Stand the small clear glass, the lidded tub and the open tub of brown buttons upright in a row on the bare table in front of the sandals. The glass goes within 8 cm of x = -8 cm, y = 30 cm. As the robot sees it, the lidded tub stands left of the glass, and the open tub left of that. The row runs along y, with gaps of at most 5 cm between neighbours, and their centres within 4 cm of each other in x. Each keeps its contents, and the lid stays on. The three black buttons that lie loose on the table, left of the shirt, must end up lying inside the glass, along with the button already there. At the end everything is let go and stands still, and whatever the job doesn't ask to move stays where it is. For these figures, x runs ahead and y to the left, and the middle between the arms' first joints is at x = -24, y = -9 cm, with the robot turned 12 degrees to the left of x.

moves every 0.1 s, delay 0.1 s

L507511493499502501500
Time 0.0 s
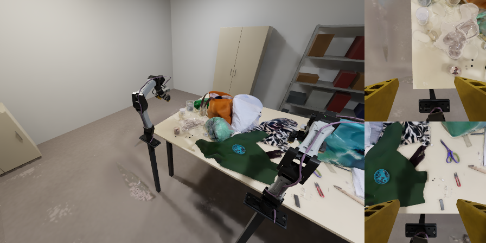C533 R670627391527589537580501440094 L459629550526590534580500440094

L513522485498504503500
L519530479497506504500
L519527480499505503500
L519524483500504502500
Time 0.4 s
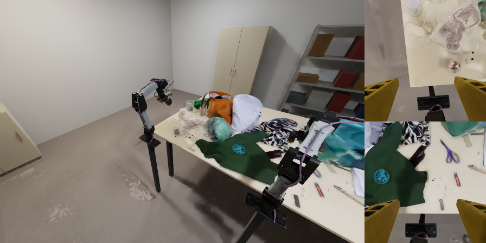C533 R670627391527589537580501440094 L464640543523594526574500433094

L519525484501504501500
L520526484501503501500
L521526484500503501500
L521525484500503501500
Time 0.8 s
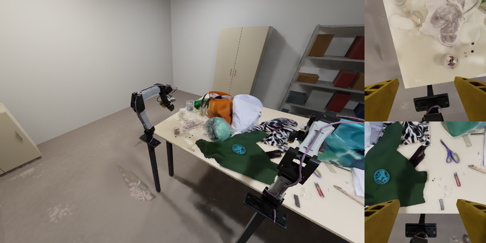C533 R670627391527589537580501440094 L470650535520596520568501427094

L522526484500503501500
L521528484500503501500
L522528484499503501500
L522529484499503501500
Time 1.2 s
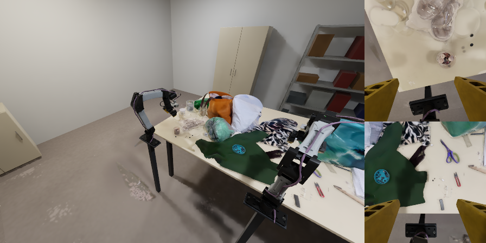C533 R670627391527589537580501440094 L476660528518597516562501422094

L523530484499503502500
L522530485498503502500
L520525488499502502500
L517521491499500501500
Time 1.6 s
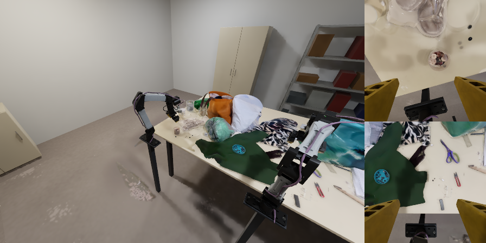C533 R670627391527589537580501440094 L482670521515598511556501417094

L511513495
L509511496500499500500
L508510496
L507511495500500501500
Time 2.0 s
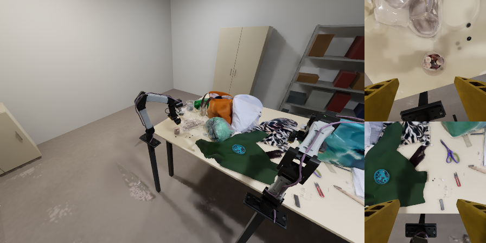C533 R670627391527589537580501440094 L486674519515598511555501417094

L506511495499500501500
L505509496
L505508496499500501500
L505508496
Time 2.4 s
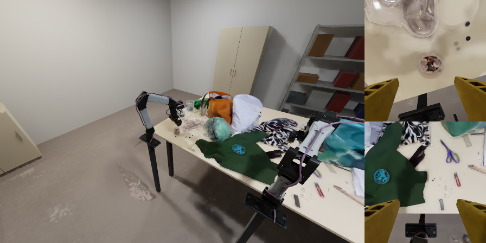C533 R670627391527589537580501440094 L487676518514599510554501416094

L504509496499500501500
L503507497
L501505497
L501503499
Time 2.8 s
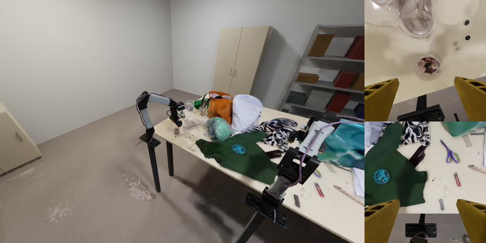C533 R670627391527589537580501440094 L488678517513599509553501415094

L500502499
L500502499
L500502499
L500502499
L500502499
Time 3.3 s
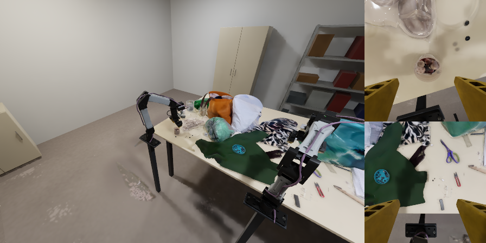C533 R670627391527589537580501440094 L489678517513599509554501416094

hold
hold
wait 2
L501513499
L501527499
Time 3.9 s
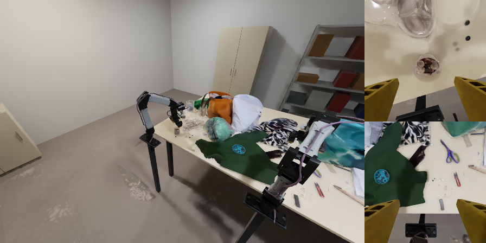C533 R670627391527589537580501440094 L489679517513599509554501416094

L502537499
L506539501
L510523503502500497500
L511516505502500496500
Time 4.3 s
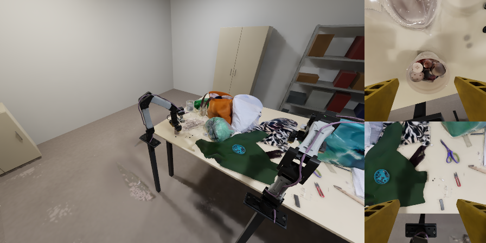C533 R670627391527589537580501440094 L487693515509599507554501416094

L510512505502500495500
L507509504502500497495
L504506503501500498495
L504500503501500498492
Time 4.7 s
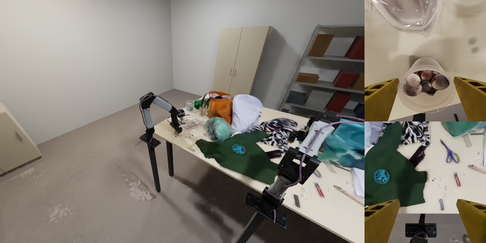C533 R670627391527589537580501440094 L488696516511599508554501416090

L503498503501500498492
L501499502501500499492
L500499501501500500492
L500499501500500500492
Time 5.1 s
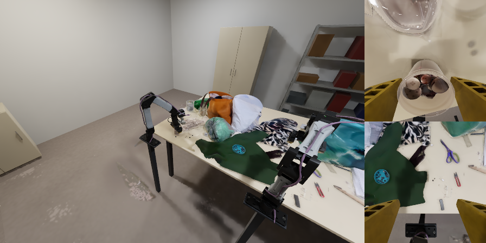C533 R670627391527589537580501440094 L489696516513599509554501416078

L500499501500500500492
L500499501500500500492
L500499500500500500492
L500499500500500500492
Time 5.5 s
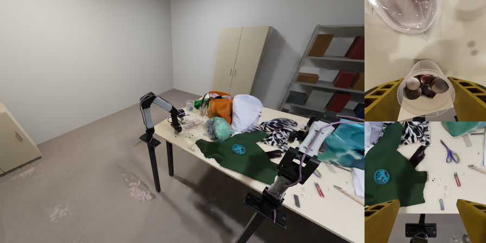C533 R670627391527589537580501440094 L489696516513599509554501416066

L500499500500500500492
L500499500500500500492
L500499500500500500495
L500499500500500500495
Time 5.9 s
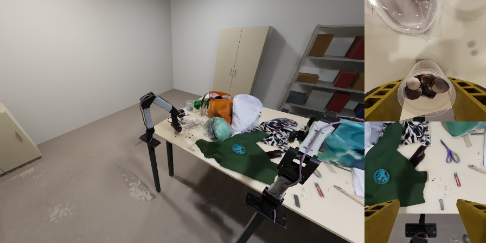C533 R670627391527589537580501440094 L489696516513599509554501416064

L500490501500500500506
L500480501
L497473504
L496466509
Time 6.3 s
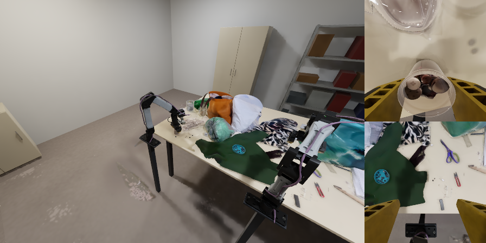C533 R670627391527589537580501440094 L489693516511599508554501416064

L496474508
L497483504
L498492500
L500494500
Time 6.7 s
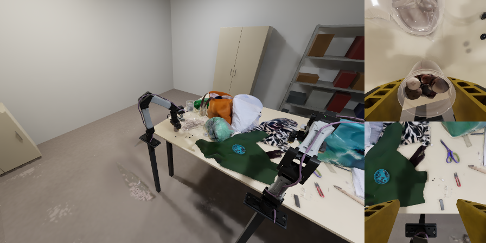C533 R670627391527589537580501440094 L487688518511599509555501416064

L502494501
L503493502
L504493502
L504494502
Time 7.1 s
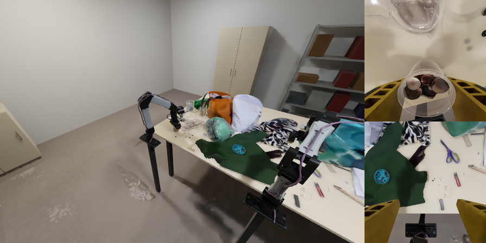C533 R670627391527589537580501440094 L487688518511599509554501416064

L502496501
hold
hold
hold
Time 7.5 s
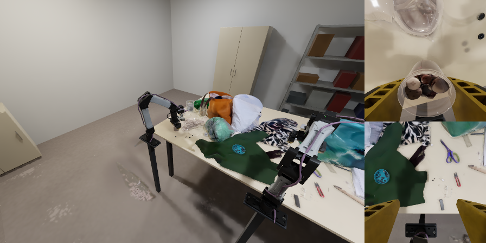C533 R670627391527589537580501440094 L488687518512599509554501416064

hold
L492501511500497500500
L483501522500493500500
L475501530500491500500
L472502531500491501500
L471504528500492502500
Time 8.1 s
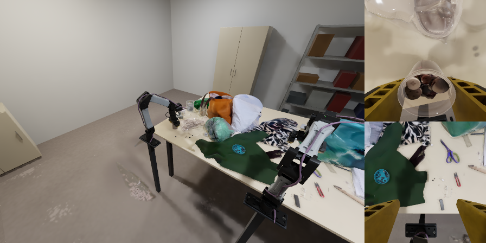C533 R670627391527589537580501440094 L482685528513598511563501422064

L471506526499493502500
L471506526499493502500
L471506526498493501500
L472506527498493501500
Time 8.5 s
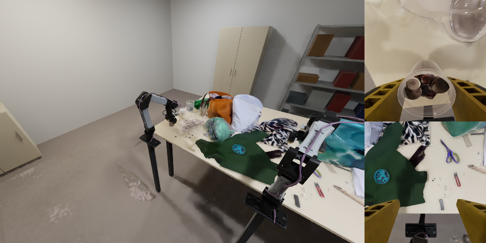C533 R670627391527589537580501440094 L472685538511598513572501430064

L474506528498493501500
L477506529498494501500
L478506530498494501500
L478506531498495501500
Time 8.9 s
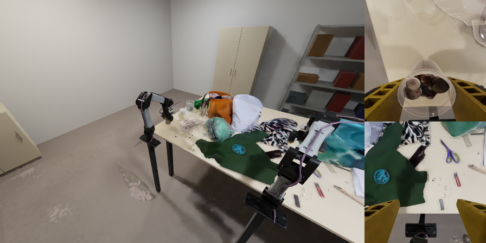C533 R670627391527589537580501440094 L464685547509599514578501438064

L479507529499496500500
L486507521
L491513514
L496518512
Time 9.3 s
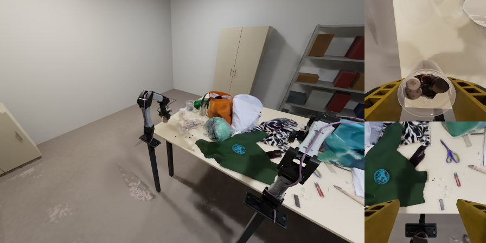C533 R670627391527589537580501440094 L456686555508599514582502443064

L497520512
L498521511
L499518507
L501518503
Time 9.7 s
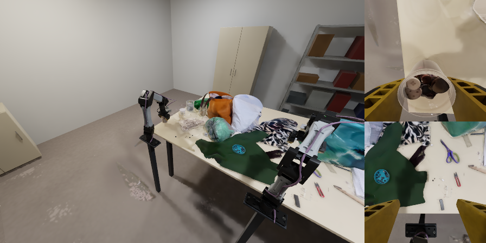C533 R670627391527589537580501440094 L455689559508599514582502442064

L501519500
L501521498
L500522496497500500500
L500522496497500500500
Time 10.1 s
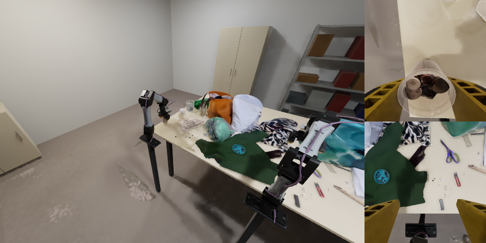C533 R670627391527589537580501440094 L455692560509598515581502442064

L500520496
L500517497
L500515497
L500514496
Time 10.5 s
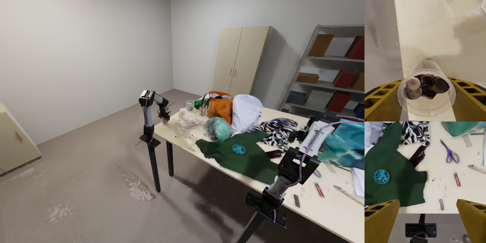C533 R670627391527589537580501440094 L455693560509598515581502442064

L500513495
L500513495497500501500
L500513495497500501500
L500512495497500500500
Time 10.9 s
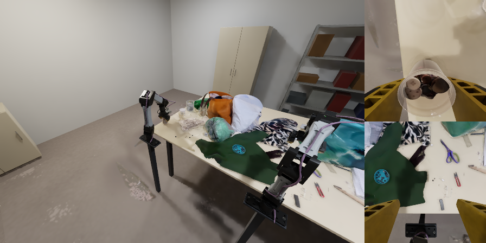C533 R670627391527589537580501440094 L455695560508599514581501442064

L500507497
L501502499
L501502499
L501502499
L501502499
L501502499
L501502499
L501502499
L501502499
L501502499
L501502499
L501502499500501500520
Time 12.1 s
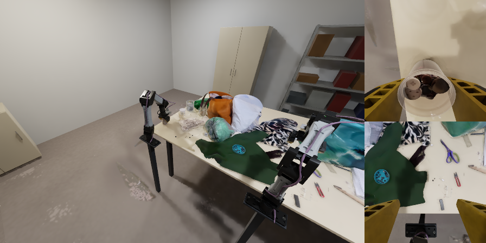C533 R670627391527589537580501440094 L454696559508599513581501442064

L501502499500501500520
L500501498499500500512
L499497501
L499496501
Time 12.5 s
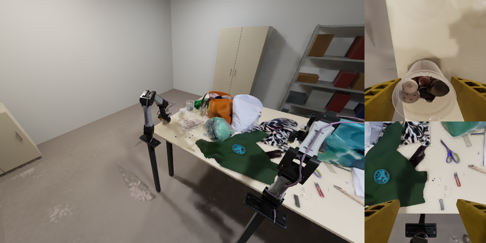C533 R670627391527589537580501440094 L455697559509599512581500442083

L500496501
L499482501
L499468502
L500456503502499500500
L500449502504498499500
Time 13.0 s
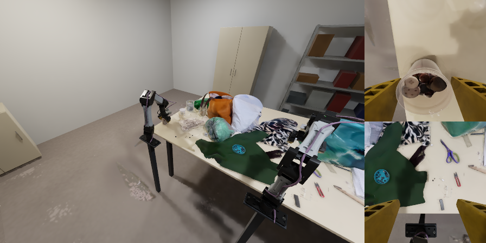C533 R670627391527589537580501440094 L455694559509599512581499442083

L507456507505496499500
L514467513505494498500
L521481521505493498500
L525492526505492499500
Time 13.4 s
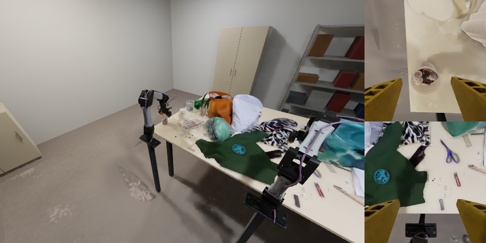C533 R670627391527589537580501440094 L460680565513597520583501444083

L526499530504491499500
L527499534506491498500
L528495538508491497505
L529493540510491497505
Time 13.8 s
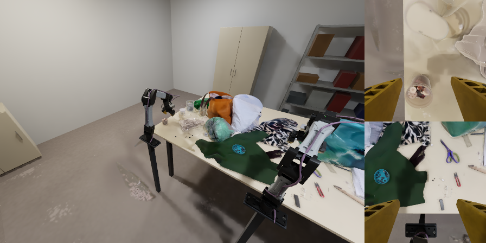C533 R670627391527589537580501440094 L468682572513597521586500448085

L530493541510491497500
L530494541510491497500
L529495541509491497500
L529495540509491497500
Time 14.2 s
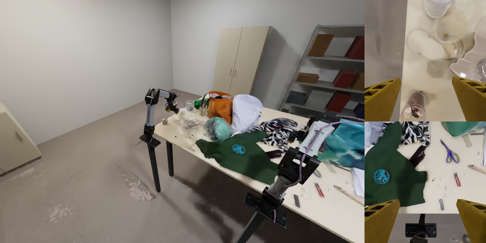C533 R670627391527589537580501440094 L478682583514595528589501454087

L530494540509491497500
L530494539510491497500
L530494540510491497505
L529495539509491497505
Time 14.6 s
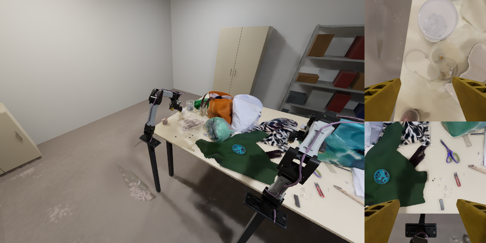C533 R670627391527589537580501440094 L487682592515593534591501458088

L527495538509492497500
L523496533508492498500
L518496528507493499500
L512496520506494499500
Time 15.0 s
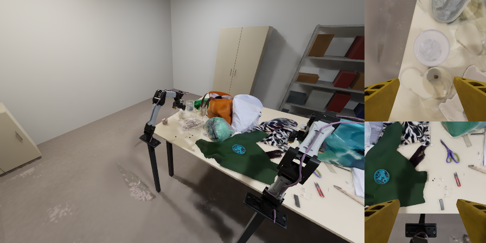C533 R670627391527589537580501440094 L496682603516590541593500464092

L509496516505495500500
L507497514504495500500
L509497515504496500500
L507499513503496500500
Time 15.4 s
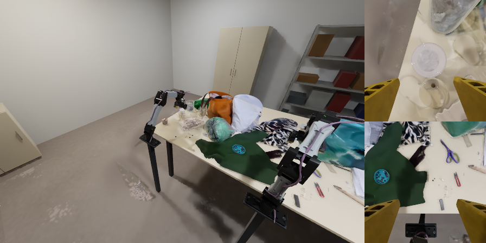C533 R670627391527589537580501440094 L499681607516588544594500466092

L505500510503496501500
L505500510503496501500
L505499510503496501500
L506499510503497500500
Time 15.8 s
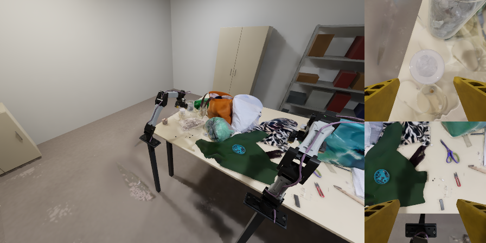C533 R670627391527589537580501440094 L501681609516588546595500467092

L503499508502497501500
L501500506502497501500
L500499505502497501500
L500500503501498501500
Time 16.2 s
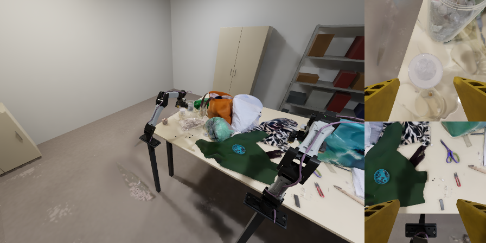C533 R670627391527589537580501440094 L502681610516587546595500468092

L500500503
L500500503
L500500503
L500500502
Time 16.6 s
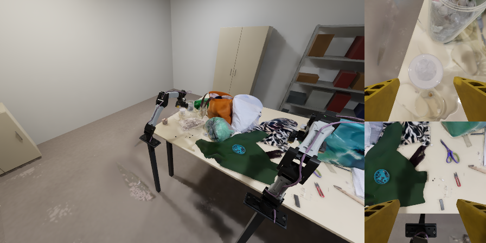C533 R670627391527589537580501440094 L502681611515587547595501469092

hold
hold
hold
hold
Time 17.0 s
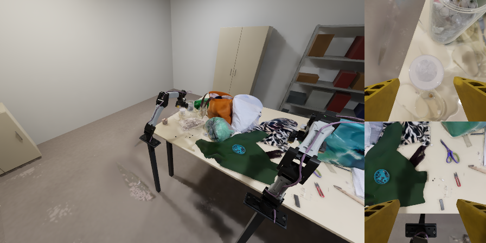C533 R670627391527589537580501440094 L502681611514587547595501470092

hold
L501510504
L503520508
L504529512
L505532516
L505524514
L505515511504500498500
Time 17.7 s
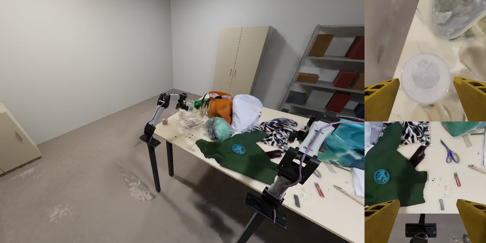C533 R670627391527589537580501440094 L503692612512589544595502470092

L503503509505500497500
L502500507504500498500
L499501504502500499495
L499500502502500499495
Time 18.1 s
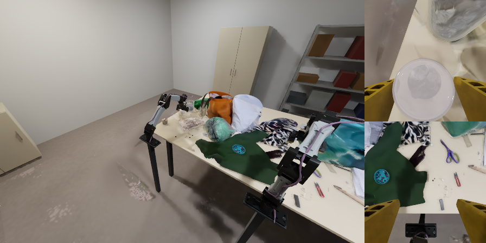C533 R670627391527589537580501440094 L504694614513587547595502470090

L499501502501500499492
L499501502501500499492
L499500501501501499492
L499500501501501500492
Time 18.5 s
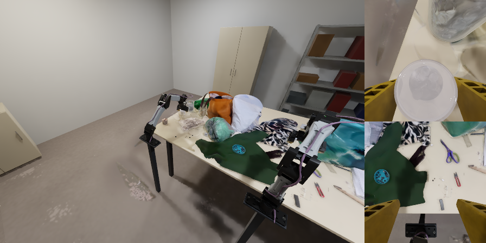C533 R670627391527589537580501440094 L504694614513587547595502470080

L499498500500501500492
L499495501500500499492
L499495501500500499492
L499495501500500499495
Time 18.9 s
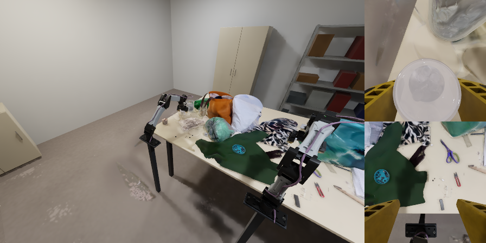C533 R670627391527589537580501440094 L504695614513587547595502470076

L499496501500500500506
L499484500
L499472500
L499460499
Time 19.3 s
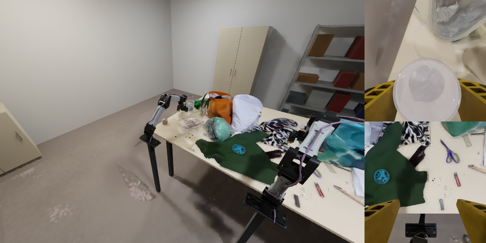C533 R670627391527589537580501440094 L504695614513588547595502470076

L501450499
L500448497
L499447494
L498459494
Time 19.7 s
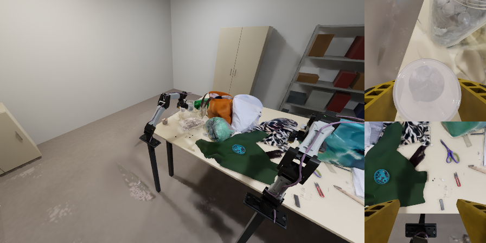C533 R670627391527589537580501440094 L504685615513587547595502470076

L498472494
L498484493
L499488495
L501486497
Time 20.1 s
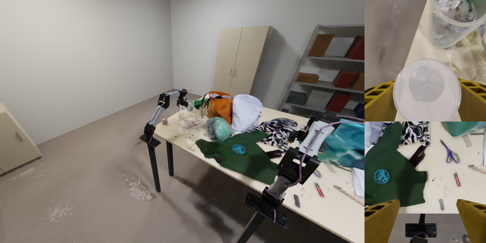C533 R670627391527589537580501440094 L504680614513588546595502470076

L501486498
L502485499503501498500
L503486500503501498500
L502490500
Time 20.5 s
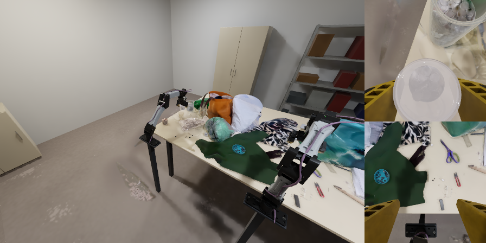C533 R670627391527589537580501440094 L503676613513587547595502470076

L502499501
L502506501
L502508500
L501508501
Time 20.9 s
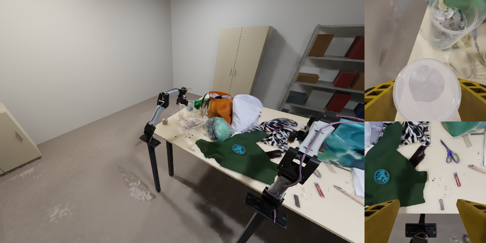C533 R670627391527589537580501440094 L503674613514586548595501470076

L501508501
L500508501
L501508500
L500508500
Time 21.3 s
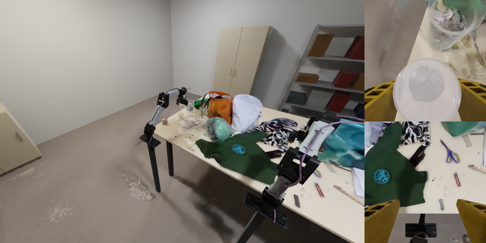C533 R670627391527589537580501440094 L504674614515586548595501470076

L500507500
L500506500
L494506486
L488506473
L482500461
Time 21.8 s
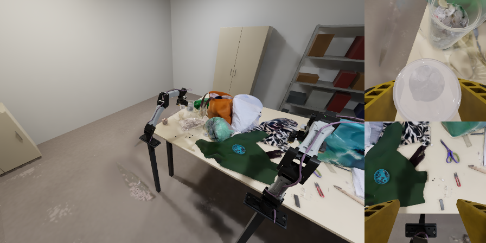C533 R670627391527589537580501440094 L501682610511589544595503469076

L486475463505499497500
L488474462505499497500
L489476465506499496500
L487478467506498496500
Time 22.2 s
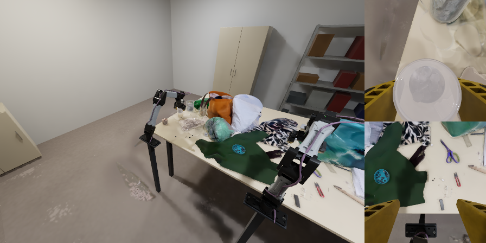C533 R670627391527589537580501440094 L495681595512590542594503467076

L485478467506497496500
L484478468507497496500
L485479467507497496500
L484482467506497497500
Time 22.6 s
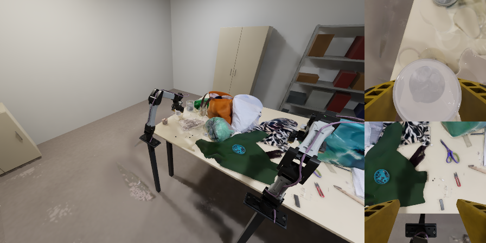C533 R670627391527589537580501440094 L490680582513589543594502467076

L483484467506496497500
L482487467505496497500
L481489466505496497500
L481490467505497498500
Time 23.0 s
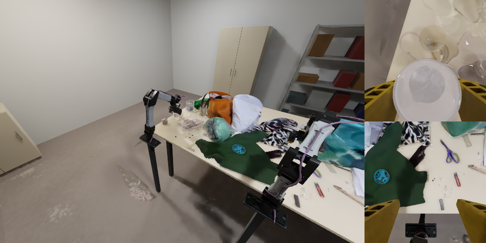C533 R670627391527589537580501440094 L484680569513589544594502467076

L481491467505497498500
L481493467504497498500
L480495466504496498500
L479496466504496498500
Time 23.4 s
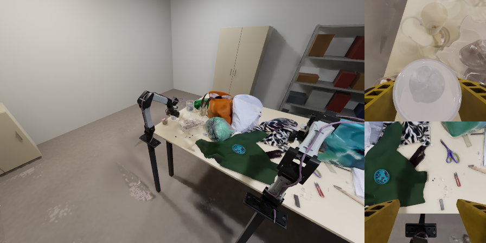C533 R670627391527589537580501440094 L478680556514588545594502467076

L479497466503496498500
L481505470503496499500
L483513475503496499500
L487513484502496500500
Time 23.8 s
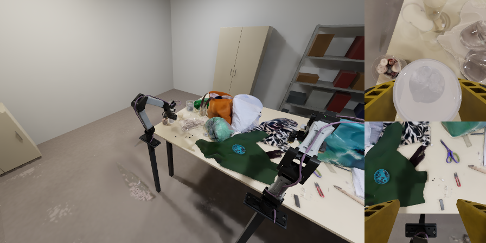C533 R670627391527589537580501440094 L472683545515588546594501466076

L492514494502495499500
L498510503504496498500
L500511505504496498500
L500512504503497499500
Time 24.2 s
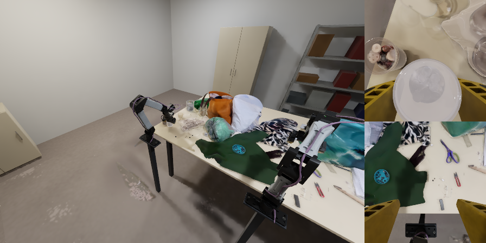C533 R670627391527589537580501440094 L470690542514588546595502468076

L500508504503497499500
L500506504503497499500
L500505504503497499500
L500506504503497499500
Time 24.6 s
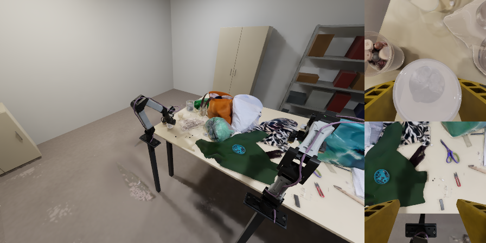C533 R670627391527589537580501440094 L470693542515588546595501468076

L499507503503498500500
L499506503502498500500
L499505503502497500500
L499503503502497500500
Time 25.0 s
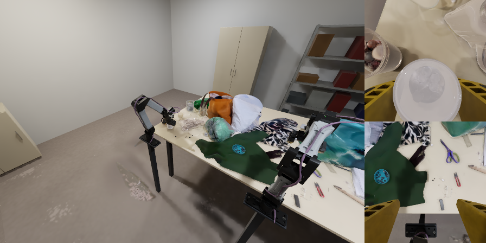C533 R670627391527589537580501440094 L471695543515587547595501468076

L497502501
L496502500
L495502499
L495502499
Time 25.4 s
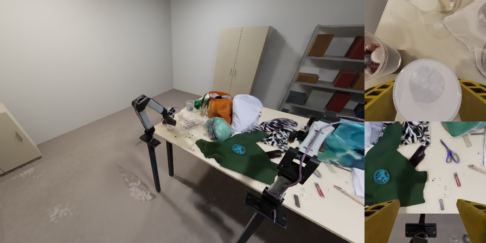C533 R670627391527589537580501440094 L471695543516586548595500469076

L495502499
L495502499
L496502498
L496502498
L497502498
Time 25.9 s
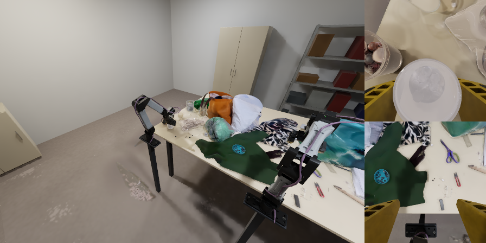C533 R670627391527589537580501440094 L471695543515586549595501470076

L497502498
L497502498
L498502498
L498502498
L498502498
L498502498
L498502498
L498502498
L498502498
L498502498
L498501498499501501518
L498501498499501501518
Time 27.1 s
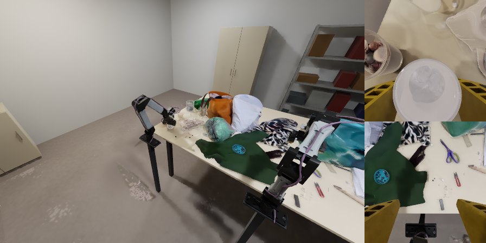C533 R670627391527589537580501440094 L470696543514586549596501470082

L500500500500501500512
L506495505502501498500
L508493507503501496500
L508493506503501497500
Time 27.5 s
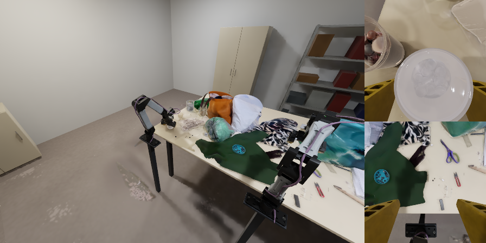C533 R670627391527589537580501440094 L468698541511588546595504470093

L508479506503501497500
L508465506503501497500
L507452507502501497500
L505448505500502498500
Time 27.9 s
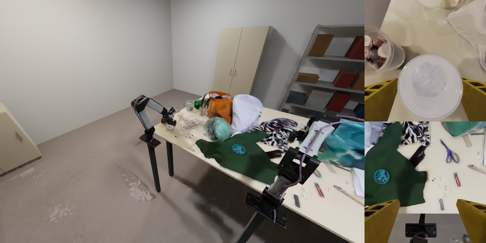C533 R670627391527589537580501440094 L470692543513587548595502470093

L506463511497503501500
L508479519494503504500
L512495527493503505500
L516502531494504504500
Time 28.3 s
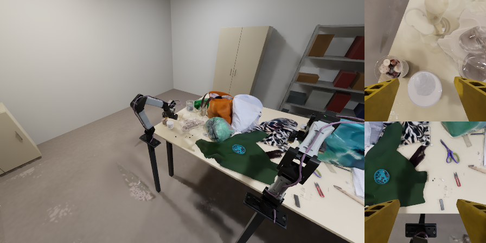C533 R670627391527589537580501440094 L475680550514587548595502468093

L519502533495505502500
L521499536497505500500
L523496538497505499500
L523497538497505499500
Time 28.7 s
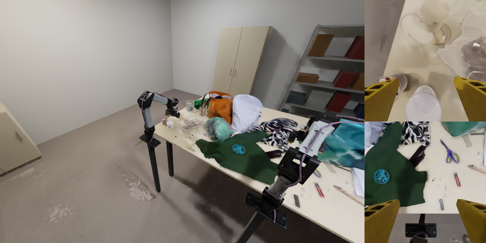C533 R670627391527589537580501440094 L480682562513589543594503465093

L523498538497505500500
L522499537497504500500
L521500536496504501500
L520501536496504501500
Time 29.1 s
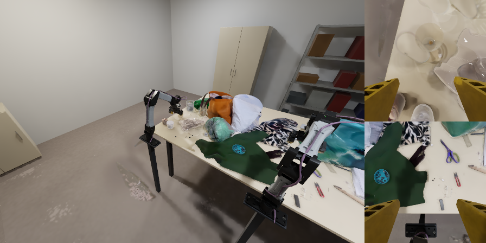C533 R670627391527589537580501440094 L487681574515590542593502463093

L518501533496504501500
L514503527496504501500
L511503521496503501500
L506503512496502501500
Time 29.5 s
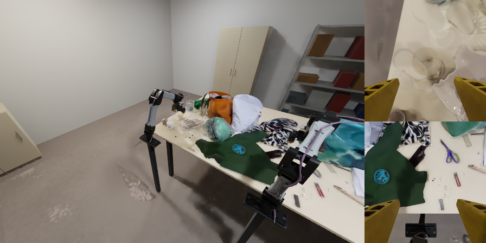C533 R670627391527589537580501440094 L495682586516590540591502459093

L505502510496502501500
L504502509496502501500
L504502511497501501500
L503504510497501501500
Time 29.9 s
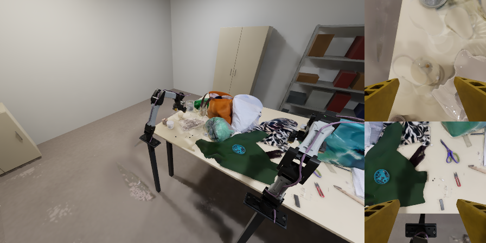C533 R670627391527589537580501440094 L497681590516591538591502458093

L502504508497501501500
L502503508497501500500
L503503508
L503503508
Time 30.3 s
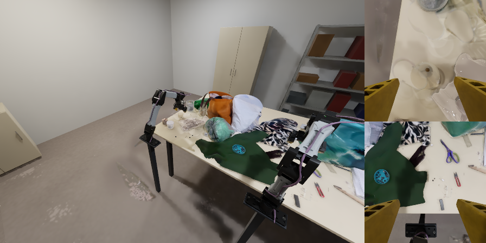C533 R670627391527589537580501440094 L498682592516591537590502457093

L502503505
L500503503
L499503501
L499502501
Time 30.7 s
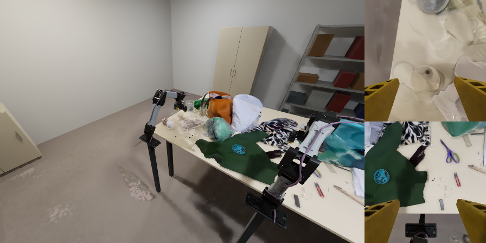C533 R670627391527589537580501440094 L499682593516592537590502457093

L499502502
L499502502
L499502502
L499502500
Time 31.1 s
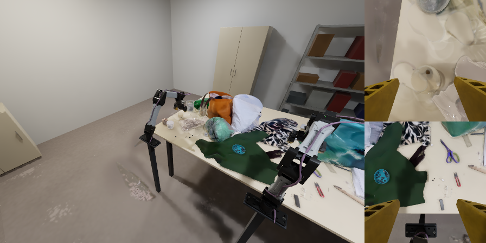C533 R670627391527589537580501440094 L498682594516592536590501457093

hold
hold
hold
hold
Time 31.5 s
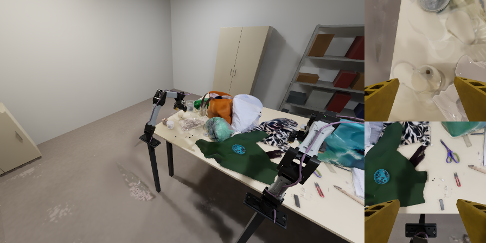C533 R670627391527589537580501440094 L498683594516592536590501457093

L500510499
L499521498
L498530497
L497535496
L499529499
L501523502
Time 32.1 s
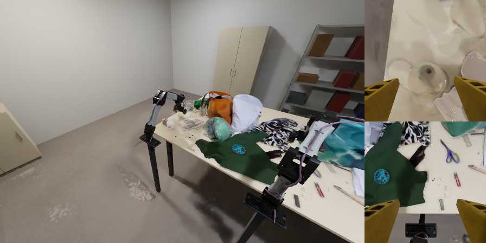C533 R670627391527589537580501440094 L497691592514593534590502457093

L502514504502500499495
L502508503502500499495
L501505502501500499492
L500504501501500500492
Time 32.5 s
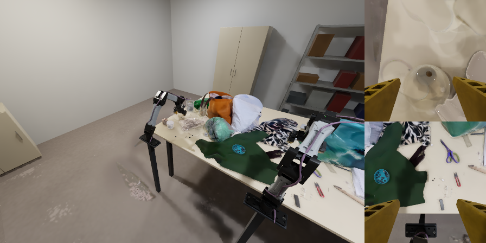C533 R670627391527589537580501440094 L497694592515593535590501457087

L500504500501500500492
L500504500501500500492
L500504499500500500492
L499504499500500500492
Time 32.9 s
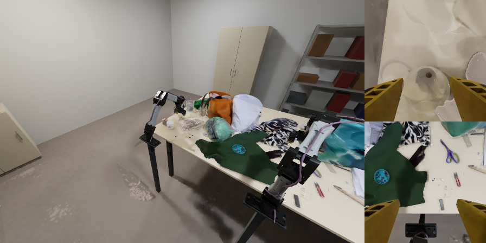C533 R670627391527589537580501440094 L497694593516592535590501457074

L500502499500500500492
L500502499500500500492
L500500499500500500492
L500500500500500500492
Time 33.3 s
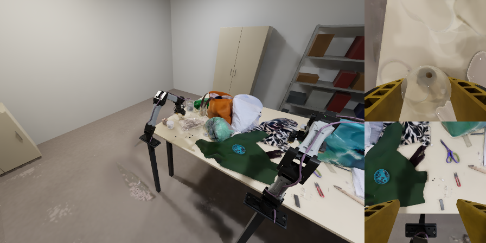C533 R670627391527589537580501440094 L497695592516592535590501457065

L500500500500500500492
L500500500500500500495
L500500500500500500495
L500487498500500500506
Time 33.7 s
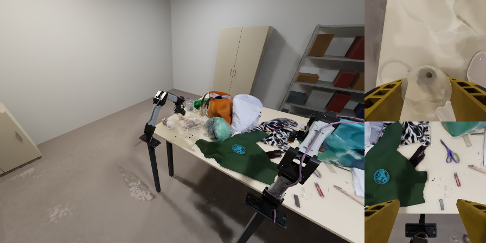C533 R670627391527589537580501440094 L497695592516592535590501457064

L500474497
L499462492
L498451487
L499440484
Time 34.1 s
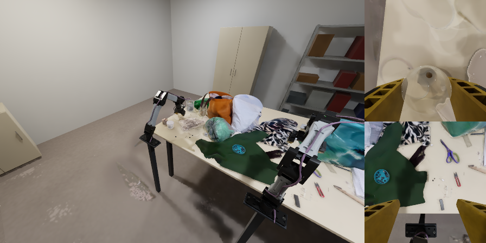C533 R670627391527589537580501440094 L496694590513594532590502457064

L500432483503500497500
L502441488504500497500
L502457493504499497500
L500473496502498498500
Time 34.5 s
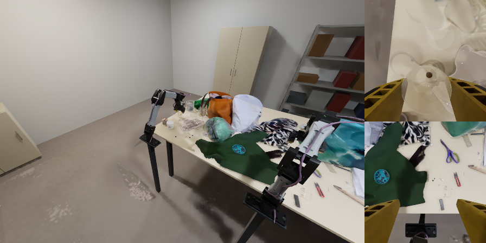C533 R670627391527589537580501440094 L496682587515593533590502456064

L500480497
L501480499502498498500
L502479500503498498500
L502480501503499498500
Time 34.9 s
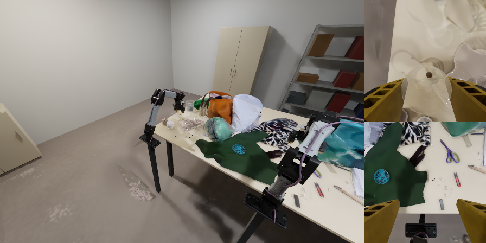C533 R670627391527589537580501440094 L495681586514594532590501456064

L502482502504499498500
L501487502503500499500
L500494501
hold
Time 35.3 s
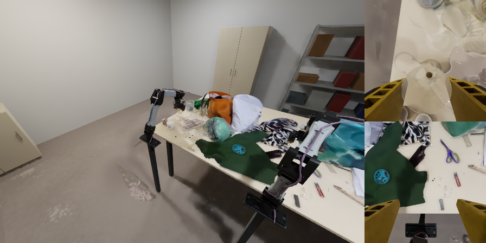C533 R670627391527589537580501440094 L496675586516592535590501457064

L499504500
L500504500
L500503500
L500503500
L500503500
L500503500
L500503500
L500503500
L500503500
L498503486500498500500
L496503472500497500500
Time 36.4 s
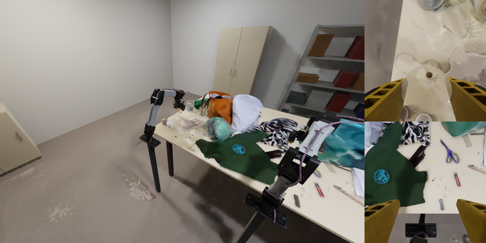C533 R670627391527589537580501440094 L496676586515592535590501457064

L493502460500496500500
L493495458501495498500
L494489463503493496500
L494491464504492496500
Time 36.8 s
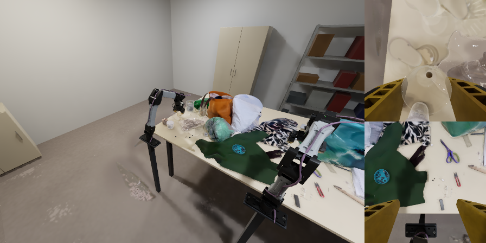C533 R670627391527589537580501440094 L494677572513593533591502458064

L493495463503492497500
L492498462502492498500
L491498463502491498500
L491498463502491498500
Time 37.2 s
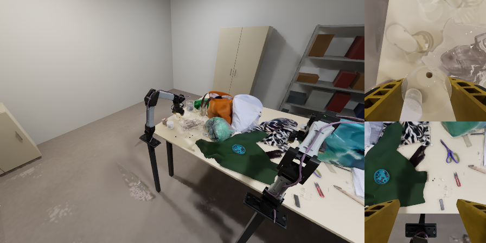C533 R670627391527589537580501440094 L492676558512593535592502461064

L490498462502490499500
L489499461501490499500
L487501460501490500500
L484503459500490501500
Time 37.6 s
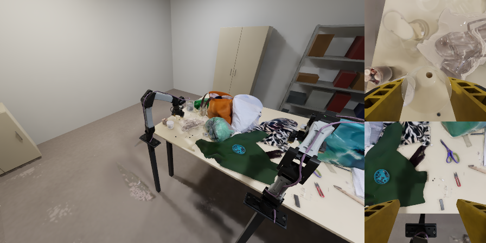C533 R670627391527589537580501440094 L492675545513592537594501466064

L483503459500490501500
L482503459500490501500
L482509461500491502500
L481515463500492502500
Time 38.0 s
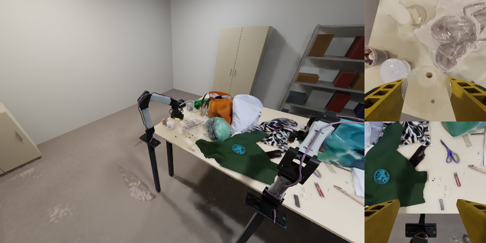C533 R670627391527589537580501440094 L491674533513592538595500469064

L483529475500493503500
L484536486500493503500
L489529496501494501500
L495525501502495499500
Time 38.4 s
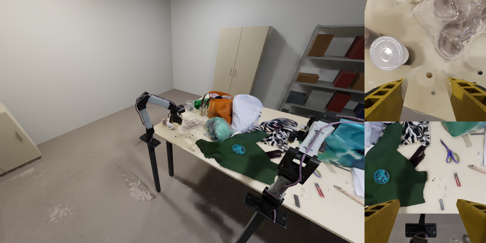C533 R670627391527589537580501440094 L486683523508593537596502472064

L499523504502496499500
L499525503502497500500
L498525502
L497520502
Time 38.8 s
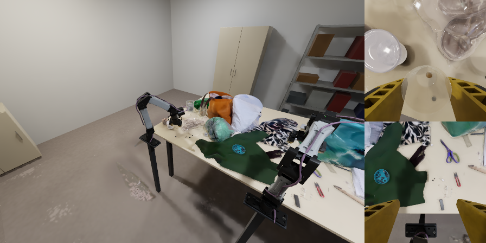C533 R670627391527589537580501440094 L487688524509592538596501473064

L496516502
L496515502
L495516502
L494518501
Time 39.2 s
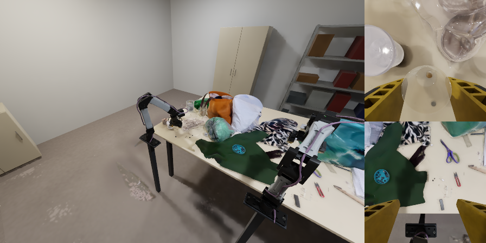C533 R670627391527589537580501440094 L487690524511592538596500474064

L493518501
L493515501
L493512501
L493509501
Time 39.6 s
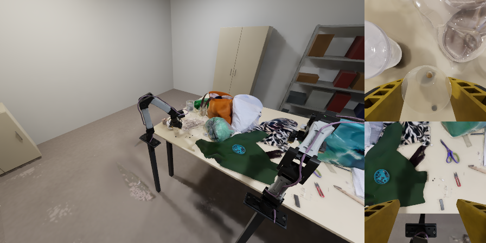C533 R670627391527589537580501440094 L488693524511592538596500474064

L492508501500498503500
L491509500500498503500
L491508500500498503500
L492507500500499503500
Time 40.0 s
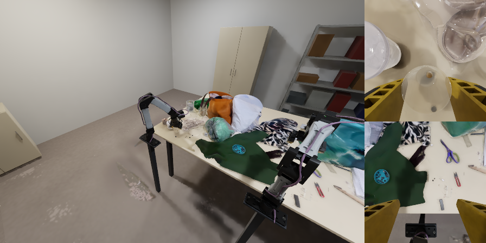C533 R670627391527589537580501440094 L487694524510592538597500474064

L495504501
L497503501
L498503500
L498503499
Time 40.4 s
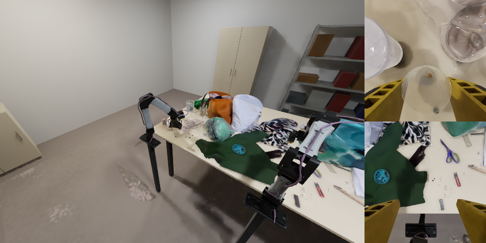C533 R670627391527589537580501440094 L487695524509592539597501474064

L498502499
L498503499
L498502499
L498502499
L498502499
L498502499
L498502499
L498502499499500501520
L498502498499500501520
L499500499499500500512
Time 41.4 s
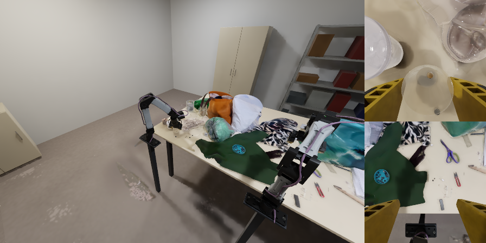C533 R670627391527589537580501440094 L485697524506592538597504474083

L504494501
L505493501501500497500
L505493501501500497500
L505480501501500497500
L505467501
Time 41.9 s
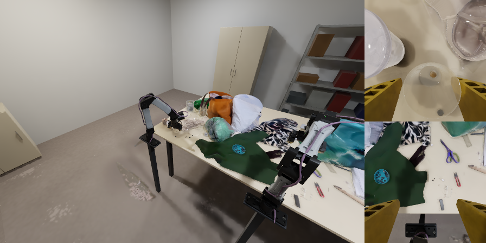C533 R670627391527589537580501440094 L484697524506592538597504474083

L505457498498501498495
L504455494496502500495
L498471480494503503492
L494487467492504505492
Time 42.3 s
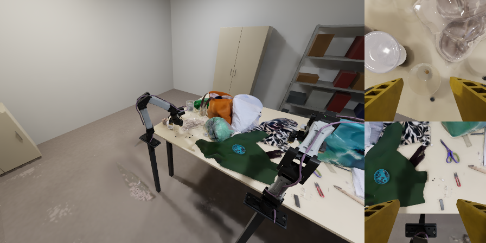C533 R670627391527589537580501440094 L488683524511592538597500474076

L492501457492504506492
L494505455492503504492
L496503470494500502492
L496509476495499501492
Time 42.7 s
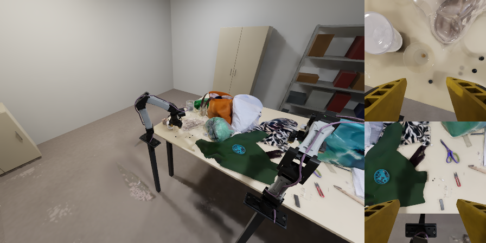C533 R670627391527589537580501440094 L487683511508595530594502467064

L496514480495499501492
L496517479495500502492
L499513484496500501492
L501514489497499500492
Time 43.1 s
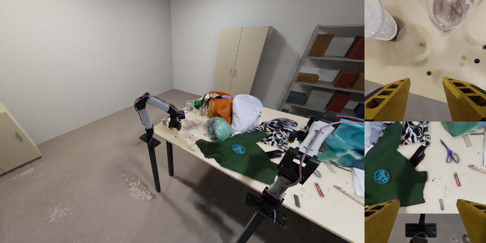C533 R670627391527589537580501440094 L486686506507596527594502467052

L501516492498500501492
L500518493498500502492
L500517493498501501492
L501515494498500500492
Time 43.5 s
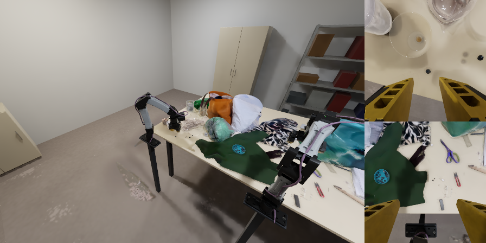C533 R670627391527589537580501440094 L486689504506597525595502467042

L501514494498501500492
L502514494498501501494
L501513494
L500511495
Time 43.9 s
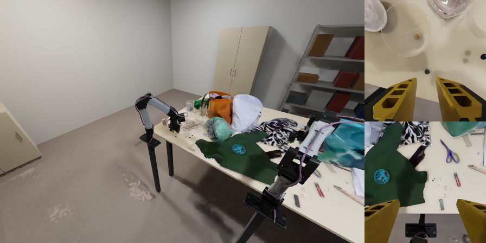C533 R670627391527589537580501440094 L486692503507597524594502467032

L500508496
L500507497
L499506497
L499506497
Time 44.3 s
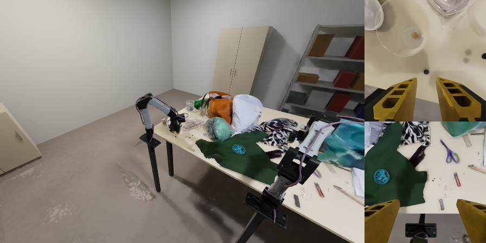C533 R670627391527589537580501440094 L486693503507597524594501467032

L498505498
L499504499
hold
hold
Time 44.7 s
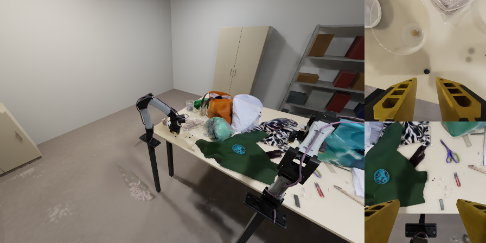C533 R670627391527589537580501440094 L486694503506597523594502466032

hold
hold
L500514499
L500528499
L500528499
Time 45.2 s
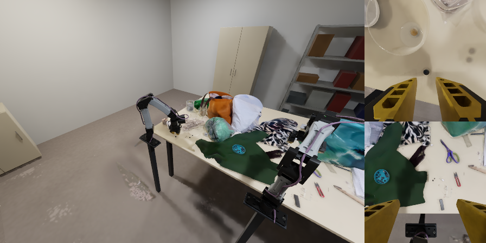C533 R670627391527589537580501440094 L485698502505597523594503466032

L504519500
L509508501500500495500
L509506501500500496500
L504505501
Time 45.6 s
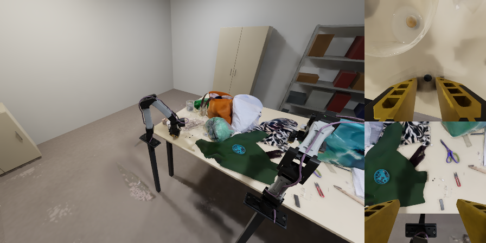C533 R670627391527589537580501440094 L485703502504597523594504466031

L504505501
L504505501500500498495
L504505501500500498495
L503505501500500499492
L501505501500500499492
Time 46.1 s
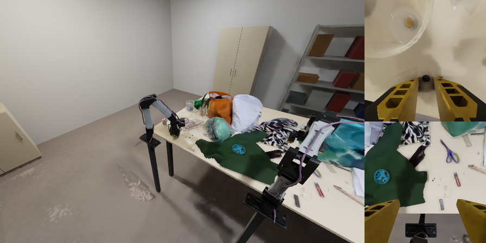C533 R670627391527589537580501440094 L486703502506597522594502466025

L500504501500500500492
L499504501500500501492
L498504501500500501492
L496504502501500502494
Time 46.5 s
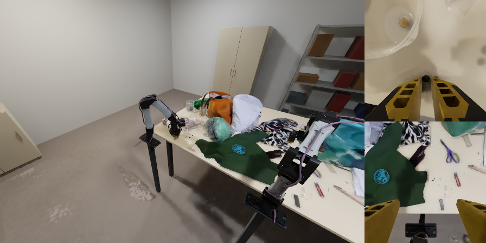C533 R670627391527589537580501440094 L487703501508597522594500466012

L496504502501500502495
L496504502501500502495
L495504502
L495496502501500502506
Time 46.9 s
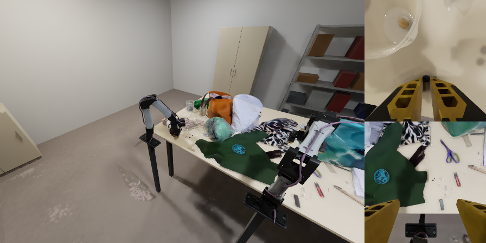C533 R670627391527589537580501440094 L487703501508597522594500466012

L495487503
L495477505
L497467507
L500457510
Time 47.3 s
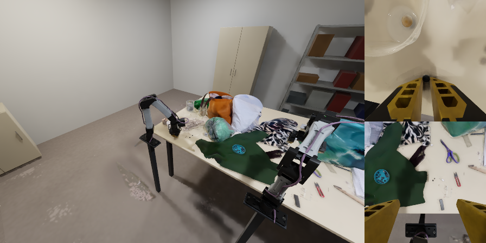C533 R670627391527589537580501440094 L485701502505597522594503466012

L502453511
L500464508
L496477505
L495486502
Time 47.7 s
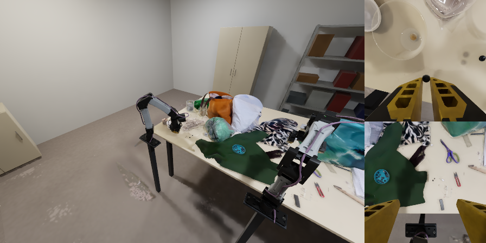C533 R670627391527589537580501440094 L487692504507597522594501467012

L497488502
L500487503
L501487503
L503488503
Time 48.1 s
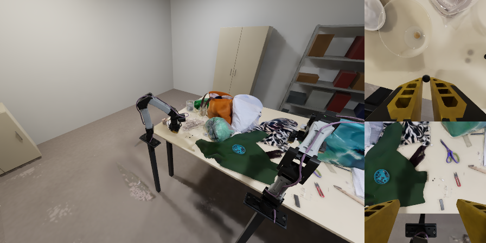C533 R670627391527589537580501440094 L486691504505597522594503466012

L503491502
L501496502
hold
hold
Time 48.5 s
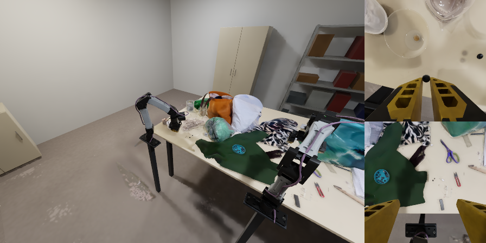C533 R670627391527589537580501440094 L486689504506597522594502466012

hold
L501492511500506500500
L502484521500512500500
L503481530500517499500
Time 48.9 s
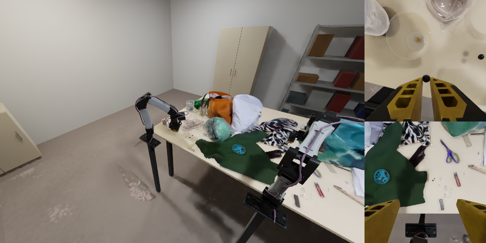C533 R670627391527589537580501440094 L485688508506597523593503464012

L504483531499522499500
L503493530498522501500
L504499527498519501500
L506502519498515501500
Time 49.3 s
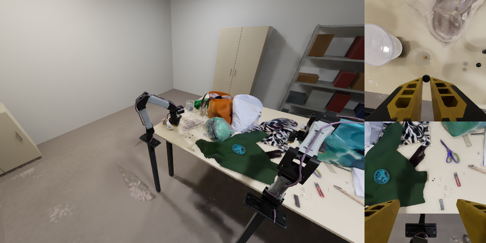C533 R670627391527589537580501440094 L485682520509597522587503451012

L508511511498511500500
L509516506498508499500
L509518504498505498500
L507520503498503498500
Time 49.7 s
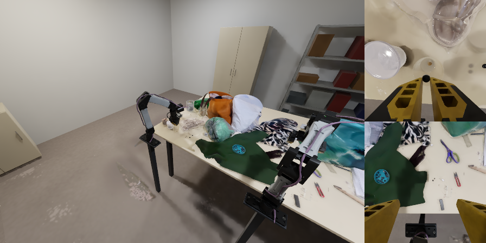C533 R670627391527589537580501440094 L486684524510597522584504445012

L505520501497502499500
L504519499497502499500
L504518498497502499500
L503519497
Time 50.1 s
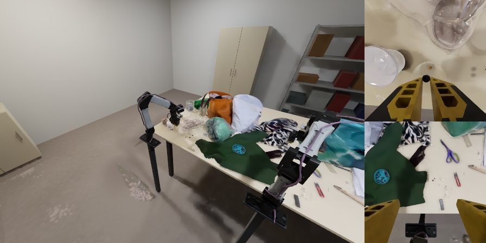C533 R670627391527589537580501440094 L486687525511597521583503444012

L503520497
L503518497
L503514497
L503511497
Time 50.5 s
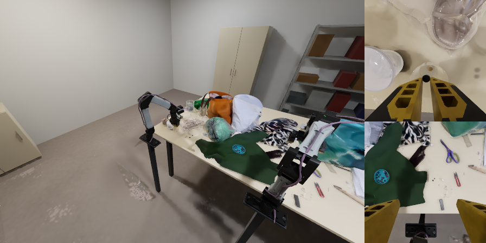C533 R670627391527589537580501440094 L486689525511597521582503443012

L502510496
L502511496
L501511496
L501509497
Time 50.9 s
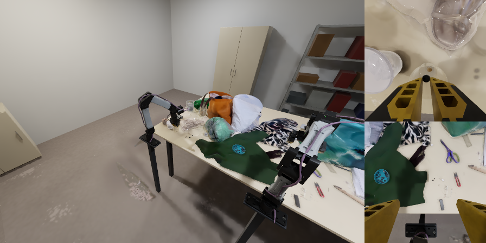C533 R670627391527589537580501440094 L487691525511597520582502443012

L501505498
L502502499
hold
hold
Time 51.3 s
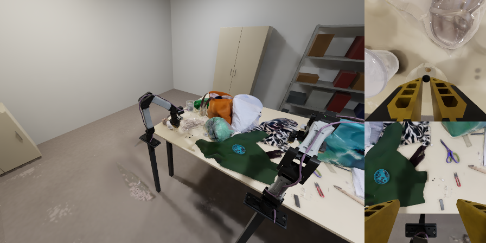C533 R670627391527589537580501440094 L487692524512597519582501443012

hold
hold
hold
L499500500500499500514
L499500500500499500506
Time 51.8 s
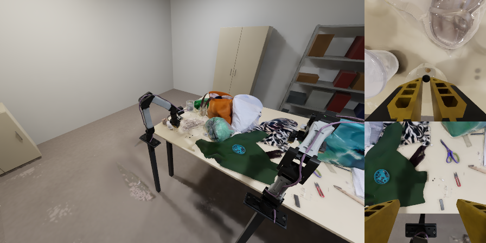C533 R670627391527589537580501440094 L487692524512597519582501443016

hold
hold
hold
hold
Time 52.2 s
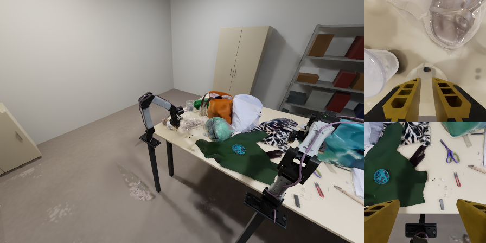C533 R670627391527589537580501440094 L487692524512598519582501443018

hold
L500486500501501500500
L500472500501503500500
L507464495501506500500
L516458491501510498500
L523471483501512499500
L526486475500513501500
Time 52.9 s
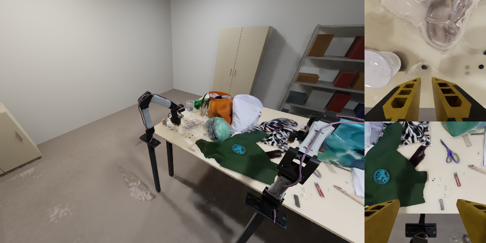C533 R670627391527589537580501440094 L491683523514597519579500439018

L528496472500512501504
L531501474500510502505
L533500476500508500505
L536498477501508499500
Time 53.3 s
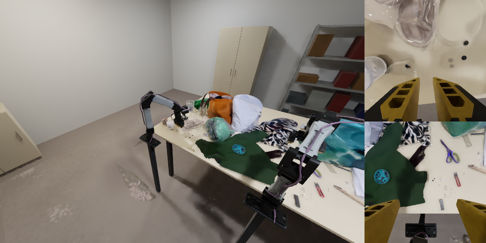C533 R670627391527589537580501440094 L498684514514598516570502429023

L536498478501508498500
L537500478502508498500
L528499487502505497500
L526502489502505497500
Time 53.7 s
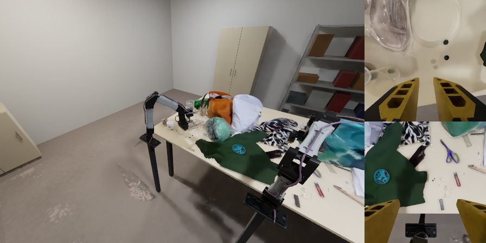C533 R670627391527589537580501440094 L509686505514598514562502422024

L523504492502505497500
L526506491502505497500
L522503493502505497500
L519502496502504497506
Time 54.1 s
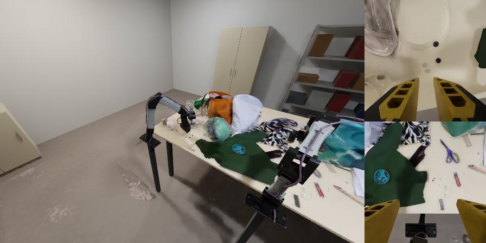C533 R670627391527589537580501440094 L513690502514598513559502419024

L517502498502504496506
L517503498501504497500
L516504497501505497500
L515504497501505498500
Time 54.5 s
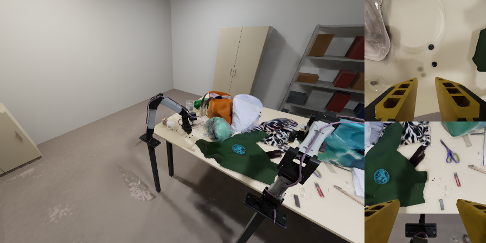C533 R670627391527589537580501440094 L515693502515598513558502419030

L515502496501505497500
L515502496501505497500
L514501496501505497500
L512500497501504497500
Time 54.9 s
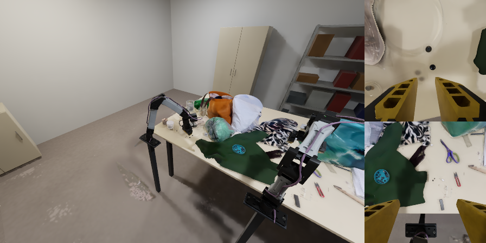C533 R670627391527589537580501440094 L516695501516598513556502417030

L511498497501504498500
L509497498501503498500
L508497498501503498500
L508497498501503498500
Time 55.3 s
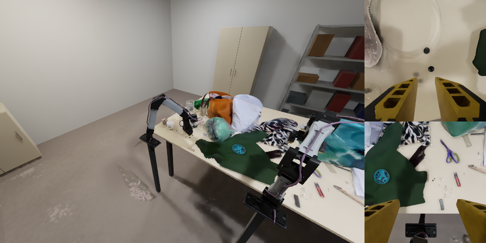C533 R670627391527589537580501440094 L517695501516598513556502417030

L508497498501503498500
L507497499
L506497500
L504498500
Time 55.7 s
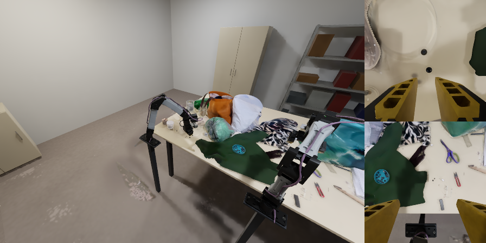C533 R670627391527589537580501440094 L519694500518598513554501416030

hold
hold
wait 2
L501514499
L502528497
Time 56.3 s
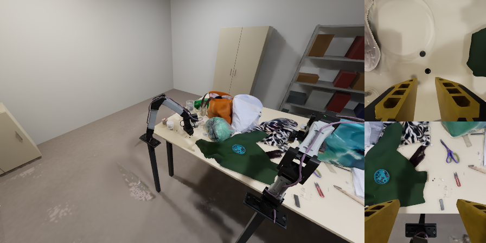C533 R670627391527589537580501440094 L520695500519597513554501416030

L501530497
L496526497
L496517499
L497512500
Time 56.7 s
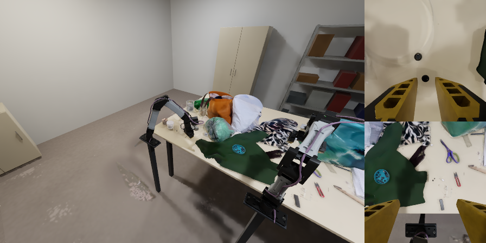C533 R670627391527589537580501440094 L521702499518597513553501415030

L496510500
L493509500
L493508500500498502495
L492507500499499502495
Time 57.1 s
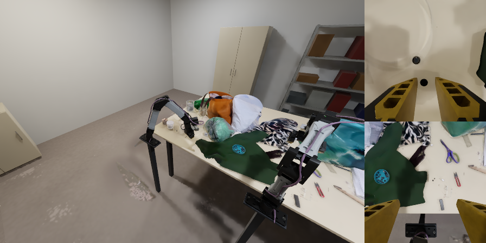C533 R670627391527589537580501440094 L522703500520597513553501415028

L492507500499499502492
L491507500499499502492
L492506500499499502492
L491506500500499503492
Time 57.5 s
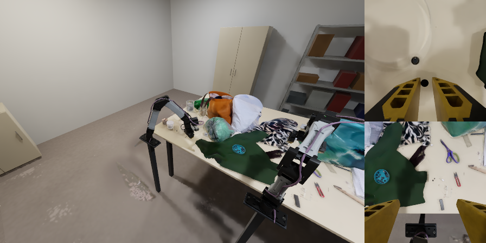C533 R670627391527589537580501440094 L522703499521597513552500415017

L491505500500499503492
L491505500499499504494
L491505500499499504500
L491505499499499504500
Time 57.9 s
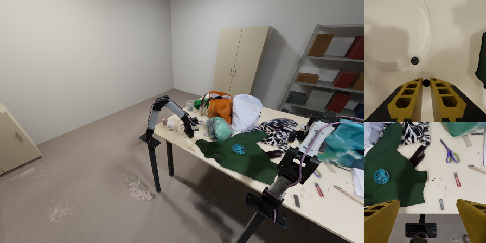C533 R670627391527589537580501440094 L522703499522597513553500415012

L491505499499499504500
L491497500499499504506
L491488500500500503500
L489478501500500503500
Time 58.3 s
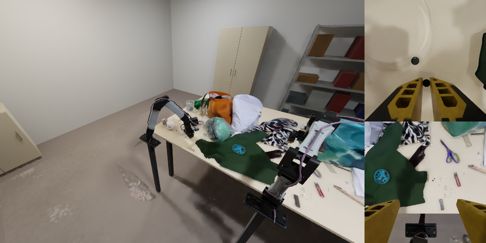C533 R670627391527589537580501440094 L522703499521597513553500415012

L488467503
L491457505
L500448507500500496500
L508453506500500493500
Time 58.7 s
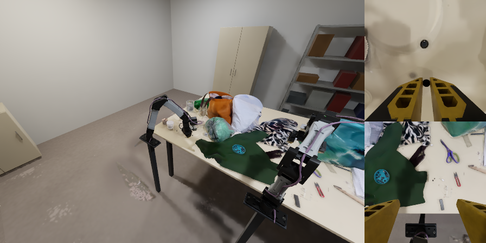C533 R670627391527589537580501440094 L514700499512598513554505416012

L512463504500501493500
L511475502500502494500
L512479501500502494500
L515479501500502493500
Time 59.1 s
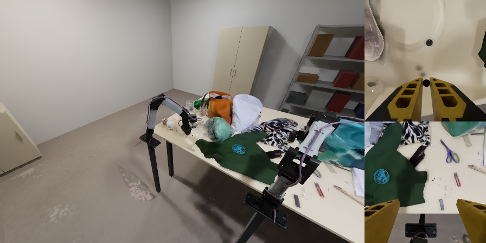C533 R670627391527589537580501440094 L513695500511599513554505416012

L516478501500501492500
L515480501500501492500
L510485501500501494500
L505492501500501497500
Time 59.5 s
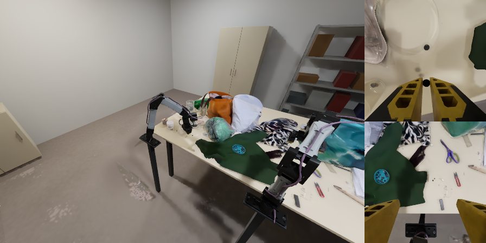C533 R670627391527589537580501440094 L516690501517598513554502416012

L503498500
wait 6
L500502500
L500502500
L500502500
L490496508500498500500
L480489516500496500500
L469486523500495500500
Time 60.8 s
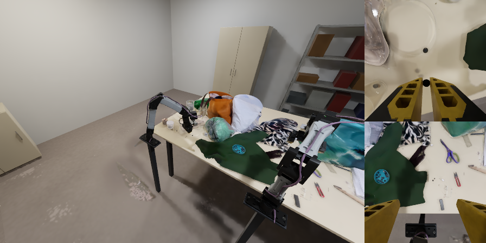C533 R670627391527589537580501440094 L517688502518597513554501416012

L461484526500495501500
L457490525500495502500
L457497524500496503500
L456503523499496503500
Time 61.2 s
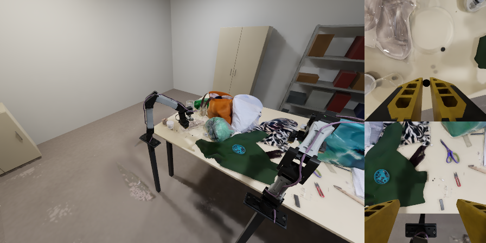C533 R670627391527589537580501440094 L507683512519597515561500421012

L457504522499497503500
L459503522499498502500
L463503519500499502500
L471503513
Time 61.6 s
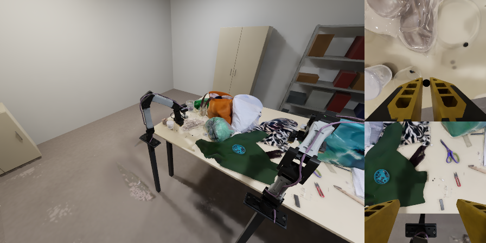C533 R670627391527589537580501440094 L495683521517597516566501425012

L478510507
L483515503
L486518502
L490515503
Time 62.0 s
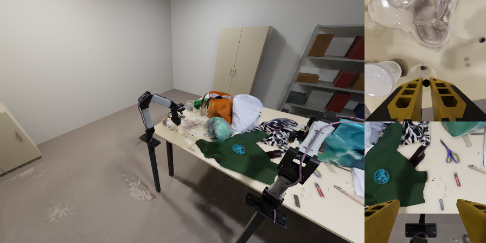C533 R670627391527589537580501440094 L489686524514598516566503424012

L495511503
L497510501
L498511500
L498512499
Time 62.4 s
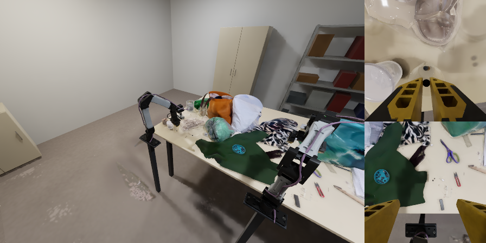C533 R670627391527589537580501440094 L488688525515598516565502424012

L497513499
L497513499
L497511499
L497509499
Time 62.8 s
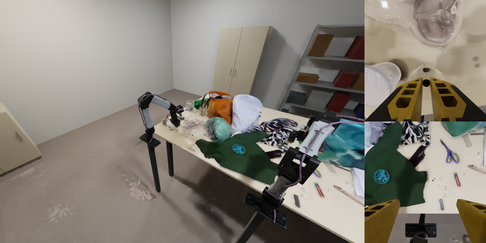C533 R670627391527589537580501440094 L488690525516597516565502424012

L496508499
L495509498
L496507498
L498505498
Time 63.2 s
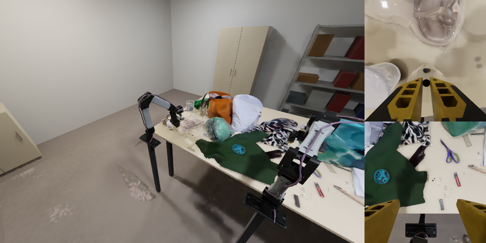C533 R670627391527589537580501440094 L487692524516597516565502424012

hold
hold
hold
hold
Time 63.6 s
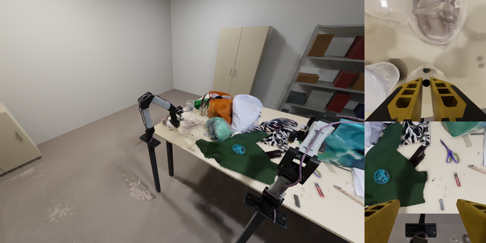C533 R670627391527589537580501440094 L488692524516597516565502424012

L499500500500500500514
L499500500500500500506
hold
hold
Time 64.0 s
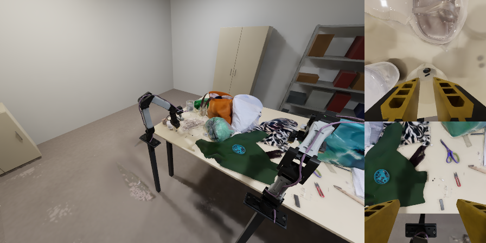C533 R670627391527589537580501440094 L487692524516598516565502424018

hold
hold
hold
L500485500
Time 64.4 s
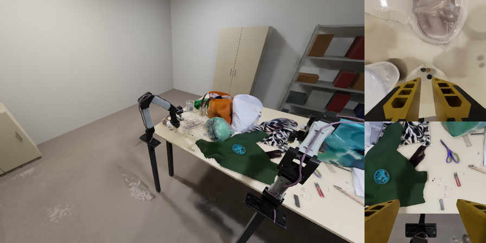C533 R670627391527589537580501440094 L487692524515598516565502424018

L500470500
L509463496500502499500
L520459493500503498500
L528474485500504499500
L532489478499504501500
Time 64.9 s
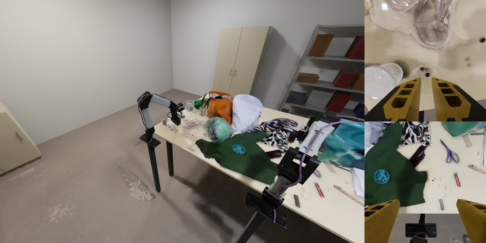C533 R670627391527589537580501440094 L493682524519597516562501422018

L534502477498502503505
L535504479498500503505
L538501482500499501505
L540498483501499500500
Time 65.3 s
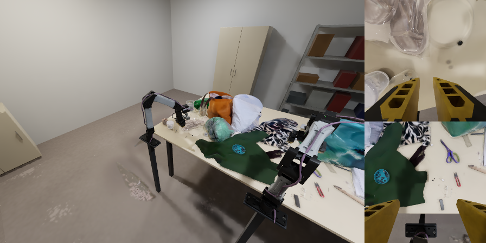C533 R670627391527589537580501440094 L502684517517598512557500418023

L540499483502499500500
L539502484502499500500
L525501490
L522505492501499500505
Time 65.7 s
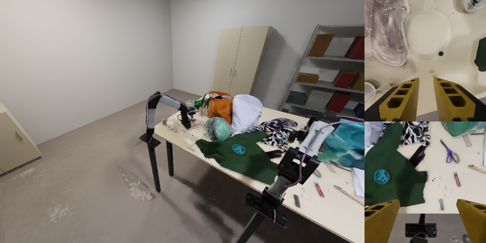C533 R670627391527589537580501440094 L516686510518598512555500416024

L521507494502499500505
L525508494
L520505495
L517505497
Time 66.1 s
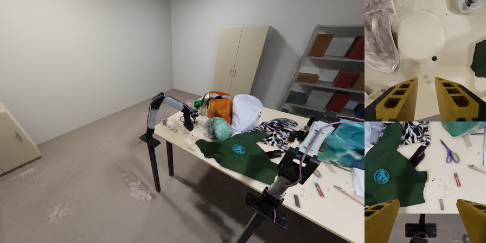C533 R670627391527589537580501440094 L520690508516598511554501416029

L515504499502499498500
L516506499502499498500
L515506498
L514504498
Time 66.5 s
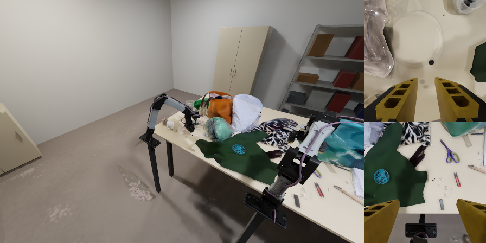C533 R670627391527589537580501440094 L522692507516598511554501416029

L514503499502500498500
L515503499502500497500
L514504499502500498500
L512502498
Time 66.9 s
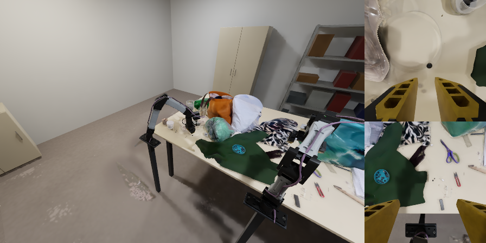C533 R670627391527589537580501440094 L524694507517598511553501415029

L510500499
L509497499
L509496500
L508497500
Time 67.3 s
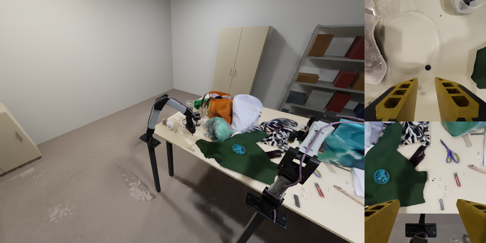C533 R670627391527589537580501440094 L524695507517598511553501415029

L508497500
L506498500
L503500500
hold
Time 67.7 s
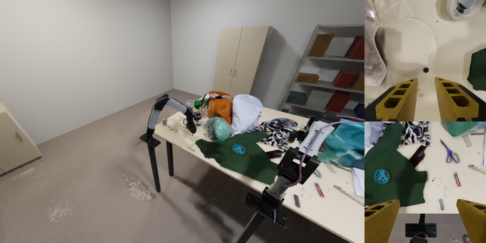C533 R670627391527589537580501440094 L526694506518598513553501415029

hold
hold
hold
hold
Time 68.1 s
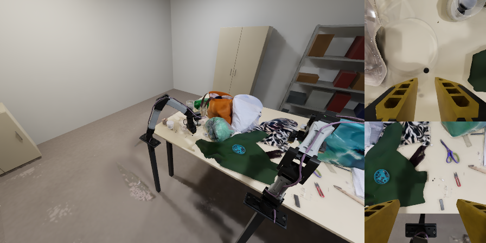C533 R670627391527589537580501440094 L526694507518598513554502416029

L501514500
L501528501
L500529501
L496526500
L497517500
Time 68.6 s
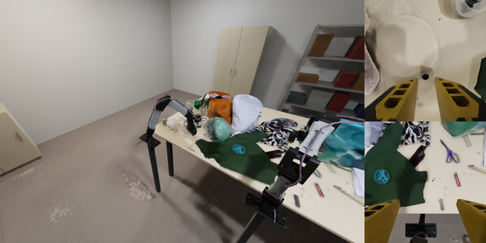C533 R670627391527589537580501440094 L527701507517598513554502416029

L498512500
L497510500
L494509500
L493508500500500501495
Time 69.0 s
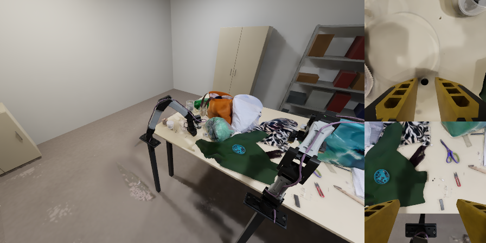C533 R670627391527589537580501440094 L528703507519597513554501416029

L493507500499500502495
L492506499499500502492
L492506500499500502492
L492506499500500502492
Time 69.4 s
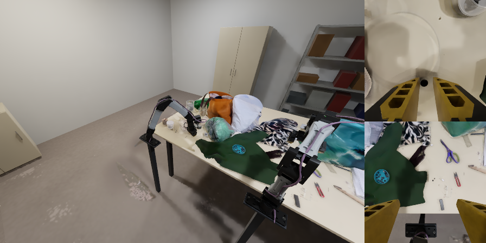C533 R670627391527589537580501440094 L529703507520597513553500415018

L492506499500500503492
L491506500500500503493
L490506501500500503494
L490506501500500503495
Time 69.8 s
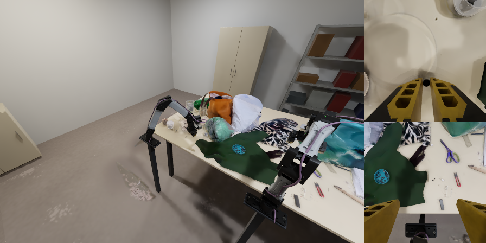C533 R670627391527589537580501440094 L529703506521597513553500415012

L490506501500500503500
L490506501499500504500
L490497501499500504506
L489489501499500504500
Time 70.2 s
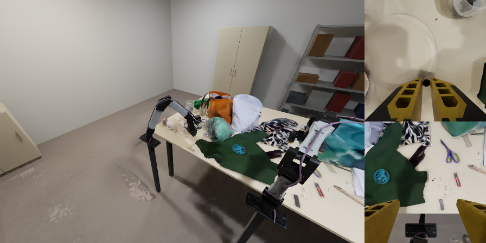C533 R670627391527589537580501440094 L529703506521597513553500415012

L487478502500500504500
L486468503500500503500
L487457504
L494448506
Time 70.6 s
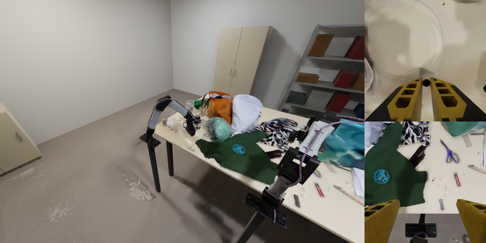C533 R670627391527589537580501440094 L523701506514598512553503416012

L501454505501500496500
L504466504501501495500
L504478502500501497500
L503483502
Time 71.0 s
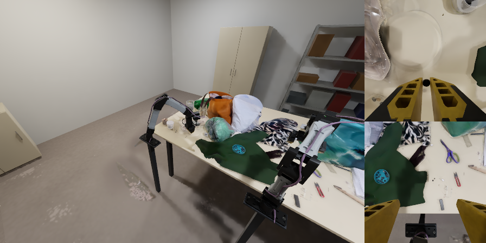C533 R670627391527589537580501440094 L523694507515598513554503416012

L505483502500501496500
L507482502500501495500
L508483502501501495500
L507485501500501496500
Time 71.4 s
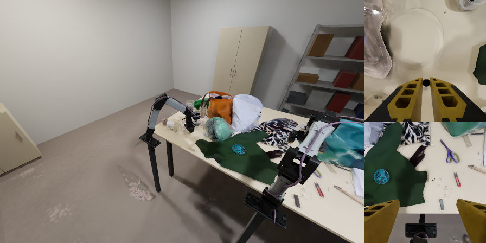C533 R670627391527589537580501440094 L522692507515598513554503416012

L505491500
hold
L498502499
L498503499
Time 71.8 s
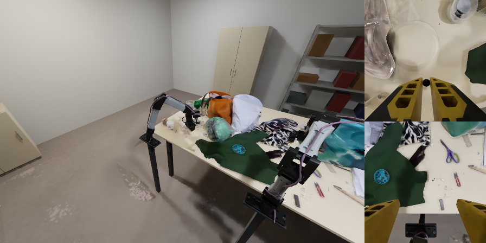C533 R670627391527589537580501440094 L524689508518597513553501415012

L499503499
L499503499
L499502500
L499502500
L499502500
L499502500
L499502500
L489496505500498500500
L478490510500497500500
L468487514500495500500
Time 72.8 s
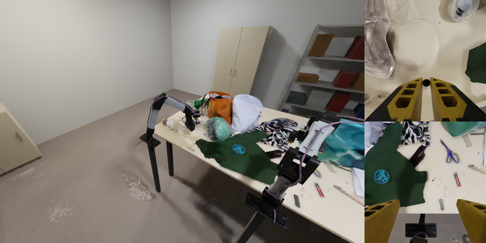C533 R670627391527589537580501440094 L522689509517598513554501416012

L466483516501495499500
L465487515501496500500
L463494514500497501500
L462499514500497502500
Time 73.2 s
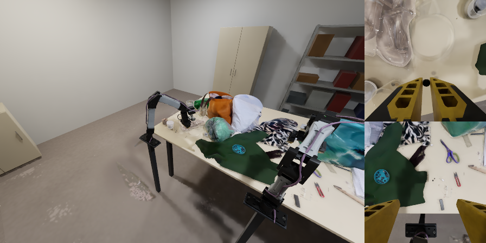C533 R670627391527589537580501440094 L511684514518597514560501420012

L462501514500497501500
L463500514500497501500
L464500515500497500500
L467500515
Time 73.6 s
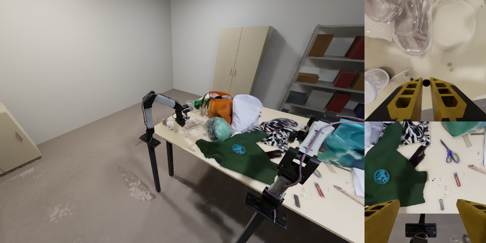C533 R670627391527589537580501440094 L500684519516598515564501423012

L470502513
L478502508
L486508504
L492513502
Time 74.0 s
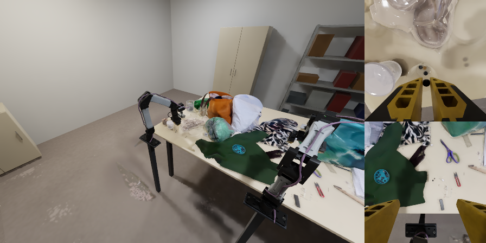C533 R670627391527589537580501440094 L489684524515598516566502425012

L495516501
L499513502
L502509503
L504508503
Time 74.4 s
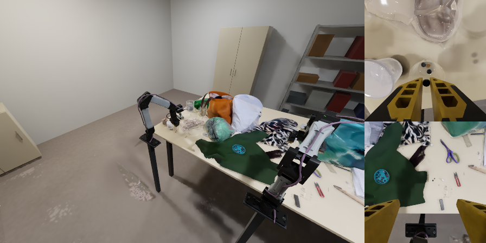C533 R670627391527589537580501440094 L487688524514598515565502424012

L503509502
L503511502
L503512501
L503510501
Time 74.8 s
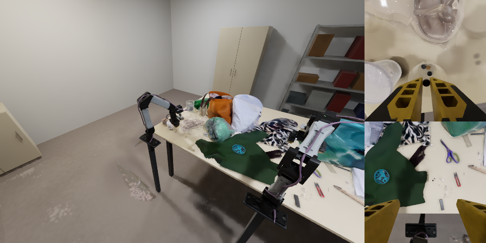C533 R670627391527589537580501440094 L487690524516598515564502424012

L503508501
L503507501
L502506501
L501506500
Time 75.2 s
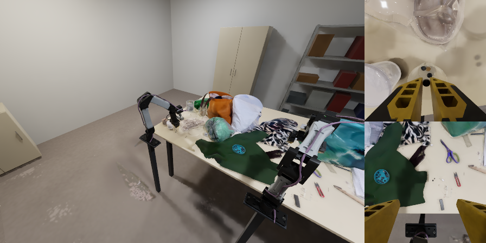C533 R670627391527589537580501440094 L487691525517597516564501424012

L500505500
L500503500
hold
hold
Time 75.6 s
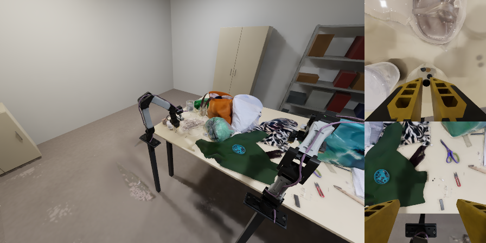C533 R670627391527589537580501440094 L487692525516597515564501423012

hold
hold
hold
L500500500500499500514
L500500499500499500506
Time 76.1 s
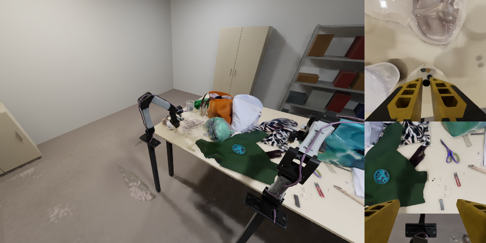C533 R670627391527589537580501440094 L488692525517597516564501423016

hold
hold
hold
hold
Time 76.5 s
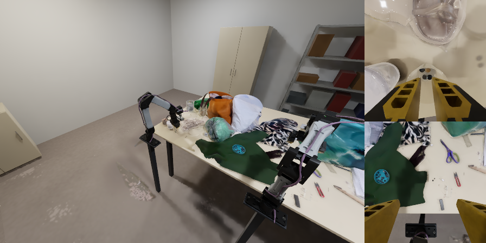C533 R670627391527589537580501440094 L488692525517597516564501423018

hold
L500486500
L500473500
L496460500500500500504
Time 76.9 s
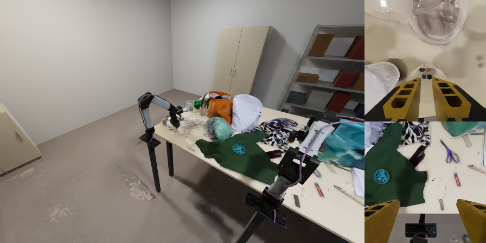C533 R670627391527589537580501440094 L487691524515598515565502424018

L495450502
L487448501501500499532
L479452501500500500530
L478454499499501502540
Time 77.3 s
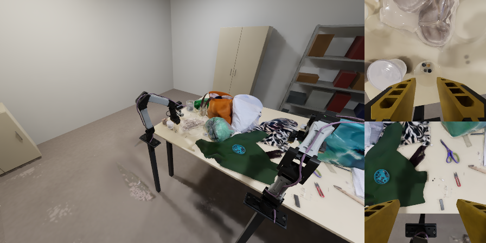C533 R670627391527589537580501440094 L486677526518597517566501425051

L481454499499502502540
L488465498499503502532
L491479497499503501512
L491490495499502502500
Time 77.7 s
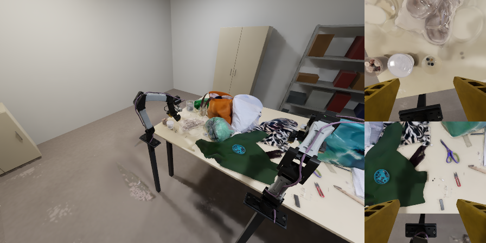C533 R670627391527589537580501440094 L483668527517597516566501425092

L494492497
L496491499
L498490500
L499491501
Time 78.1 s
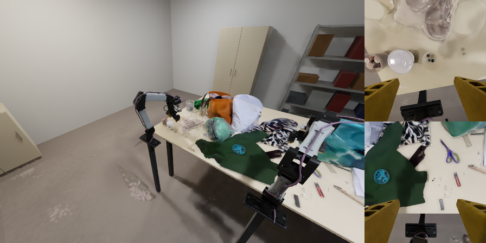C533 R670627391527589537580501440094 L481668525514598514566502424093

L501492501
L501496501
hold
hold
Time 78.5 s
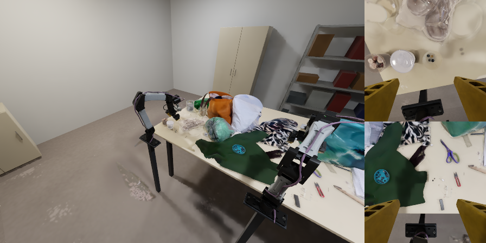C533 R670627391527589537580501440094 L481666526516598515565501424093

hold
hold
hold
hold
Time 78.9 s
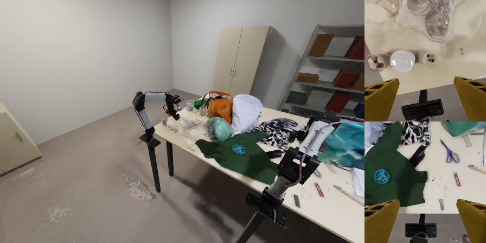C533 R670627391527589537580501440094 L481666526516598515565502424093

hold
hold
hold
hold
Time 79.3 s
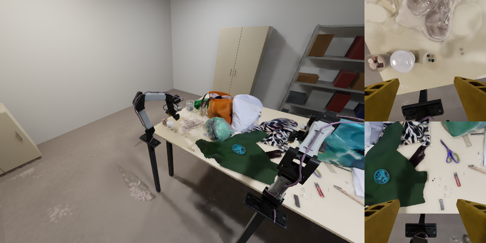C533 R670627391527589537580501440094 L481666526516598515565502424093

hold
hold
hold
hold
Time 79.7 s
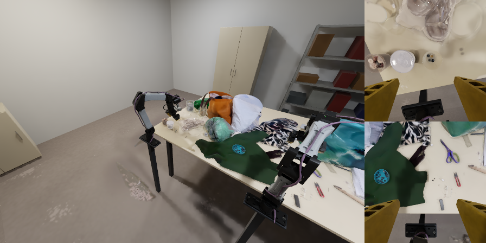C533 R670627391527589537580501440094 L481666526516598515565501424093

done
